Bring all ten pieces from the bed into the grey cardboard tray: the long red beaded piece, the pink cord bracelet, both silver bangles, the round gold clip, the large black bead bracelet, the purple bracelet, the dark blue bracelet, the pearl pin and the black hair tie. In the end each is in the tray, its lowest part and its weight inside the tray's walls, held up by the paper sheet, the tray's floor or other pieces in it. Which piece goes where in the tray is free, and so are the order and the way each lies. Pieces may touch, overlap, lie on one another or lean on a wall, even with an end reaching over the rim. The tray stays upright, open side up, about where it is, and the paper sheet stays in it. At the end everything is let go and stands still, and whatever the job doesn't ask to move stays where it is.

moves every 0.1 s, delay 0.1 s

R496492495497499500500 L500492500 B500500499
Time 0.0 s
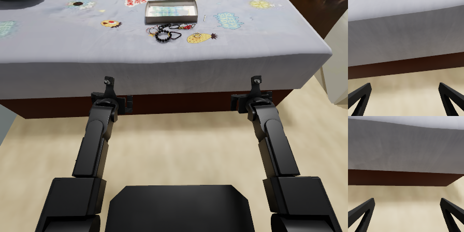C559 R576629352509554584599484500099e583606235 L442630352493554584599515499099e435607235

R492485489493498501500 L501483501
R483462481492496502500 L501465502
R477450472490496502500 L501453502
R475439469490495501500 L499442504504500500500
R472436469489494503500 L498437506505500501500
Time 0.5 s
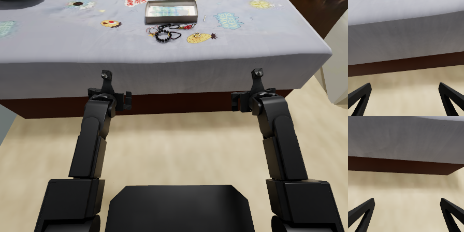C559 R569616340505573568599487507099e587603238 L443619350493558581599514499099e435606236

R474438473489493503500 L497438508505500501500
R475438480490493502500 L497443506505501501500
R479447483489494502500 L497452505504501501500
R496461473483489491500e640335608 L496458504503500501500
R501471469480491492500e583354586 L497465504503500501500
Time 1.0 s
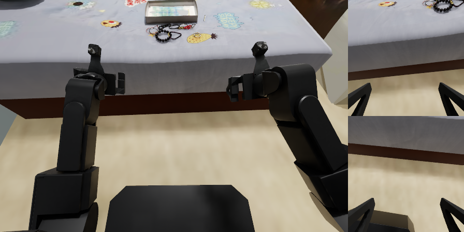C559 R557594332492583555599498517099e607588255 L443600351493557582599514498099e433605241

R496478467478493495500e539385562 L498469504504500501500
R501482477484494495500e517425536 L497477502503500501500
R500484492493495497500 L497481502
R496497494495498500500 L497486502
R496500497 L498489503
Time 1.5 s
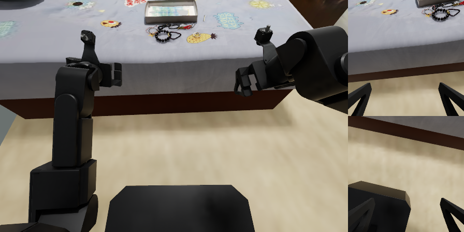C559 R556585323493595532597498525099e627546278 L443591352493555583599514499099e432604245

R496498499 L498492503
R496498499 L498493503
R496498499 L498493503
R496498499 L498492502
R496498500 L498494502
R497499499 L499497501
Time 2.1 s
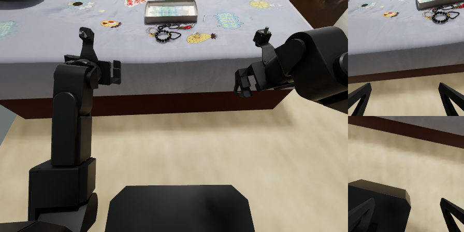C559 R556585323493595530597499525099e626546279 L443590352493554584599515499099e432604246

hold
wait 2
B504502500
B509503500
B514505500
B517507500
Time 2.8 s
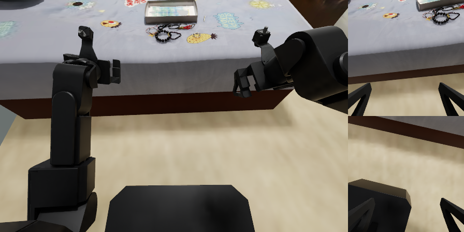C559 R555584323493595530597499526099e626546280 L442589353493554584599515499099e432604246

B519508500
B519508500
B519508500
B519508500
B519508500
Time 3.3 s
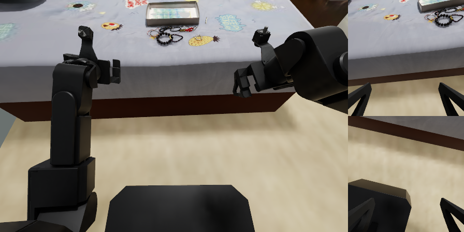C559 R552581325493595530597499526099e623542282 L439585355493554584599515499099e429600248

B519508500
B519507500
B519507500
B519507500
B519508500
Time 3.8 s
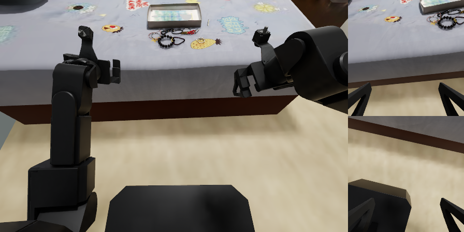C559 R552585323493595530597499526099e622547280 L439590353493554584599515499099e428605247

B519508500
B519508500
B519508500
B519508500
B519508500
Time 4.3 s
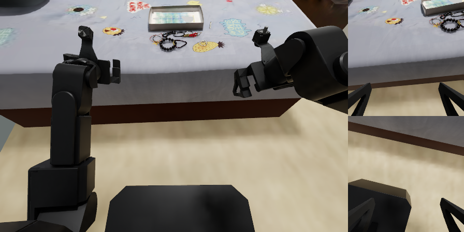C560 R554584323493595530597499525099e625546279 L442589354493554584599515498099e430604247

B519508500
B519508500
B519508500
B519508500
B519508500
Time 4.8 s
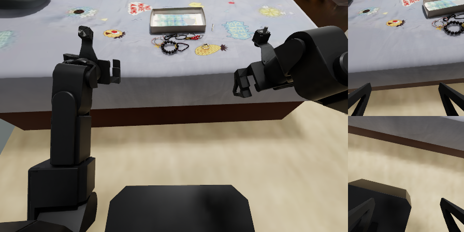C560 R554586321492595530596499527099e625548278 L440591350492554584599515500099e431605243

B519508500
B519508500
B519508500
B519507500
B519507500
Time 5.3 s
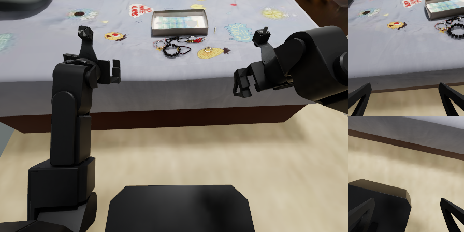C560 R556585321493595530597499525099e626546277 L443589352494554584599515498099e431604245

B519507500
B519508500
B519508500
B519508500
B519508500
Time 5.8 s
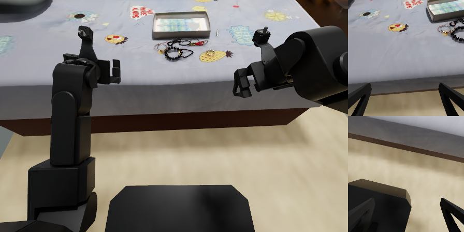C560 R553587322493595530597499526099e624549279 L440592352493554584599515499099e429607246

B519508500
B518508500
B518508500
B518508500
B519508500
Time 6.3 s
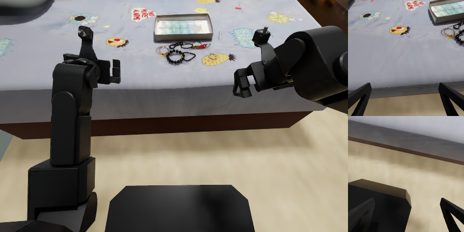C560 R554584323493595530596499527099e625546280 L441589352492554584599515500099e431604245

B519508500
B519508500
B519508500
B519507500
B519507500
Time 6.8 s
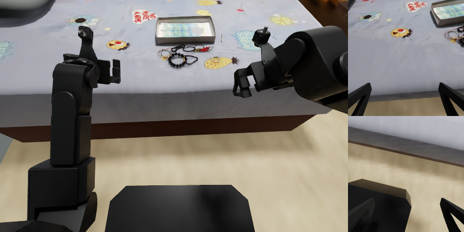C559 R559586322492595530596499527099e630547279 L445590351492554584599515500099e436605244

B519507500
B519508500
B519508500
B519508500
B519508500
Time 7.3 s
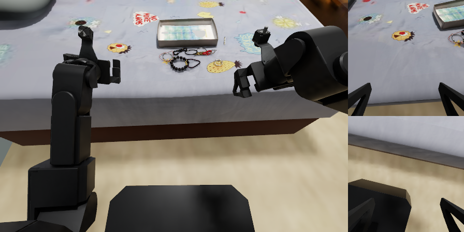C560 R553588323493595530597499526099e623549279 L440592353493554584599515499099e429607247

B519508500
B519508500
B519508500
B519508500
B519508500
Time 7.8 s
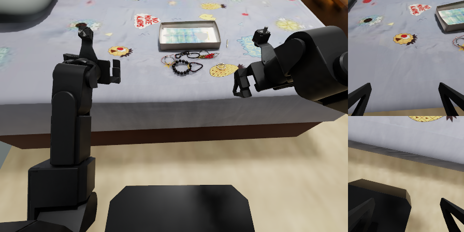C559 R554587324493595530596499526099e625548281 L442591354492554584599515499099e431606247

B519508500
B519508500
B519508500
B519507500
B519507500
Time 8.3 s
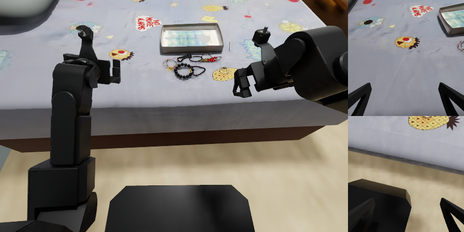C560 R554586322493595530597499526099e625548279 L441591352493554584599515499099e430606245

B519507500
B519508500
B519508500
B519508500
B519508500
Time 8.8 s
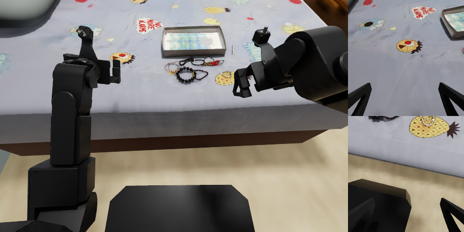C560 R553585323492595530596499527099e624547280 L440590351492554584599515500099e430604245

B519508500
B519508500
B519508500
B519508500
B519508500
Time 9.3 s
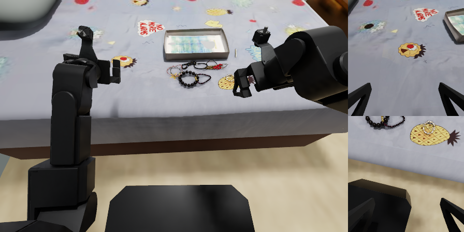C560 R555588319493595530597499525099e626550276 L442593350493554584599515498099e431608243

B519508500
B519508500
B519508500
B519508500
B519507500
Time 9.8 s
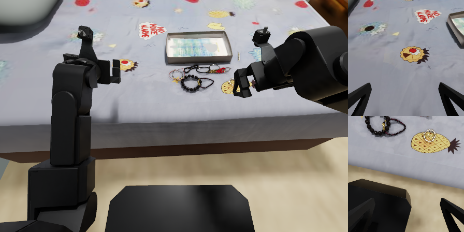C560 R554584322493595530597499526099e624546279 L441589352493554584599515499099e430604246

B519507500
B518507500
B518508500
B519508500
B519508500
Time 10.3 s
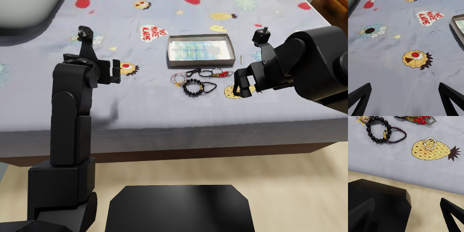C561 R550585325493595530596499526099e621547282 L437590354492554584599515500099e427604247

B519508500
B519508500
B519508500
B519508500
B519508500
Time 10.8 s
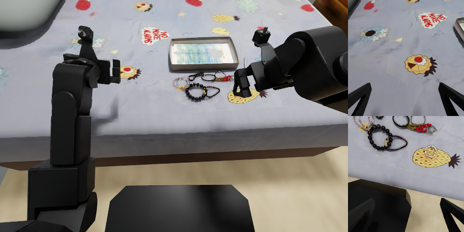C559 R555584321493595530597499526099e625546278 L442589351493554584599515499099e431604245

B519508500
B519508500
B519508500
B519508500
B519507500
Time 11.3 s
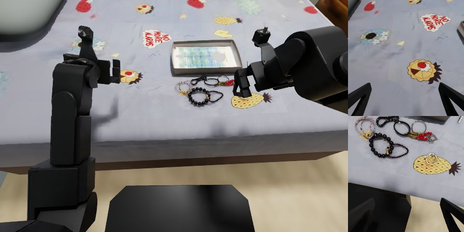C559 R554583322492595530596499527099e626544279 L441587351492554584599515500099e432602244

B519507500
B519507500
B519508500
B519508500
B519508500
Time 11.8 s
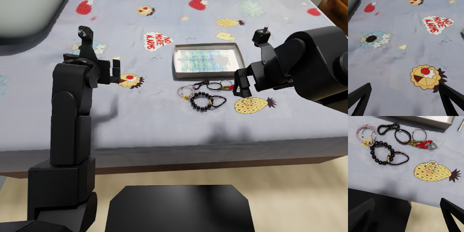C560 R554584321493595530597499525099e625546277 L441589351493554584599515499099e430603245

B519508500
B519508500
B519508500
B519508500
B519508500
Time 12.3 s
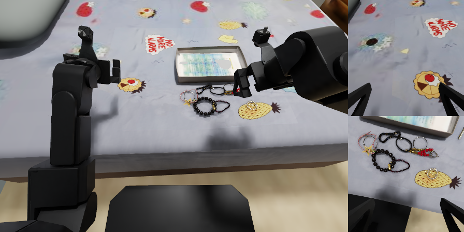C560 R555583322492595530596499527099e626545280 L442588350492554584599515500099e433603243

B519508500
B519508500
B519508500
B519508500
B519508500
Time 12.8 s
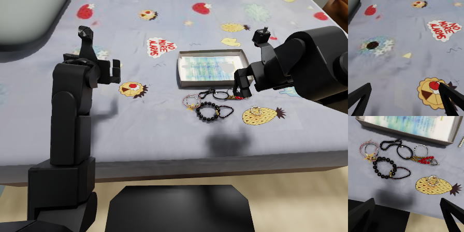C560 R554584322493595530597499526099e625546278 L441588351493554584599515499099e431603245

B519507500
B519507500
B519507500
B518508500
B514506500
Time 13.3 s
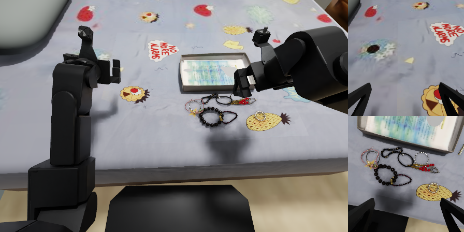C559 R553585325493595530597499526099e624546281 L440589355493554584599515499099e429604248

B509504500
B505503500
hold
hold
hold
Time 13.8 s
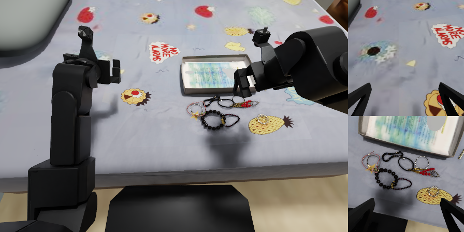C560 R554584319493595530597499525099e624546276 L442589351494554584599515498099e430604244

hold
R491500504500501500460
R483500507499502500460
R463500513499501500460
R453502518498503499472
R450517519498503499487e448495545
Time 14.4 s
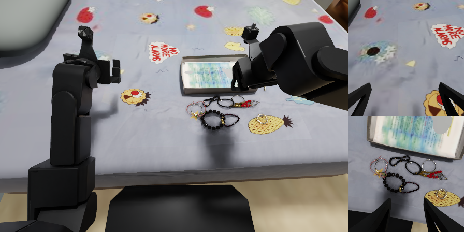C560 R544584322493595529598501521044e616544285 L442589351494554584599515498099e430604244

R456531519498504499500
R476546510496507498500
R488553505496508498500
R497552500495507498500e486525498
R501545501495507498500e490519497
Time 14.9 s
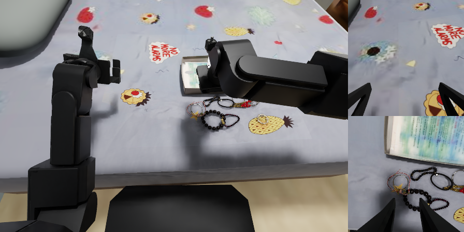C560 R527602329495596527599502512036e596551297 L442589351494554584599515498099e430604244

R502533501497506498500
R501529500498506499500
R502523498498505499500
R502516501498504500500
R501508502
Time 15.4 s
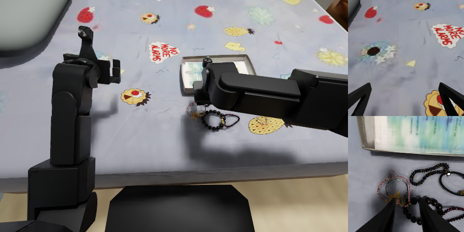C560 R527613329499597523600500504036e593557295 L442589351494554584599515498099e430604244

R502506500e500500500
R501504499e500499501
R502502499
R502500502
R502500502
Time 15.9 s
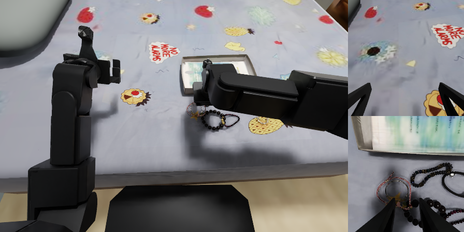C560 R527614329498597522600501503036e593558295 L442589351494554584599515498099e430604244

hold
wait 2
R503503500501500499500
R504506501
R504507500500500498500
R503508499
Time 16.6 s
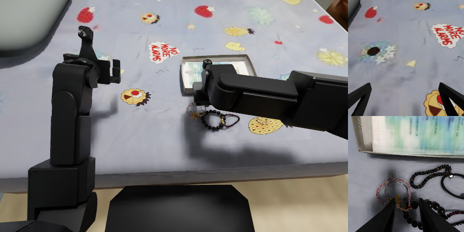C560 R528615329499597523600500504036e593558295 L442589351494554584599515498099e430604244

R502510499
R502509499
R502511497
R501512497
R501509498
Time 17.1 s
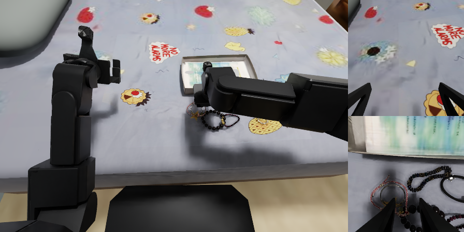C560 R529618329500597523600499504036e593559295 L442589351494554584599515498099e430604244

R501506498
R500504498
R500503498
R500503498
R500503498
hold
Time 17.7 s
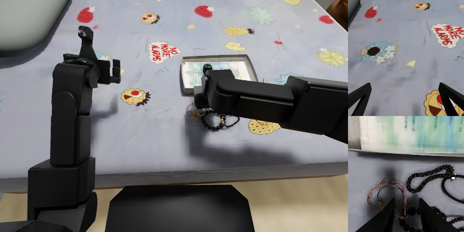C560 R529619329501597522600499503036e593560294 L442589351494554584599515498099e430604244

hold
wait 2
R500500500500500500495
R500500500500500500495
R500500500500500500490
R500500500500500500490
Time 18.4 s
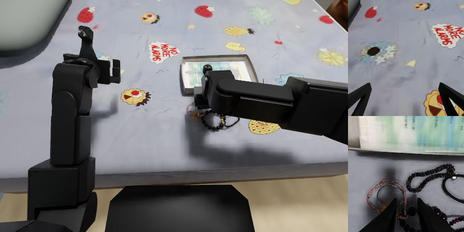C560 R529619329500597522600499503029e593561294 L442589351494554584599515498099e430604244

R500500500500500500490
R500500500500500500490
R500500500500500500490
R500500500500500500493
R500500500500500500495
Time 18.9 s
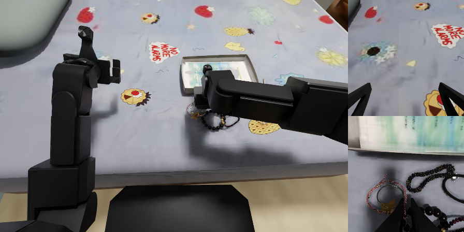C560 R529619329500597522600499503009e593561294 L442589351494554584599515498099e430604244

R500500500500500500495
hold
hold
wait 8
R500491501
R500481501
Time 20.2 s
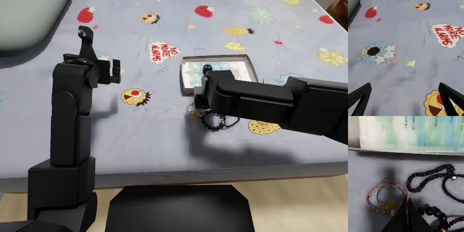C560 R529619328501598522600499503002e593559294 L442589351494554584599515498099e430604244

R499464513
R496452523502496500500
R497461545500490499500
R498478560497485498500
R508497567496487496500
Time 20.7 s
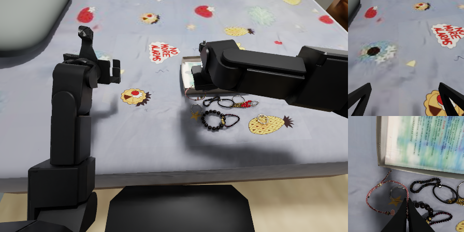C560 R526604339498598520598498517002e592547300 L442589351494554584599515498099e430604244

R506503563495484496500e480471517
R505512550494482496500e476475516
R508518543496481494500
R508526524494482495500
R508528512494483495500
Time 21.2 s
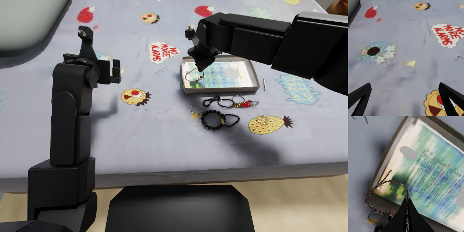C560 R526608363497599510583497555002e583537307 L442589351494554584599515498099e430604244

R506520506495487497500
R505514504496490497500
R502507502498495498500
R501503502
hold
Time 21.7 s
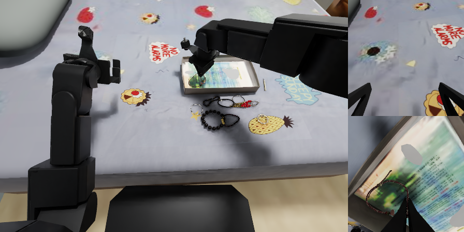C560 R528616364500600503570497571002e577538309 L442589351494554584599515498099e430604244

hold
hold
hold
hold
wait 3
R500499500500500501528
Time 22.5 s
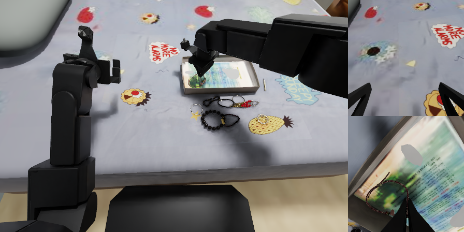C560 R528616364501600503570497571002e576538309 L442589351494554584599515498099e430604244

R500499500500500500528
R500499500500500500518
hold
hold
hold
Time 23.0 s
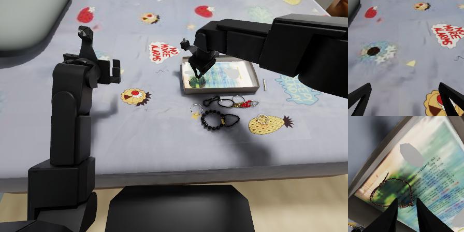C560 R528616364501600503570497571027e577538309 L442589351494554584599515498099e430604244

hold
R500492500
R501483500
R497472487
R494467473
R489476452501496503500
R483486440502495503500e528492492
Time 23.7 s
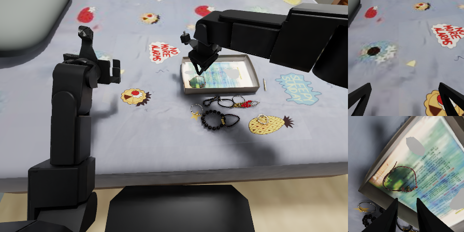C560 R527605357501600504573496568027e583534308 L442589351494554584599515498099e430604244

R480496434501493503500e520496493
R482502435500492502500
R486508445500493503500
R490516450500494502500
R495527459499496501500e502514497
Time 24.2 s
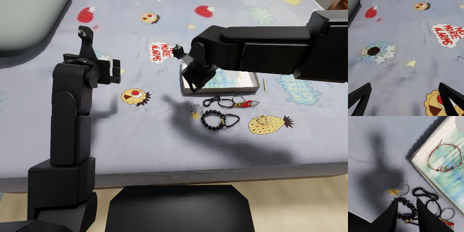C560 R519603334497600508570497572027e590533305 L442589351494554584599515498099e430604244

R496529467499496502500e500514497
R501526481499497501500
R501526488
R504521494500499500500
R504516497
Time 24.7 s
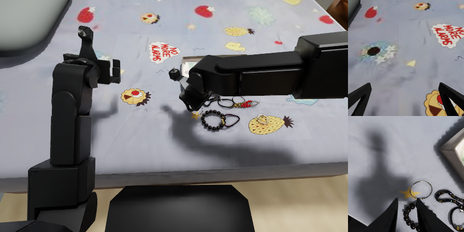C560 R516614323493599508565499576027e590539304 L442589351494554584599515498099e430604244

R504510499
R505508499
R504507499
R504507499
R504507499
R504507499
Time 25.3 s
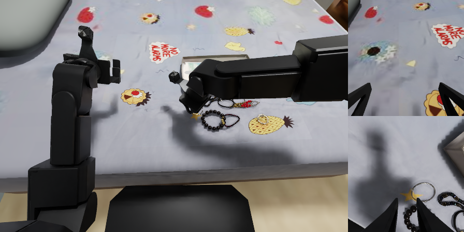C560 R516615323493599508565499576027e590540304 L442589351494554584599515498099e430604244

R503505498
R503503500
R502501501
hold
hold
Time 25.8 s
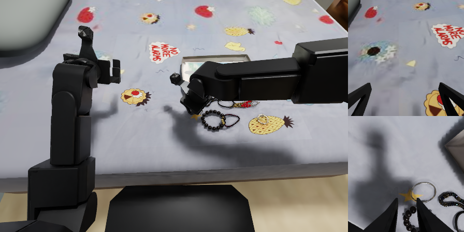C560 R517617323493599508565499576027e590541303 L442589351494554584599515498099e430604244

hold
R501503500
R502505502
R504507502
R504507502
R502508501
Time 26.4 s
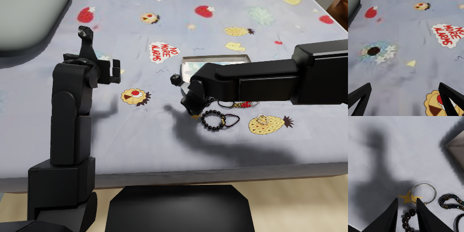C560 R518619323493599508565499576027e590542303 L442589351494554584599515498099e430604244

R500507500
R500507499
R498507500
R498507500
R498507500
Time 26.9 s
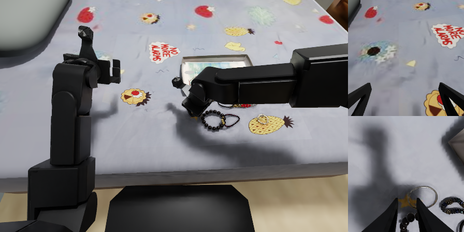C560 R519622324493599508566498575027e590543303 L442589351494554584599515498099e430604244

R498507499
R498507499
R498509500
R500500500
hold
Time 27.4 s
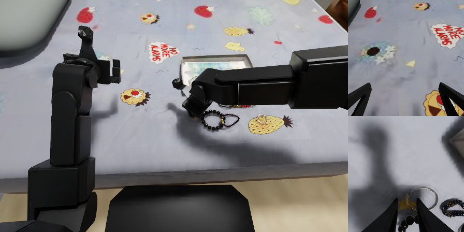C560 R519623324493599508565499576027e590544302 L442589351494554584599515498099e430604244

hold
R497500500
R497500500500499500495
R499499500500500500495
R500499500500500500490
R499500499500499501490
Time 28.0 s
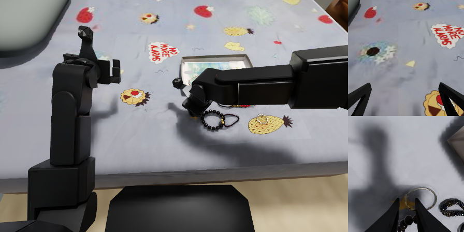C560 R519623324493599508566498575022e590544302 L442589351494554584599515498099e430604244

R498501499500499501490
R499501499500500500493
R499502500500500500494
R499502499500500500495
R498494498
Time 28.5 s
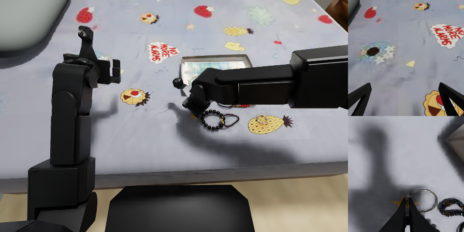C560 R519623324494599509566498575003e590543303 L442589351494554584599515498099e430604244

R498486497
R498468501
R497452504501498502500
R505448527503496502505
R515453545503495501500
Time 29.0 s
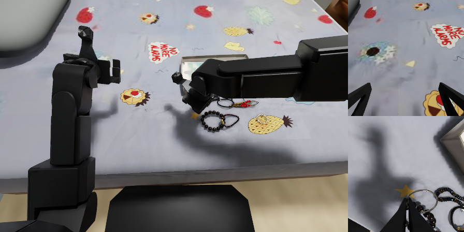C560 R519611325494600506561499579003e591537304 L442589351494554584599515498099e430604244

R525470560503496499500
R529483570504497499500
R531496568503497498500
R528501565503496497500
R522508557503495497500
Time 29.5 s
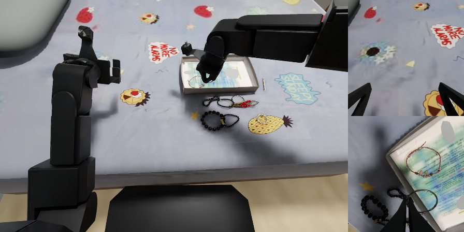C560 R532605351495600506549497587003e591527305 L442589351494554584599515498099e430604244

R516515549503493497500
R513522534503493496500
R512526525503494496500
R506528510501493497500e482517503
R503527503500494497500e485518502
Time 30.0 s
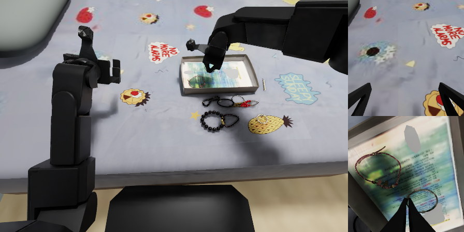C560 R538615367500599511534489594003e581529309 L442589351494554584599515498099e430604244

R498519500499495500500
R497509503501496499500
R497502503501497499500
R497500501
R498499502
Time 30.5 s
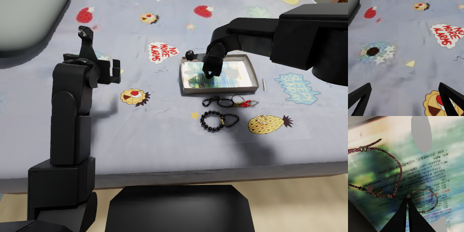C560 R538621366501599510528490596003e577533310 L442589351494554584599515498099e430604244

R497499501
R496499501
R496499501
R497499501
hold
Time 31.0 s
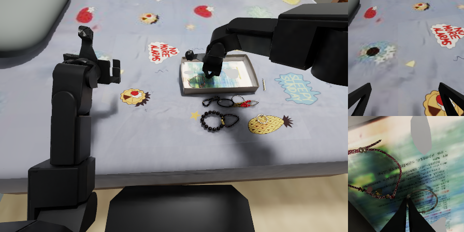C560 R537621367500599510527490596003e577533310 L442589351494554584599515498099e430604244

hold
hold
R500500500500500500528
R500500500500500500528
R500500500500500500519
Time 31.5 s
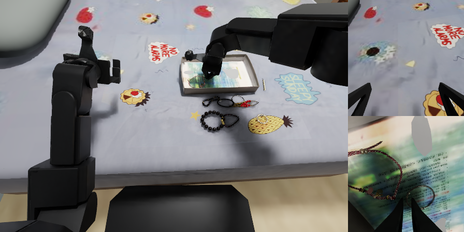C560 R537621367500599510527490596027e576533310 L442589351494554584599515498099e430604244

hold
hold
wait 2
R500490500
R500480499
R502463489501499501500
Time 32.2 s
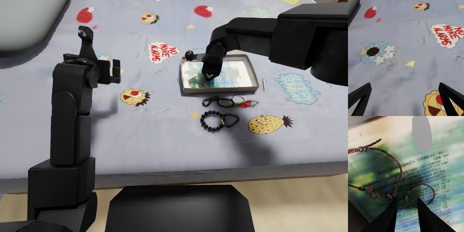C560 R537619366503600509527490596030e580531309 L442589351494554584599515498099e429604244

R505450477501497501500
R512459455500493502500
R512474439500490501500
R511492426498487500500e554502472
R509499425498486499500e546507472
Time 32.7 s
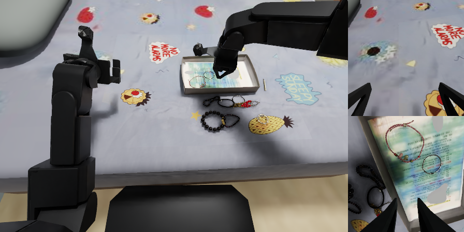C560 R545603347505599512518487598030e599523302 L442589351494554584599515498099e430604244

R506508432497487500500
R507512438498486499500
R507519452498487499500
R507526460497488498500
R505528474497490497500
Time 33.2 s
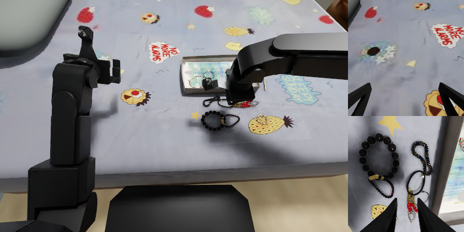C560 R548608325505599513499487599030e611526294 L442589351494554584599515498099e430604244

R502526484497491498500
R501519492498494499500
R501515495498495499500
R500509498
R500506498
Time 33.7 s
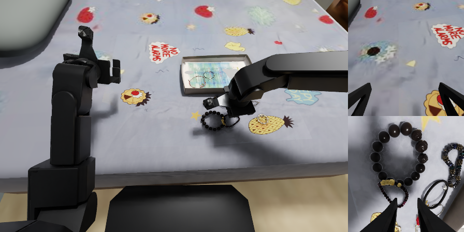C560 R549617320506599511485490598030e611530293 L442589351494554584599515498099e430604244

R500504497
R500504497
R500503497
R499501499
R499501499
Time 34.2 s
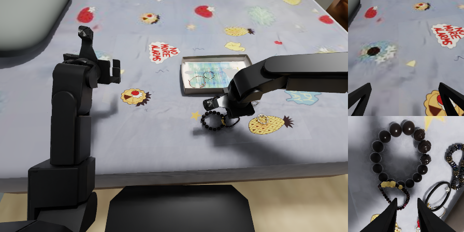C560 R550618319506599510485491598030e610531294 L442589351494554584599515498099e430604244

hold
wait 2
R500503500
R500506500
R501507500
R501507501
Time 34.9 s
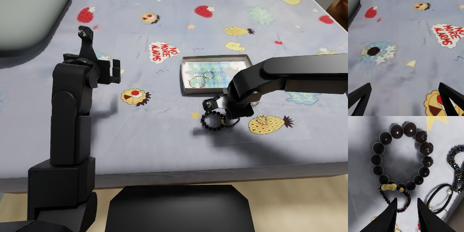C560 R549619319506599510485491599030e610532294 L442589351494554584599515498099e430604244

R501507501
R500507501
R500508501
R500508502
R501507501
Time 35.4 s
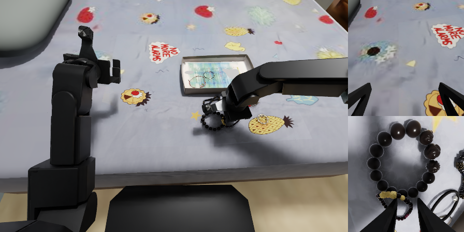C560 R549622319506599510485491598030e609533294 L442589351494554584599515498099e430604244

R501508501
R500500500
R500500500
hold
hold
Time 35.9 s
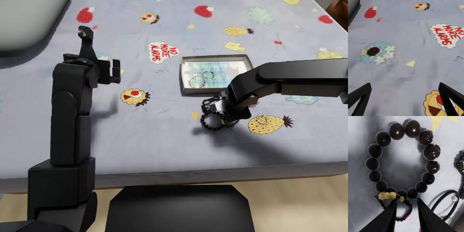C560 R549622319506599510484491598031e609533294 L442589351494554584599515498099e430604244

hold
R500500500500500501495
R500499500500500501495
R501500501500500500490
R501500501500500500490
R501501502501501500490
R501501502501501500490
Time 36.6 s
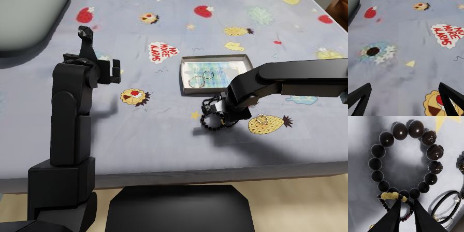C560 R549622318506599510484491598017e609533294 L442589351494554584599515498099e430604244

R501502502500500500492
R501502502500500500494
R502494503501500500495
R502486503501501500495
R503469506501501500495
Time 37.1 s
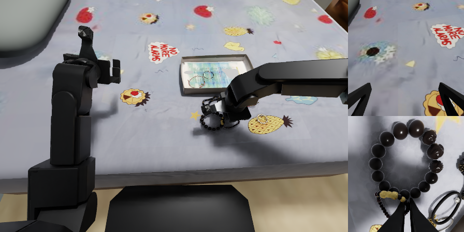C560 R549622318506599509485492599007e609531294 L442589351494554584599515498099e430604244

R502453510501500501495
R511449530502502502505
R520455545502504503500
R529472560502509502500e503484499
R535483567502513501500e497492503
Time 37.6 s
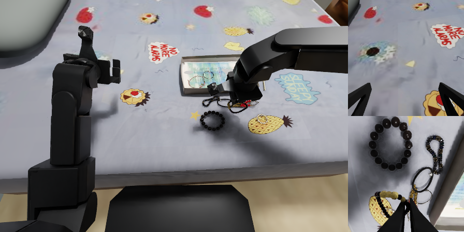C560 R554605330505600507487494599007e610523295 L442589351494554584599515498099e430604244

R533495565500515502500
R529500561500515502500
R522506553500514501500
R521511546500514501500
R516520530499514502500
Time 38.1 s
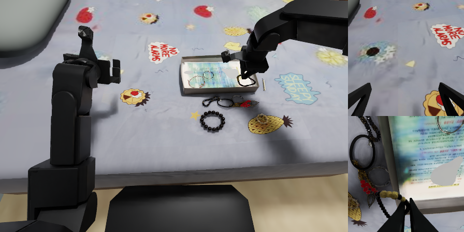C560 R567607356503600504510496599007e603524299 L442589351494554584599515498099e430604244

R511529515498514501500
R506530503497511502500
R501523500498510503500e496521500
R499513502499508502500e499515499
R497508502499506503500
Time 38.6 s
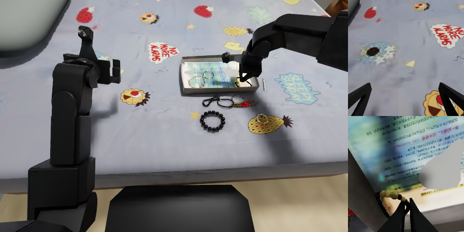C560 R571619359502600501527499596007e598531302 L442589351494554584599515498099e430604244

R496502502500503502500
R496498502
R497497501
R497497501
R497497501
R497497501
R498498501
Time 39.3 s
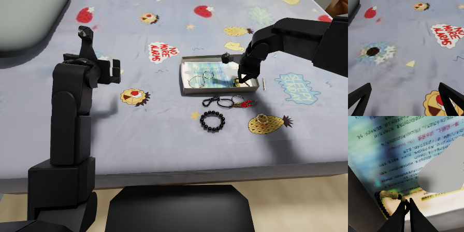C560 R570621360501600500531499595007e597533302 L442589351494554584599515498099e430604244

R498499500
hold
R499499500500500501540
R501499501500500500540
R501500500500500500528
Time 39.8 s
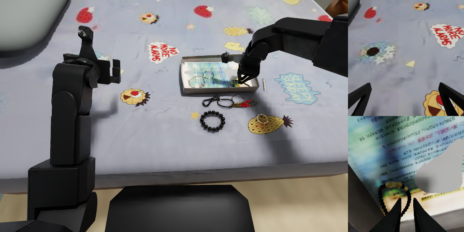C560 R570621360500600500531500595038e597533302 L442589351494554584599515498099e430604244

R500500500500500500508
hold
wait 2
R500491500
R500480500
R492464491502498500500
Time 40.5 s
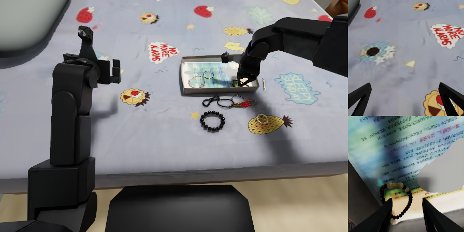C560 R569619359500600498531502595045e600532300 L442589351494554584599515498099e430604244

R488451483503496500500
R475460461502491501500
R464475448502489500500
R454490435501485501500
R454497432501484500500
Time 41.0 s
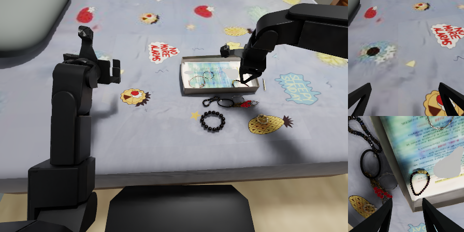C560 R558602343502600504525496597045e610526295 L442589351494554584599515498099e430604244

R459504432500484499500
R462506434500484499500
R469511441501484498500
R471514446501484498500
R478522457500485498500e485509510
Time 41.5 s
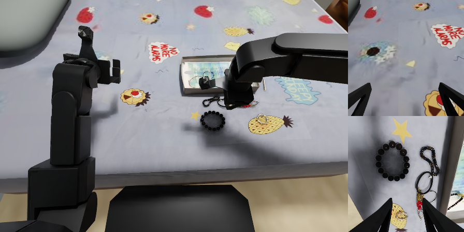C560 R544604319504600508505492600045e612529293 L442589351494554584599515498099e430604244

R479527466500485499500e481509513
R490527481501487497500
R495524490501489498500
R499521494500492498500
R500518495500494498500
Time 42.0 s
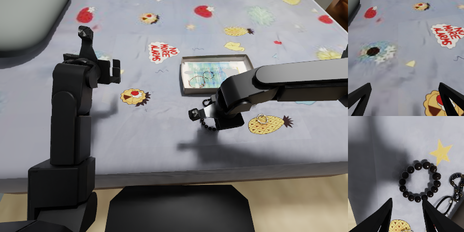C560 R537614308504599511483490598045e606533296 L442589351494554584599515498099e430604244

R501510500501498498500
R500506499e495499504
R499505498e496498503
R500503499
R500500503
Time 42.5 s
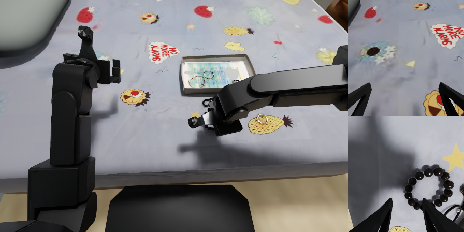C560 R537618306506599511480491598045e605535297 L442589351494554584599515498099e430604244

R500499503
R500500503
R500500502
hold
hold
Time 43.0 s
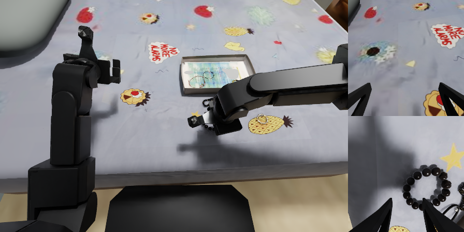C560 R537618307506599511480490597045e604534297 L442589351494554584599515498099e430604244

hold
R501503498
R501505497
R502506496
R501508496
R501511496
R501512495
R501512494
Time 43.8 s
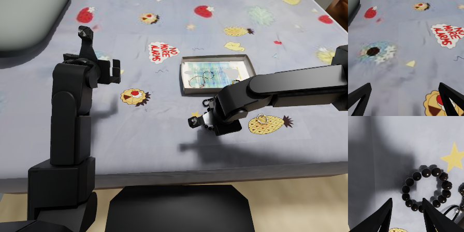C560 R538620307506599512480489597045e604535297 L442589351494554584599515498099e430604244

R500511495e496504502
R500511496e495503502
R501510497
R500509499
R501509498
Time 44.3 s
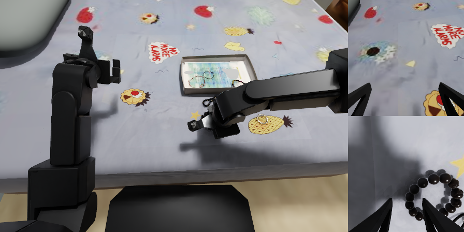C560 R538623307506599512480489597045e603536298 L442589351494554584599515498099e430604244

R500511496
R500512495
R500512495
R500512496
R500500500500500500500
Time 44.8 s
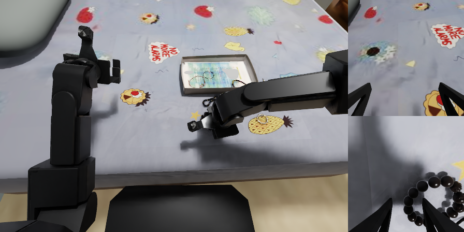C560 R537625307505599512479489597045e602537298 L442589351494554584599515498099e430604244

hold
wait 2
R500500499500500500495
R500499499500500500495
R499499499500500501490
R500500499500500500490
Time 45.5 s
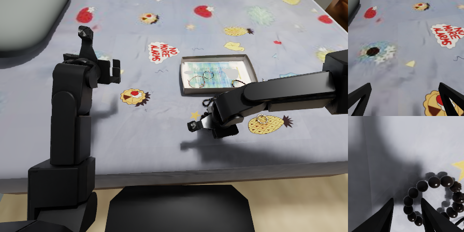C560 R537625307505599512479489597038e602537298 L442589351494554584599515498099e430604244

R500499498499500500490
R500499498500500500490
R500499499500500500490
R500500498500500500490
R501491499500500500490
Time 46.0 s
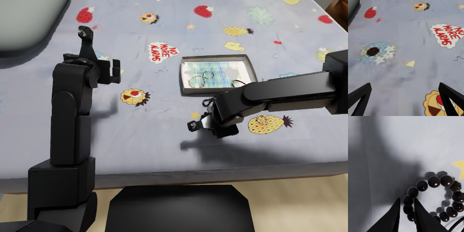C560 R537625308506599513480489597019e602536298 L442589351494554584599515498099e430604244

R501482499499500500491
R498462506500500501493
R499448513502500502495
R499451537503501502495
R499461554503502502505
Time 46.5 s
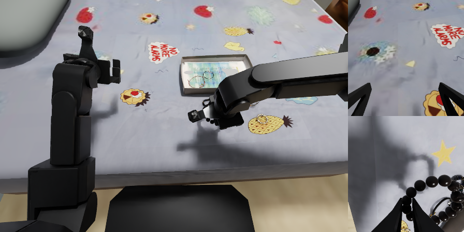C560 R537611310506599511479491597014e603529299 L442589351494554584599515498099e430604244

R501480573504505501500
R499490580503506501500
R499499579502507500500
R501500579504508501500e468504515
R503506572504509501500e469511513
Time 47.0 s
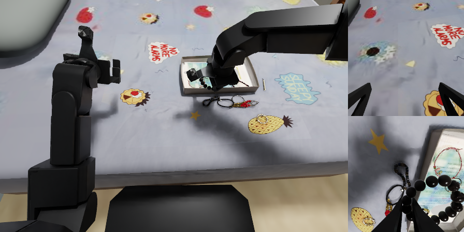C560 R536604341503599512482489598014e595520304 L442589351494554584599515498099e430604244

R504515562503509502500
R504531541501507500500
R504537528501507500500
R505535515500506500500
R506532506500506500500
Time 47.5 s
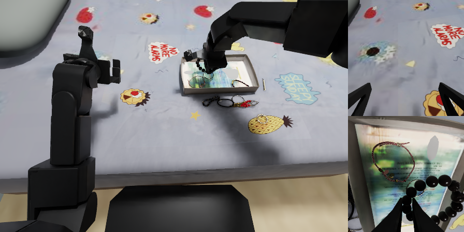C560 R536613365500599517493483598014e581526309 L442589351494554584599515498099e430604244

R505524502500504499500
R503519498500502499500
R499511499
R499507497
R499505497
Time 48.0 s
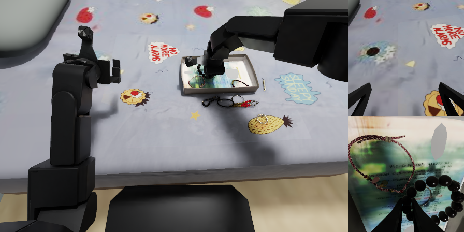C560 R537619366501598518497482598014e579531309 L442589351494554584599515498099e430604244

R499505497
R499505497
R499505497
R499504498
R499503498
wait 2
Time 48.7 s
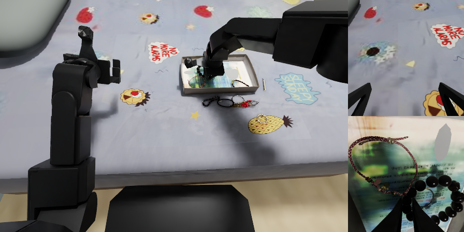C560 R537620366501598518497482598014e579532309 L442589351494554584599515498099e430604244

hold
R500501500500500500538
R500501500500500500538
R500501500499500500526
R500500500500500500507
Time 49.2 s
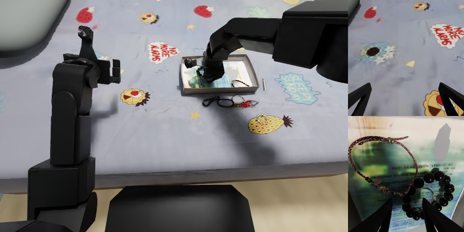C560 R537620365501598518497482598048e579532309 L442589351494554584599515498099e430604244

hold
hold
R502501500
R502490500
R501480500
R496462491499498501500
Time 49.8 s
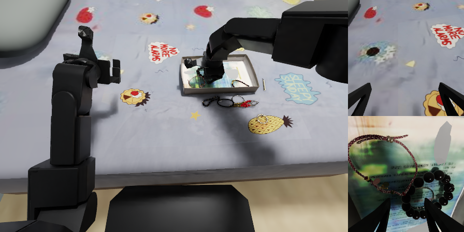C560 R537620364503599516497484599051e581530309 L442589351494554584599515498099e430604244

R497445485500495501500
R494453467501491502500
R490471447500489501500
R486495435496485501500e530508487
R484506438495483500500e520514490
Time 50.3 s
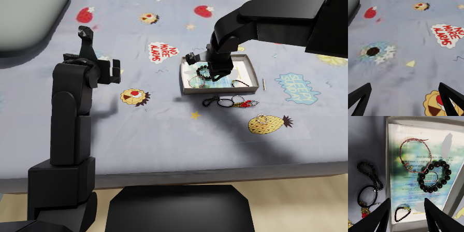C560 R536604347503599515484486598051e592524305 L442589351494554584599515498099e430604244

R488519455496485500500
R493523470497485499500
R499524485497488498500
R500524494497489498500
R498518499498491499500
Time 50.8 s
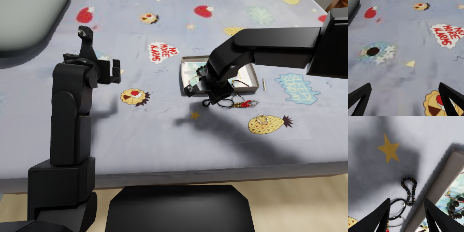C560 R533614333502599510462491592051e595530304 L442589351494554584599515498099e430604244

R498512503499494498500
R500505502
R500502503
hold
hold
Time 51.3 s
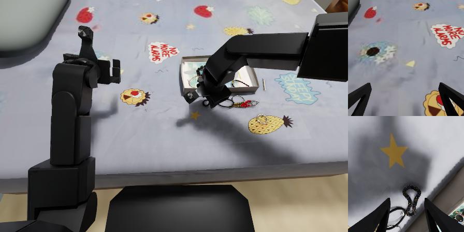C560 R533618333503600509454494589051e591532305 L442589351494554584599515498099e430604244

hold
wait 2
R498502502
R497505503500500501500
R497506502
R499507501
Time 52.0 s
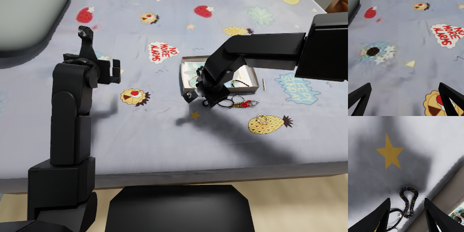C560 R532619334502600509454493589051e590532305 L442589351494554584599515498099e430604244

R499507501
R499506501
R499506500
R500507500
R500507500
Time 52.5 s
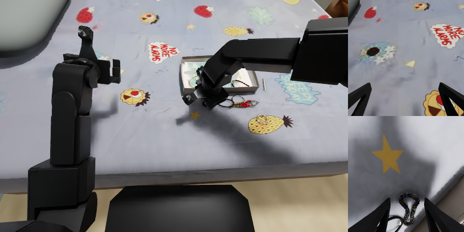C560 R532622334502600509454493589051e590534305 L442589351494554584599515498099e430604244

R500508500
R500510500
R500500500500500500500
R500500500
hold
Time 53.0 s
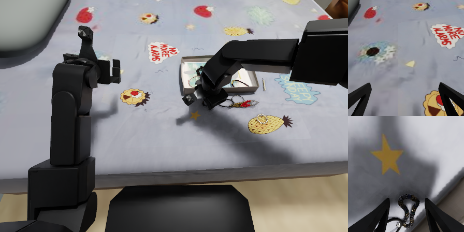C560 R532623334502600509453493588052e589535305 L442589351494554584599515498099e430604244

hold
R499500500500500500495
R499499500500500500495
R499500500500500501490
R499500501500500501490
R500500501500500500490
R501501501500500500490
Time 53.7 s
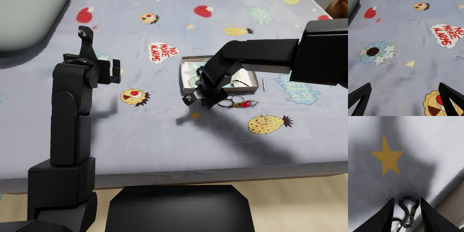C560 R531623334501600509453493588037e589535305 L442589351494554584599515498099e430604244

R500502500500500500490
R500502500500500500490
R500493500500500500490
R501484500500500500495
R500465500500501501495
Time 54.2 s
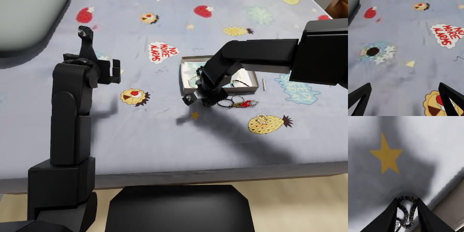C560 R532622334502600508454494588029e590533305 L442589351494554584599515498099e430604244

R501448505501501501495
R521450521502503501505
R541460534501506502500
R554479541500512502500
R559489548500516501500
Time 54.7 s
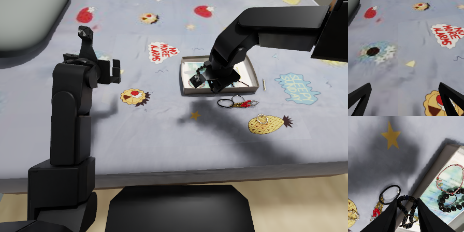C560 R541605341501600506458495591029e594523304 L442589351494554584599515498099e430604244

R552501543499517500500
R545507540500518500500e501510499
R534516529499517501500e497517500
R522528517498518503500
R509531506497514501500
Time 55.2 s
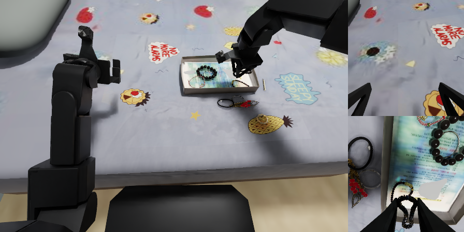C560 R561608357501600504483496598029e597525303 L442589351494554584599515498099e430604244

R502526502497512501500
R498516501498510502500
R500512500498508501500
R501506499499504501500
R500502500
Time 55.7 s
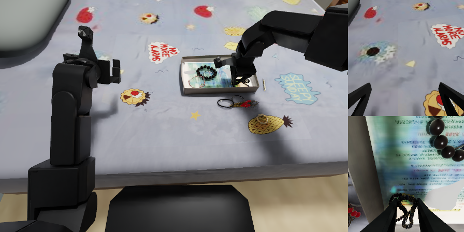C560 R563619358501600500500500600029e593531304 L442589351494554584599515498099e430604244

hold
hold
R499500500500500501516
R499500500500500501516
R499500500500500501511
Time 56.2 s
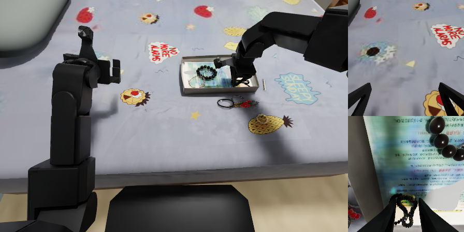C560 R562619358501600500500500600038e593532304 L442589351494554584599515498099e430604244

hold
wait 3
R501491499
R501481499
R492466490501502501500
R489452482502504500500
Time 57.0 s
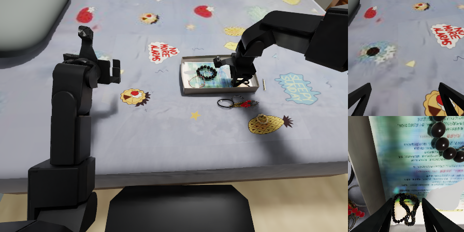C560 R561616356501600499503501600044e595531303 L442589351494554584599515498099e430604244

R480461464503505501500
R471478451503506501500
R465498441500505501500
R466509442499507501500
R474519454499509501500
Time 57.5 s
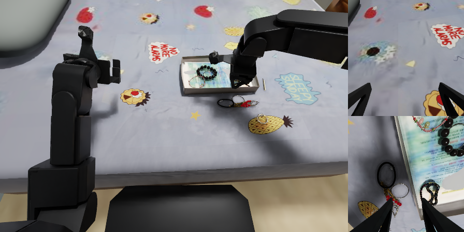C560 R553605341504600504523495597044e608528296 L442589351494554584599515498099e430604244

R483523466500509501500
R493524481501510499500
R497522488500510499500e496509501
R497516494501508499500e495502503
R500511495500505498500
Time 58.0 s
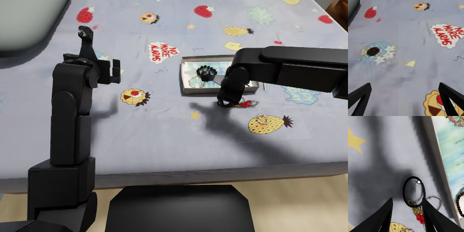C560 R548616330505600505544493590044e609536293 L442589351494554584599515498099e430604244

R495503497
R494500497
R496501497
R496501497
R497501497
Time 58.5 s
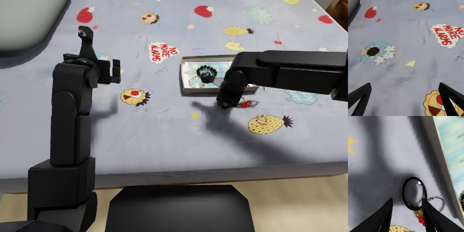C560 R548617330506600505547492588044e608536294 L442589351494554584599515498099e430604244

R498500498
hold
hold
hold
R499502498500500500486
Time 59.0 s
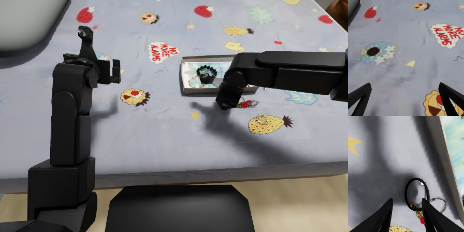C560 R547617330506600505546493588044e608537294 L442589351494554584599515498099e430604244

R499505497500500500486
R498506496500499499492
R499509496
R499510498
R501509499e496498503
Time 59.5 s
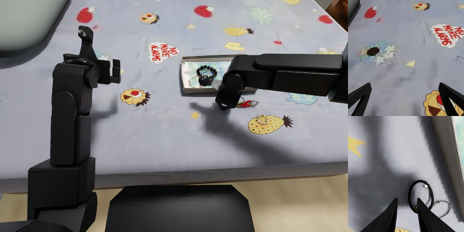C560 R546619328506600505546493589029e607537295 L442589351494554584599515498099e430604244

R503509501e496497504
R504507502
R501504506
R503506505
R503509505
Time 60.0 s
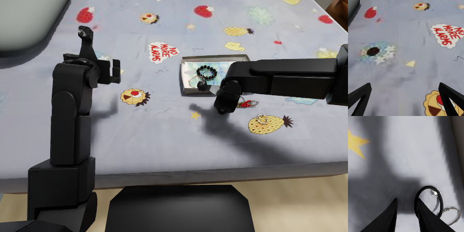C560 R546622326506600504544494589029e606538295 L442589351494554584599515498099e430604244

R500500500500500500500
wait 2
R502501502
R502502502500501500495
R502502502500500500495
R502502502500500500490
R501502501500500499490
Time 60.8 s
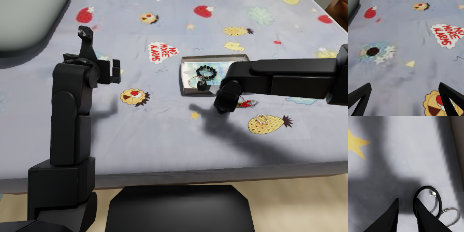C560 R545622327505600504544494590022e606538295 L442589351494554584599515498099e430604244

R502503501500501499490
R501503501500500500492
R501504500500500500493
R500504499500500500495
R500504497500500499495e497498503
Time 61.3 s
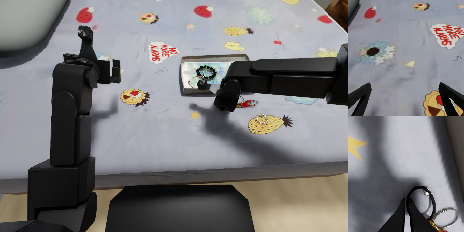C560 R545622327505600505545493589004e606537296 L442589351494554584599515498099e430604244

R500504497e497498503
R500504497
R500504497
R500504497499499500505
R500504497
R500504497
R500504497
R500494497
R500485497
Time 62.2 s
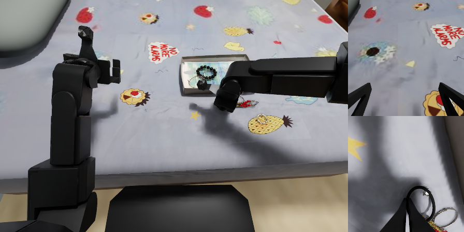C560 R545622327505600505545493589003e606535296 L442589351494554584599515498099e430604244

R503466504
R503448512
R512450540504501501500
R518461561505502502500
R526482574505506500500
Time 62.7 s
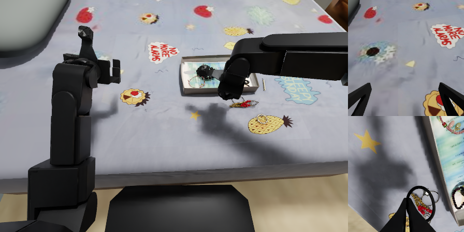C560 R546607332504600503541496591003e606528297 L442589351494554584599515498099e430604244

R526492578505507500500
R521504569504506501500
R521510563504507501500
R522519548504507500500
R520528536504506499500
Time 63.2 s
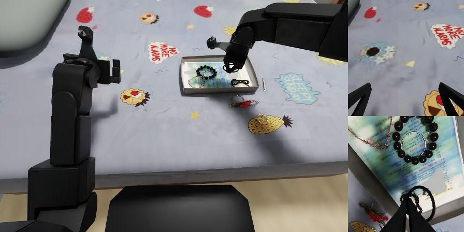C560 R554607363501600508545492589003e597526303 L442589351494554584599515498099e430604244

R514533516502505499500
R511532507502504499500
R508522502
R507515501501502499500
R504508501
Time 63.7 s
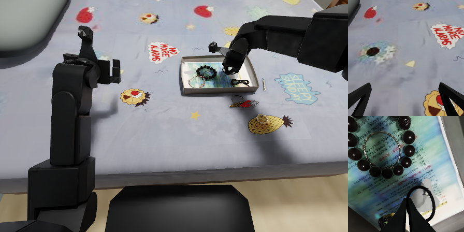C560 R558619370500599513549488586003e590532305 L442589351494554584599515498099e430604244

R503505500
R503503500
R503502501
R503502501
R503502501
R502502500
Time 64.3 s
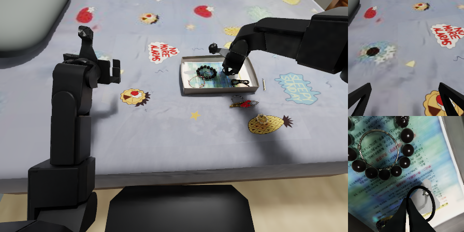C560 R558620370501599514550488586003e590533305 L442589351494554584599515498099e430604244

hold
hold
hold
hold
R500500500500501500540
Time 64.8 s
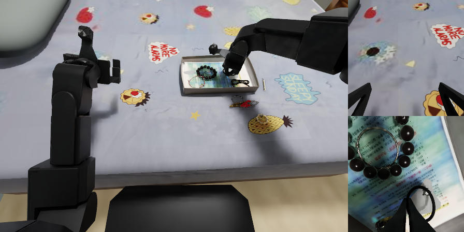C560 R558620370501599513550488586003e590533305 L442589351494554584599515498099e430604244

R501500500500501500540
R500501499500500500535
R500501499499500500515
R500500499499500500505
hold
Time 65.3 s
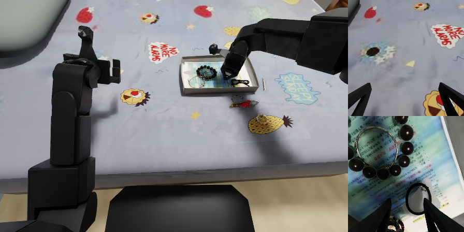C560 R559620370501599513550488586048e590533305 L442589351494554584599515498099e430604244

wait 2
R499490500
R499479500
R502462488500497501500
R504446478501493501500
R512454459500488501500
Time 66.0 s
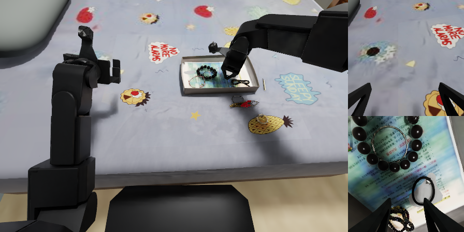C560 R559611364503599510547489588048e596529302 L441589351494554584599515498099e429604244

R511472442498484500500
R506491435495480499500e543498470
R505499439495478498500e533502474
R503508450495480500500
R505511457495480498500
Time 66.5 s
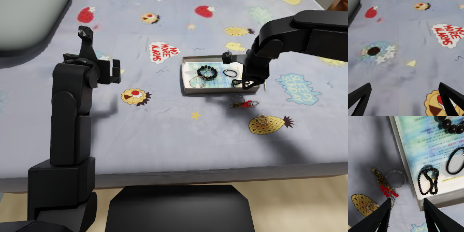C560 R564605339503600505518495598048e614524292 L442589351494554584599515498099e430604244

R506517472495482497500
R504522482495483498500
R503519492497488498500
R502514499498491498500
R500506501499495499500
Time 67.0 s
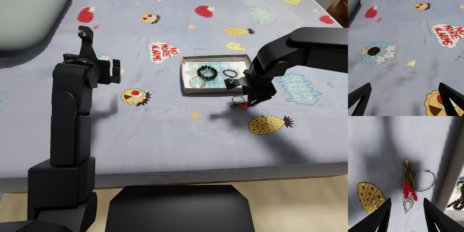C560 R566612330505600499492501600048e616526290 L442589351494554584599515498099e430604244

R501503502
R503501500
R503502500
R502501500
R503501500
R502501499
R502501500
hold
R501504500
R502506499
R502507498499500499500
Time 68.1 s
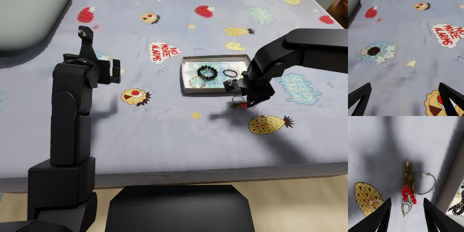C560 R566614330506600499489501599048e614526291 L442589351494554584599515498099e430604244

R501508499
R499508501
R497507500
R496507500
R497508500
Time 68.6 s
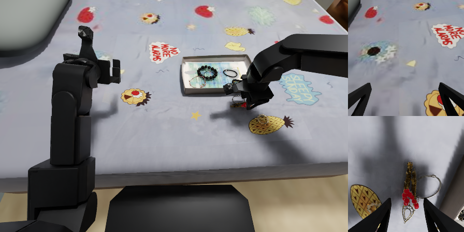C560 R567617330507600499489502599048e614528292 L442589351494554584599515498099e430604244

R498508500
R498508500
R497507500
R497507500
R497507500
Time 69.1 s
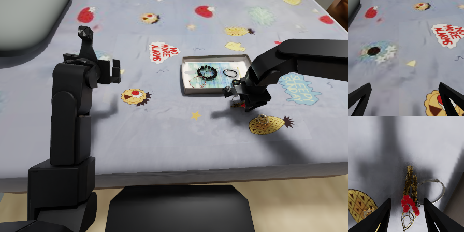C560 R567621330507600499489502599048e613530292 L442589351494554584599515498099e430604244

R497508500
R497508500
R500500500
R500500500
hold
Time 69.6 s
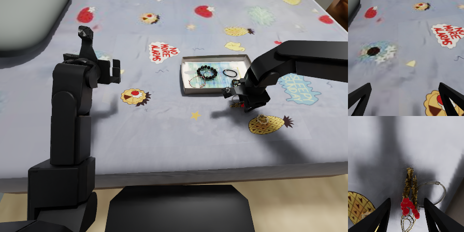C560 R567621330506600499489502599050e613530292 L442589351494554584599515498099e430604244

hold
R500500500500500500495
R500498501500500500495
R499498500500500500490
R500498502501501500490
R500498502501501500490
R499497502501501501490
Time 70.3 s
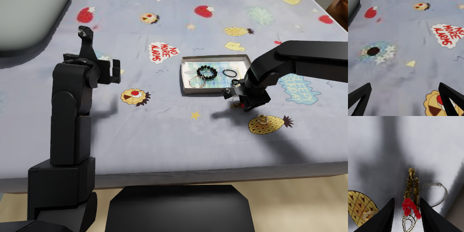C560 R567621329507600498488503599037e613530292 L442589351494554584599515498099e430604244

R499497502501501501490
R500497502501501500490
R499489502501500500490
R498480503501500501490
R497464510501501502490
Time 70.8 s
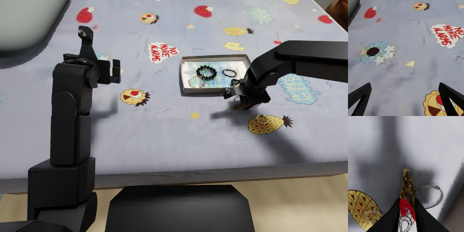C560 R566620329507600497489503599021e612529293 L442589351494554584599515498099e430604244

R498450519502501501495
R494455542505506502495
R490467560507510503495
R489484569507516503505
R485490571508519504500e465508523
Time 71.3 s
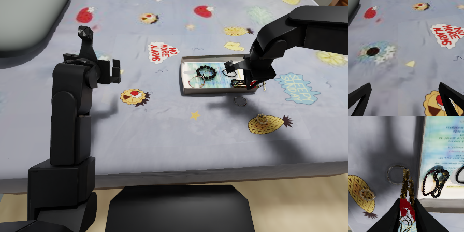C560 R566606344506600500499500600021e609522296 L442589351494554584599515498099e430604244

R490499565510521504500e469514518
R494510555509524505500
R499524535506523504500
R498528526507522504500
R497525514507519504500
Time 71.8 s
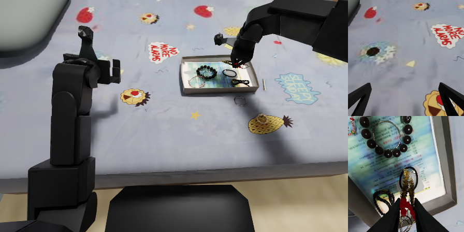C560 R562609371502599516537485592021e595528304 L442589351494554584599515498099e430604244

R496522507506517504500
R494515501504512504500
R493510498503508504500
R492502499503503503500
R491499498
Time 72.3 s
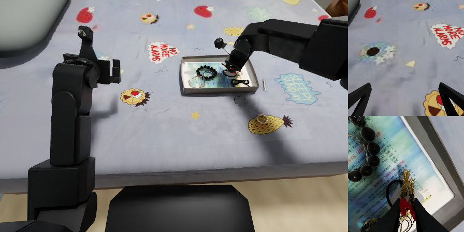C560 R562618375504597524560479577021e594536303 L442589351494554584599515498099e430604244

R495497499
R497497500
R498497500
R498497500
R499498500
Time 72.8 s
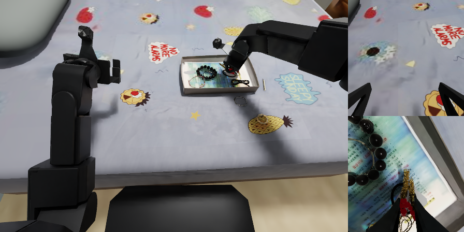C560 R561618375503597524560479577021e594537302 L442589351494554584599515498099e430604244

hold
hold
R500500500500500500516
R500500500500500500516
R500500500500500500511
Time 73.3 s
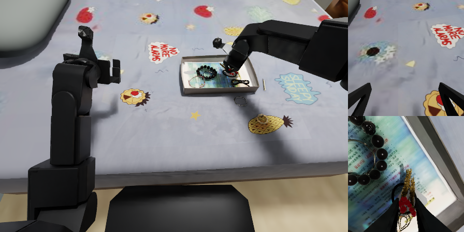C560 R560618375502597525560479577034e595537302 L442589351494554584599515498099e430604244

hold
hold
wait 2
R500491500
R500483500
R499469491499500501500
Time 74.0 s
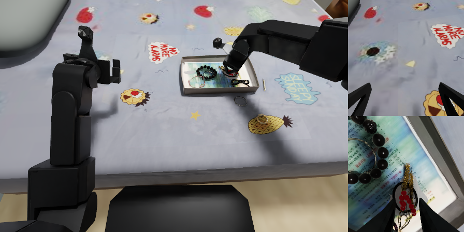C560 R561617374503597524560479577035e597536301 L442589351494554584599515498099e430604244

R498456484
R495461465499500502500
R492475447497499501500
R487492438494497501500
R485502437493497502500e524508479
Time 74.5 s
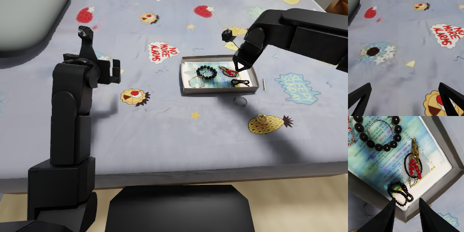C560 R563603359505598520564481575035e610531294 L442589351494554584599515498099e430604244

R487510444492498501500e517510484
R491513450492499501500
R494518463492500501500
R495523470491500500500
R498526482491501499500e493503506
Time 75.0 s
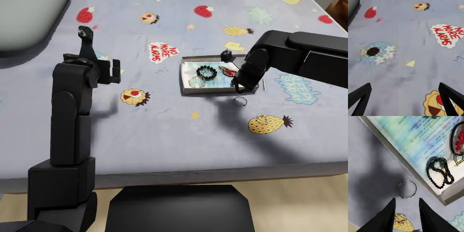C560 R560607337504599509565490576035e617535287 L442589351494554584599515498099e430604244

R497525490493500500500e489500510
R500517499495500498500
R498508505496501499500
R496502507
R498501505
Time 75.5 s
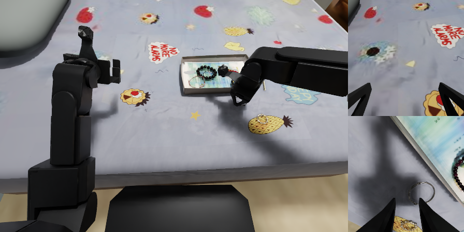C560 R560617332505600499565498576035e615536288 L442589351494554584599515498099e430604244

R499500503
R498499502
R498499502
R497499502
R498499503
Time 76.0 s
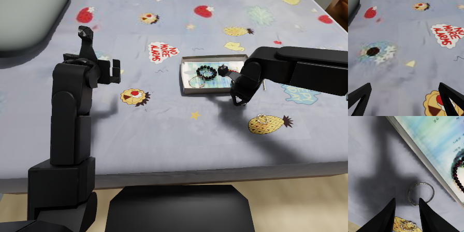C560 R560617332505600498566498576035e615536289 L442589351494554584599515498099e430604244

R498500502
hold
hold
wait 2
R500503500501500500494
R500506499501500500494
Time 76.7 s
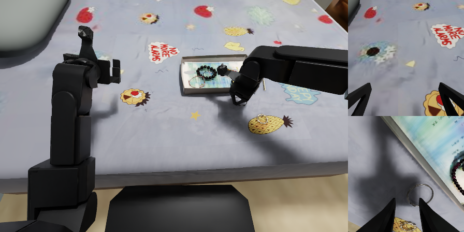C560 R559617333505600498565498576033e614536289 L442589351494554584599515498099e430604244

R501507497501500499495
R501509497
R500511497e496498504
R500512496e496498504
R502509497
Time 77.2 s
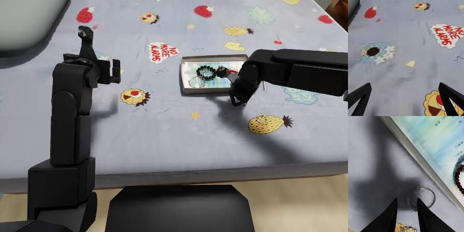C560 R559620332505600499565497576029e614536290 L442589351494554584599515498099e430604244

R501505503
R501506503
R500509503
R500500500500500500500
R500500500
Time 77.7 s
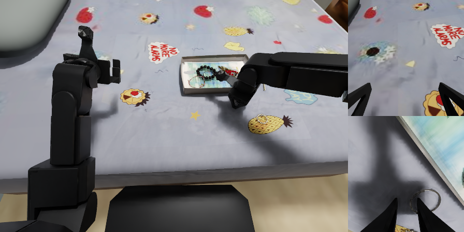C560 R560621331506600498565498576029e613536291 L442589351494554584599515498099e430604244

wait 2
R500502500500500500495
R500502500500500500495
R500503500500500500490
R501503500500500500490
R501503500500500500490
R502503500500501500492
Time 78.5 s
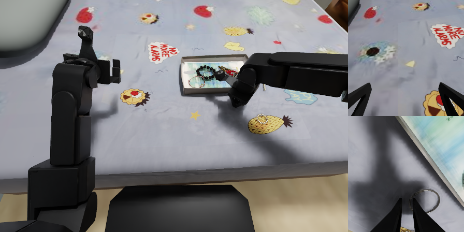C560 R559621331505600499564498577013e612536291 L442589351494554584599515498099e430604244

R502503500500501500493e498496503
R502503499500500500495e498495503
R503496498500500499495
R502488498
R501471499
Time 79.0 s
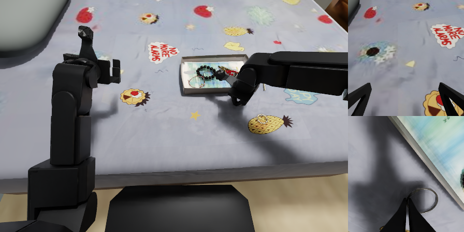C560 R559621332505600499565497576003e612534292 L442589351494554584599515498099e430604244

R498456501
R490455520502502501505
R481461537502504502500
R472480548502506502500
R469493553502509502500e456493530
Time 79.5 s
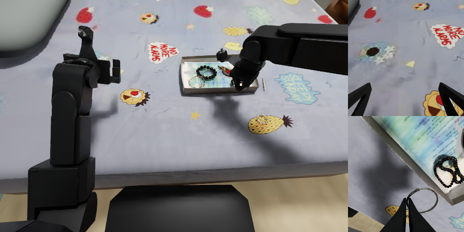C560 R553604342505600499569498572003e608527296 L442589351494554584599515498099e430604244

R478511544501511501500e458500525
R489519539502512499500
R497529523501513500500
R501537509499513501500
R502535498498511501500
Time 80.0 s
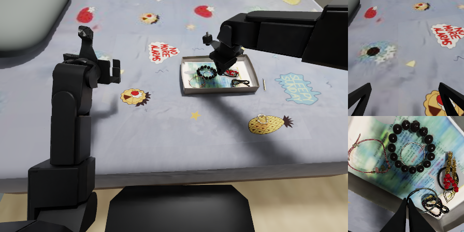C560 R545612359503600501581497558003e592530305 L442589351494554584599515498099e430604244

R501528497499510502500
R498516498500507502500
R498512498499506502500
R497507498499503502500
R498505497
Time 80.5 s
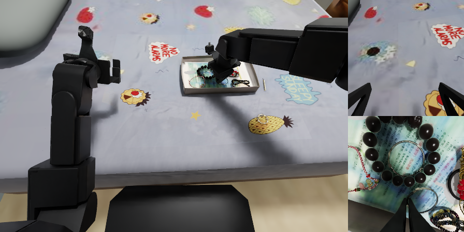C560 R546620359501600501588498547003e590536305 L442589351494554584599515498099e430604244

R498503497
R498503497
R498503497
R498503497
R499503497
R499502498
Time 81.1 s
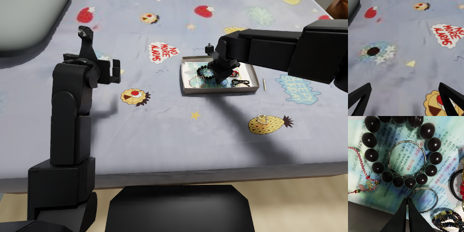C560 R546621358501600501588499547003e590536305 L442589351494554584599515498099e430604244

hold
hold
hold
R500500500500500500540
R501501500500500500540
R500501500500500500540
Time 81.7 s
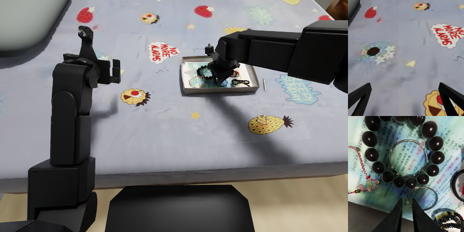C560 R546621358501600500588499547034e590537304 L442589351494554584599515498099e430604244

R501500500500500500529
R500500500500500500517
R500500500500500500506
hold
hold
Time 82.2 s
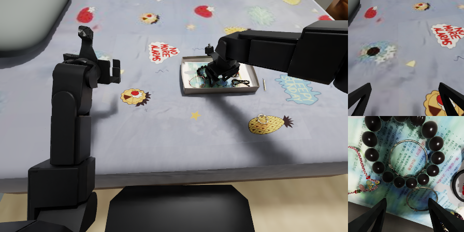C560 R546621358501600500588499547062e591536304 L442589351494554584599515498099e430604244

hold
R500491500
R501483500
R505467494501498500500
R512452490503498500500
R527454476504496500500
R534467461503494499500
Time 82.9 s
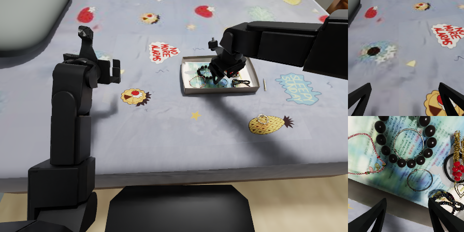C560 R550607353501600501588499548062e600530300 L441589351494554584599515498099e430604244

R538484449502492498500
R538494447502491498500
R535498448502490498500
R534500451503490497500
R530505456502491498500
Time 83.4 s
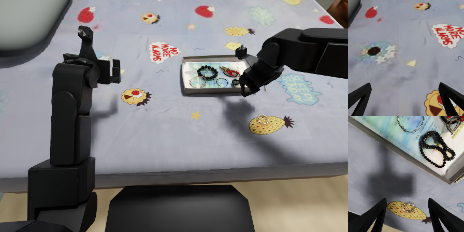C560 R569604330504600506581494558062e622524284 L442589351494554584599515498099e430604244

R526509460501491498500
R521517468501491497500
R516522473501492498500
R509524483501493498500
R507522489500494497500
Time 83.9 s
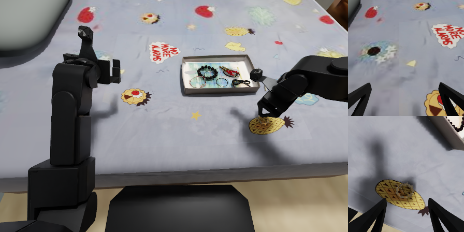C560 R578610318505599510573490567062e631523273 L442589351494554584599515498099e430604244

R503517495500495498500
R502513499501496498500
R504508501501498498500
R502505500
R501503500
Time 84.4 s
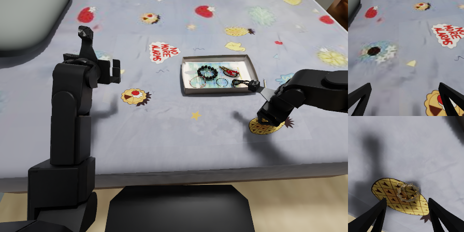C560 R579615315506599511569488572062e631525273 L442589351494554584599515498099e430604244

R501502500
R501502500
R501503500
R500502501
hold
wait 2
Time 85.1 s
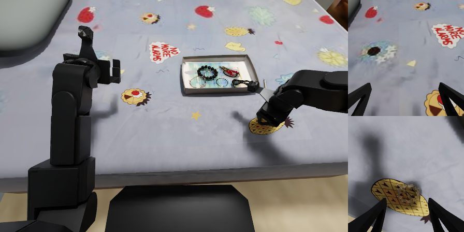C560 R579616315506599511568488572062e630526273 L442589351494554584599515498099e430604244

hold
R501503500
R501506501
R501508500
R500508499
R500508499
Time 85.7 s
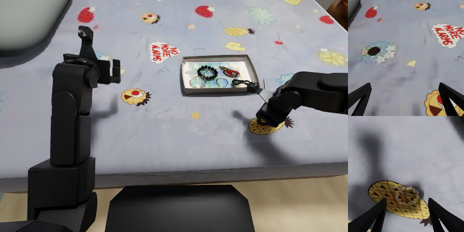C560 R580618315507599511568487572062e630526274 L442589351494554584599515498099e430604244

R500507500
R500508500
R500508500
R500508499
R500508499
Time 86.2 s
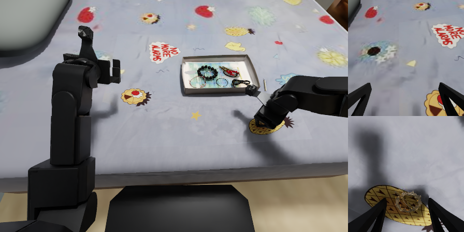C560 R580621315507599511568487572062e629528274 L442589351494554584599515498099e430604244

R500508499
R500500500
hold
hold
hold
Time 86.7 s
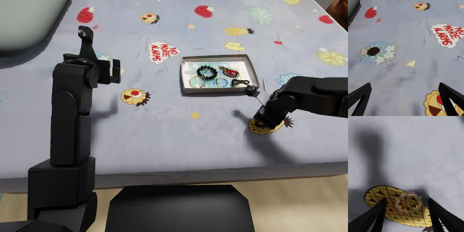C560 R579621316506599512568487572062e629528275 L442589351494554584599515498099e430604244

R500501501500500500495
R500502500500500500495
R500502501501500500490
R501502501501501500490
R502502501501501500490
R504503502501501500490
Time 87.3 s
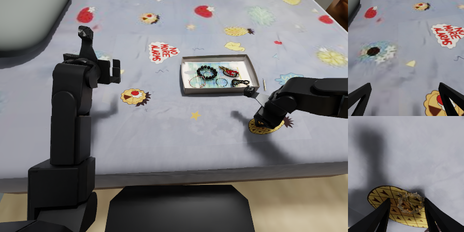C560 R578622315505599511567488573048e629528275 L442589351494554584599515498099e430604244

R505503503501501499490
R506503504501502499490
R507494504501502499490
R507485504501502499490
R501466509501502499490
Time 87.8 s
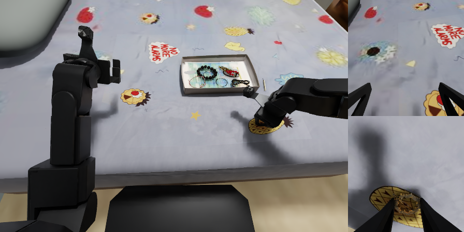C560 R578621314506599511567488574038e629528275 L442589351494554584599515498099e430604244

R494450513502502501495
R474450532503503503495
R460460543502505503495
R446477552501506504505e463506543
R446487558501508504500e456509545
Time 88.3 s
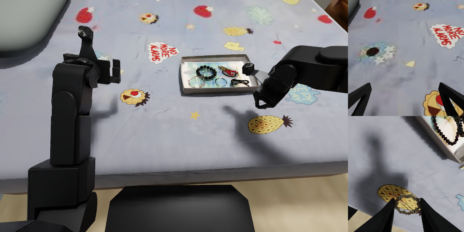C560 R567604328507599508573490568038e622524283 L442589351494554584599515498099e430604244

R454495556500511503500
R459500553499513502500
R464506547499514503500
R467512542499514503500
R481525527498514502500
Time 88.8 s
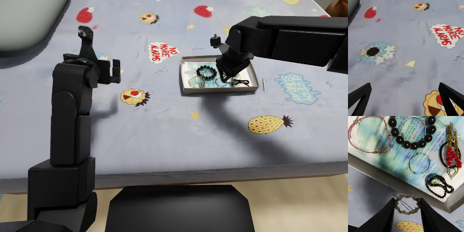C560 R545605352504600505585494552038e600529300 L442589351494554584599515498099e430604244

R490532517498514502500
R498531506497512503500
R502526502497511503500
R502516502498510502500e495507501
R498510501499507502500e494504502
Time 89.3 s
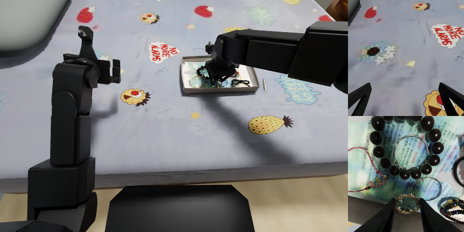C560 R544619356501600500594499533038e591537304 L442589351494554584599515498099e430604244

R496503501
R498500501
hold
hold
R498500499
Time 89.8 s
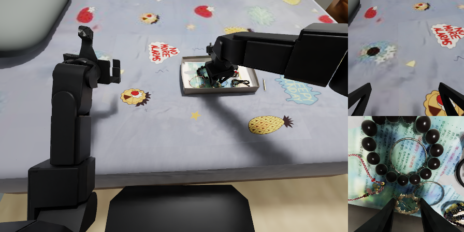C560 R543620357501600501595498531038e590538304 L442589351494554584599515498099e430604244

R498500499
hold
hold
R499500499500500501516
R499500499500500501516
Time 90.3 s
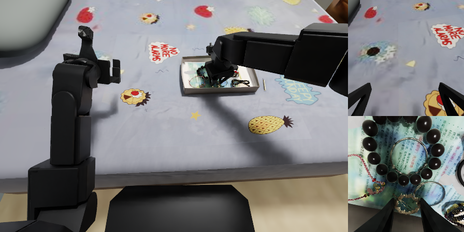C560 R543620357501600501595499531042e590538304 L442589351494554584599515498099e430604244

R500500499500500500511
hold
hold
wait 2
R501490500
R501480500
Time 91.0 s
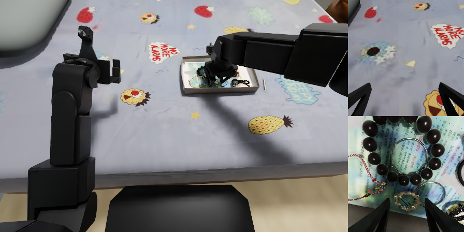C560 R543620356501600500595499530052e591536304 L442589351494554584599515498099e429604244

R512464501501501501500
R529449505502503501500
R554456507503508500500
R566471506503510500500
R570489500501511500500
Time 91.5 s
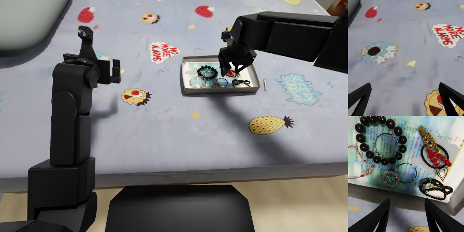C560 R560605357501600501598499522052e602529299 L442589351494554584599515498099e430604244

R569495499500512500500
R560501500500513501500
R555505502501514501500
R546516501500515500500
R539523500500515499500
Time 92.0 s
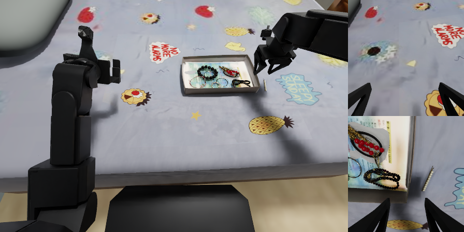C560 R587606355500600501600500502052e615528290 L442589351494554584599515498099e430604244

R522525500500513500500
R511523500499512501500
R504517501500509500500
R499512503500506500500
R495505502
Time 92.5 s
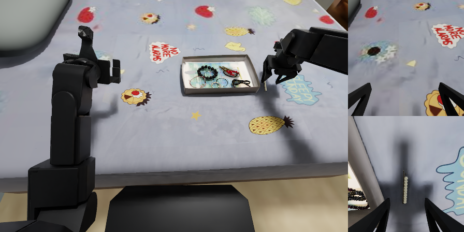C560 R595617354501600500599499483052e616533289 L442589351494554584599515498099e430604244

R497501503
R500499503
R500499502
R500499502
R499499502
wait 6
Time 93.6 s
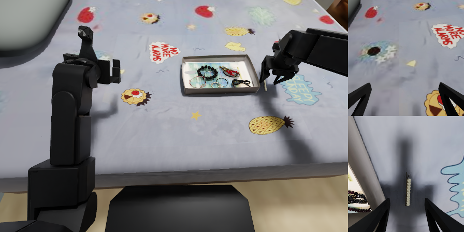C560 R594617355500600500598500482052e615534289 L442589351494554584599515498099e430604244

hold
hold
R501503500501500500481
R503505499501501500481
R504507497499501500490
R504510496
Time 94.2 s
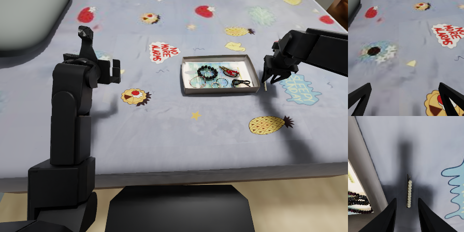C560 R594618355500600501598500482032e615534289 L442589351494554584599515498099e430604244

R503510497
R500510497
R499510498
R500510498
R500510498
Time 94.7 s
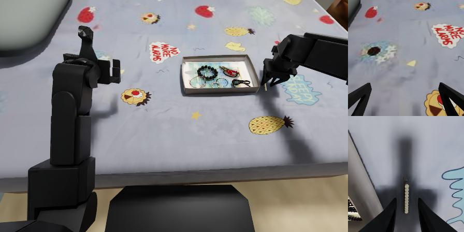C560 R595621355500600501598500481032e614536289 L442589351494554584599515498099e430604244

R500510497
R500510498
R500512497
R500515496
R500500500500500500500
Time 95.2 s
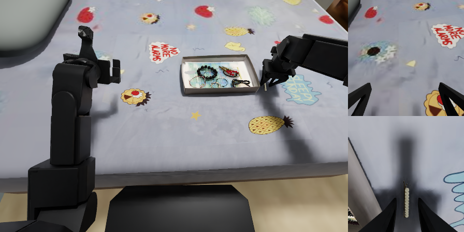C560 R595621356499600502598501481032e614537290 L442589351494554584599515497099e430604244

R500500500
hold
hold
R501500499500500500495
R501500499500500500495
R501500499500500500490
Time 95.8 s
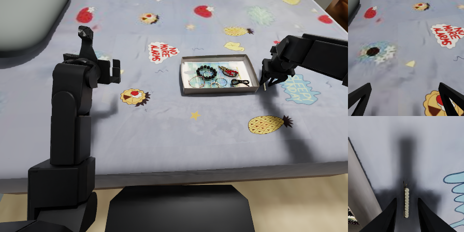C560 R594621356499600502598501481029e613537290 L442589351494554584599515498099e430604244

R501501499500500500490
R501501500500500500490
R500502499500500500490
R501502500500500500492
R501503499500500500494
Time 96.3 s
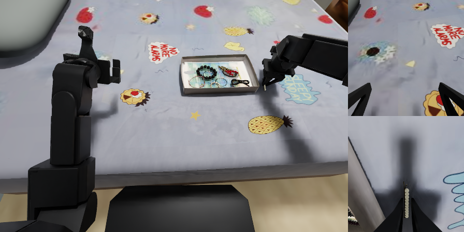C560 R594621357499600502598501481009e613537290 L442589351494554584599515498099e430604244

R501493499500500500495
R501484499499500500495
R493466501500499500495
R489449506502499500495
R465452511503497500505
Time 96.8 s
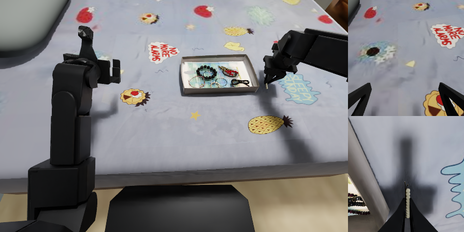C560 R592612356499600500598501479006e612534291 L442589351494554584599515498099e430604244

R444466513503496499500
R426486512501493500500
R417497512501490500500
R431506511501492499500
R447511511502494498500
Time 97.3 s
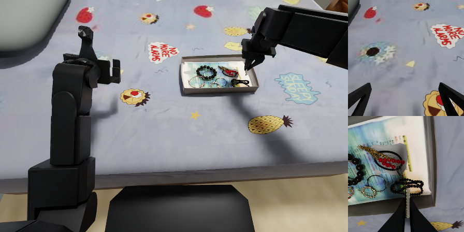C560 R565605361498600501599502484006e603531299 L441589351494554584599515498099e430604244

R468523509501496498500
R481533506500497498500
R497537500499498498500
R504533498500498498500
R506521501
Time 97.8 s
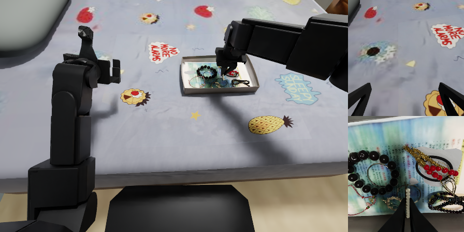C560 R551615364499600503600502493006e590537304 L442589351494554584599515498099e430604244

R503515501500499498500
R499508501
R499505500
R500504499
R501504499
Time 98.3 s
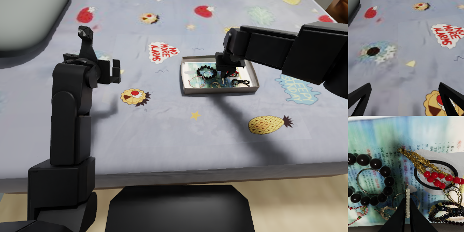C560 R551619364499600504600501493006e589539304 L442589351494554584599515498099e430604244

R501504499
R501504499
R500503499
hold
hold
hold
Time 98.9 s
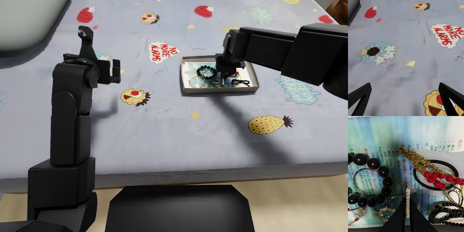C560 R552620364500600504600500494006e589540304 L442589351494554584599515498099e430604244

hold
R501500500500500500524
R501500500500500500524
R501500500500500500515
hold
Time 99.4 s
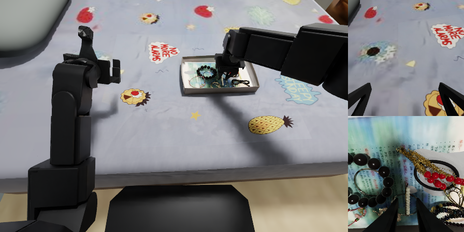C560 R552620364500600504600500494028e589540304 L442589351494554584599515498099e430604244

hold
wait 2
R501490500
R501480500
R499462500
R499444501
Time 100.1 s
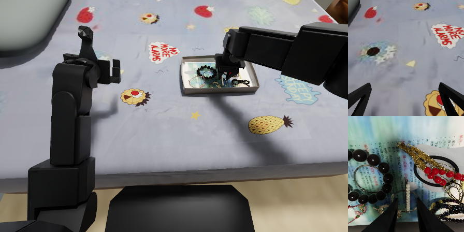C560 R551618363501600501600499493028e590538304 L442589351494554584599515498099e430604244

R500443497503499501500
R498453489503498501500
R496466485
R495472486
R497477492
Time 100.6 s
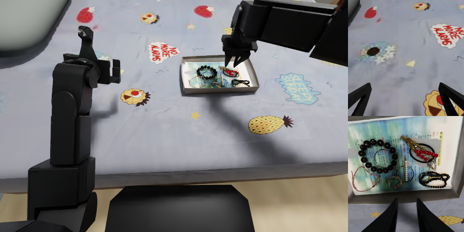C560 R552598359501600503600499493028e597527303 L442589351494554584599515498099e430604244

R498481496
R500489498e502486500
R501492499e501488500
R502492501
R501493501
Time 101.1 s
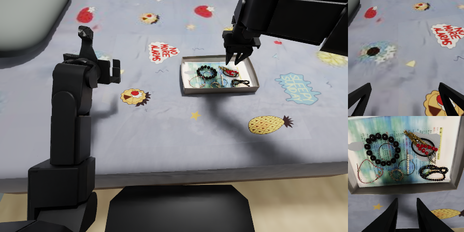C560 R551594357500600503600500494028e598523302 L442589351494554584599515498099e430604244

R501494501
R501494500
R501495501
R501497501
hold
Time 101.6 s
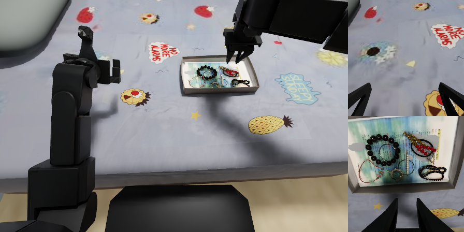C560 R551592357500600504600500494028e599522302 L442589351494554584599515498099e430604244

hold
hold
hold
hold
hold
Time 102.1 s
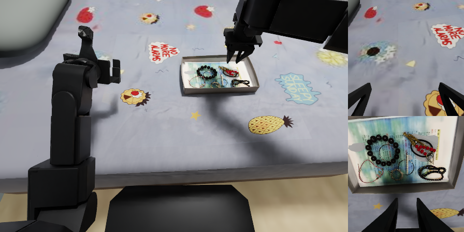C560 R551592357500600504600500494028e599522302 L442589351494554584599515498099e430604244

hold
hold
hold
hold
hold
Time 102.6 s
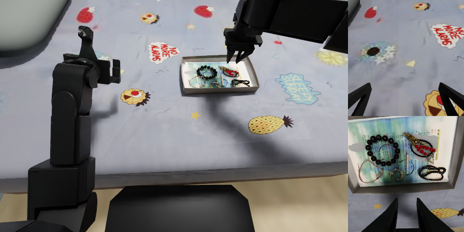C560 R551592357500600504600500494028e599522302 L442589351494554584599515498099e430604244

hold
hold
hold
hold
hold
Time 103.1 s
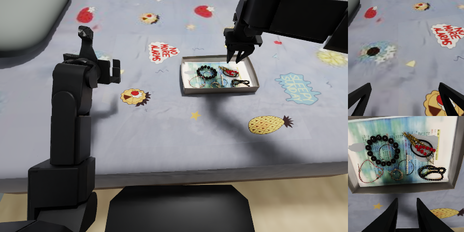C560 R551592357500600504600500494028e599522302 L442589351494554584599515498099e430604244

done
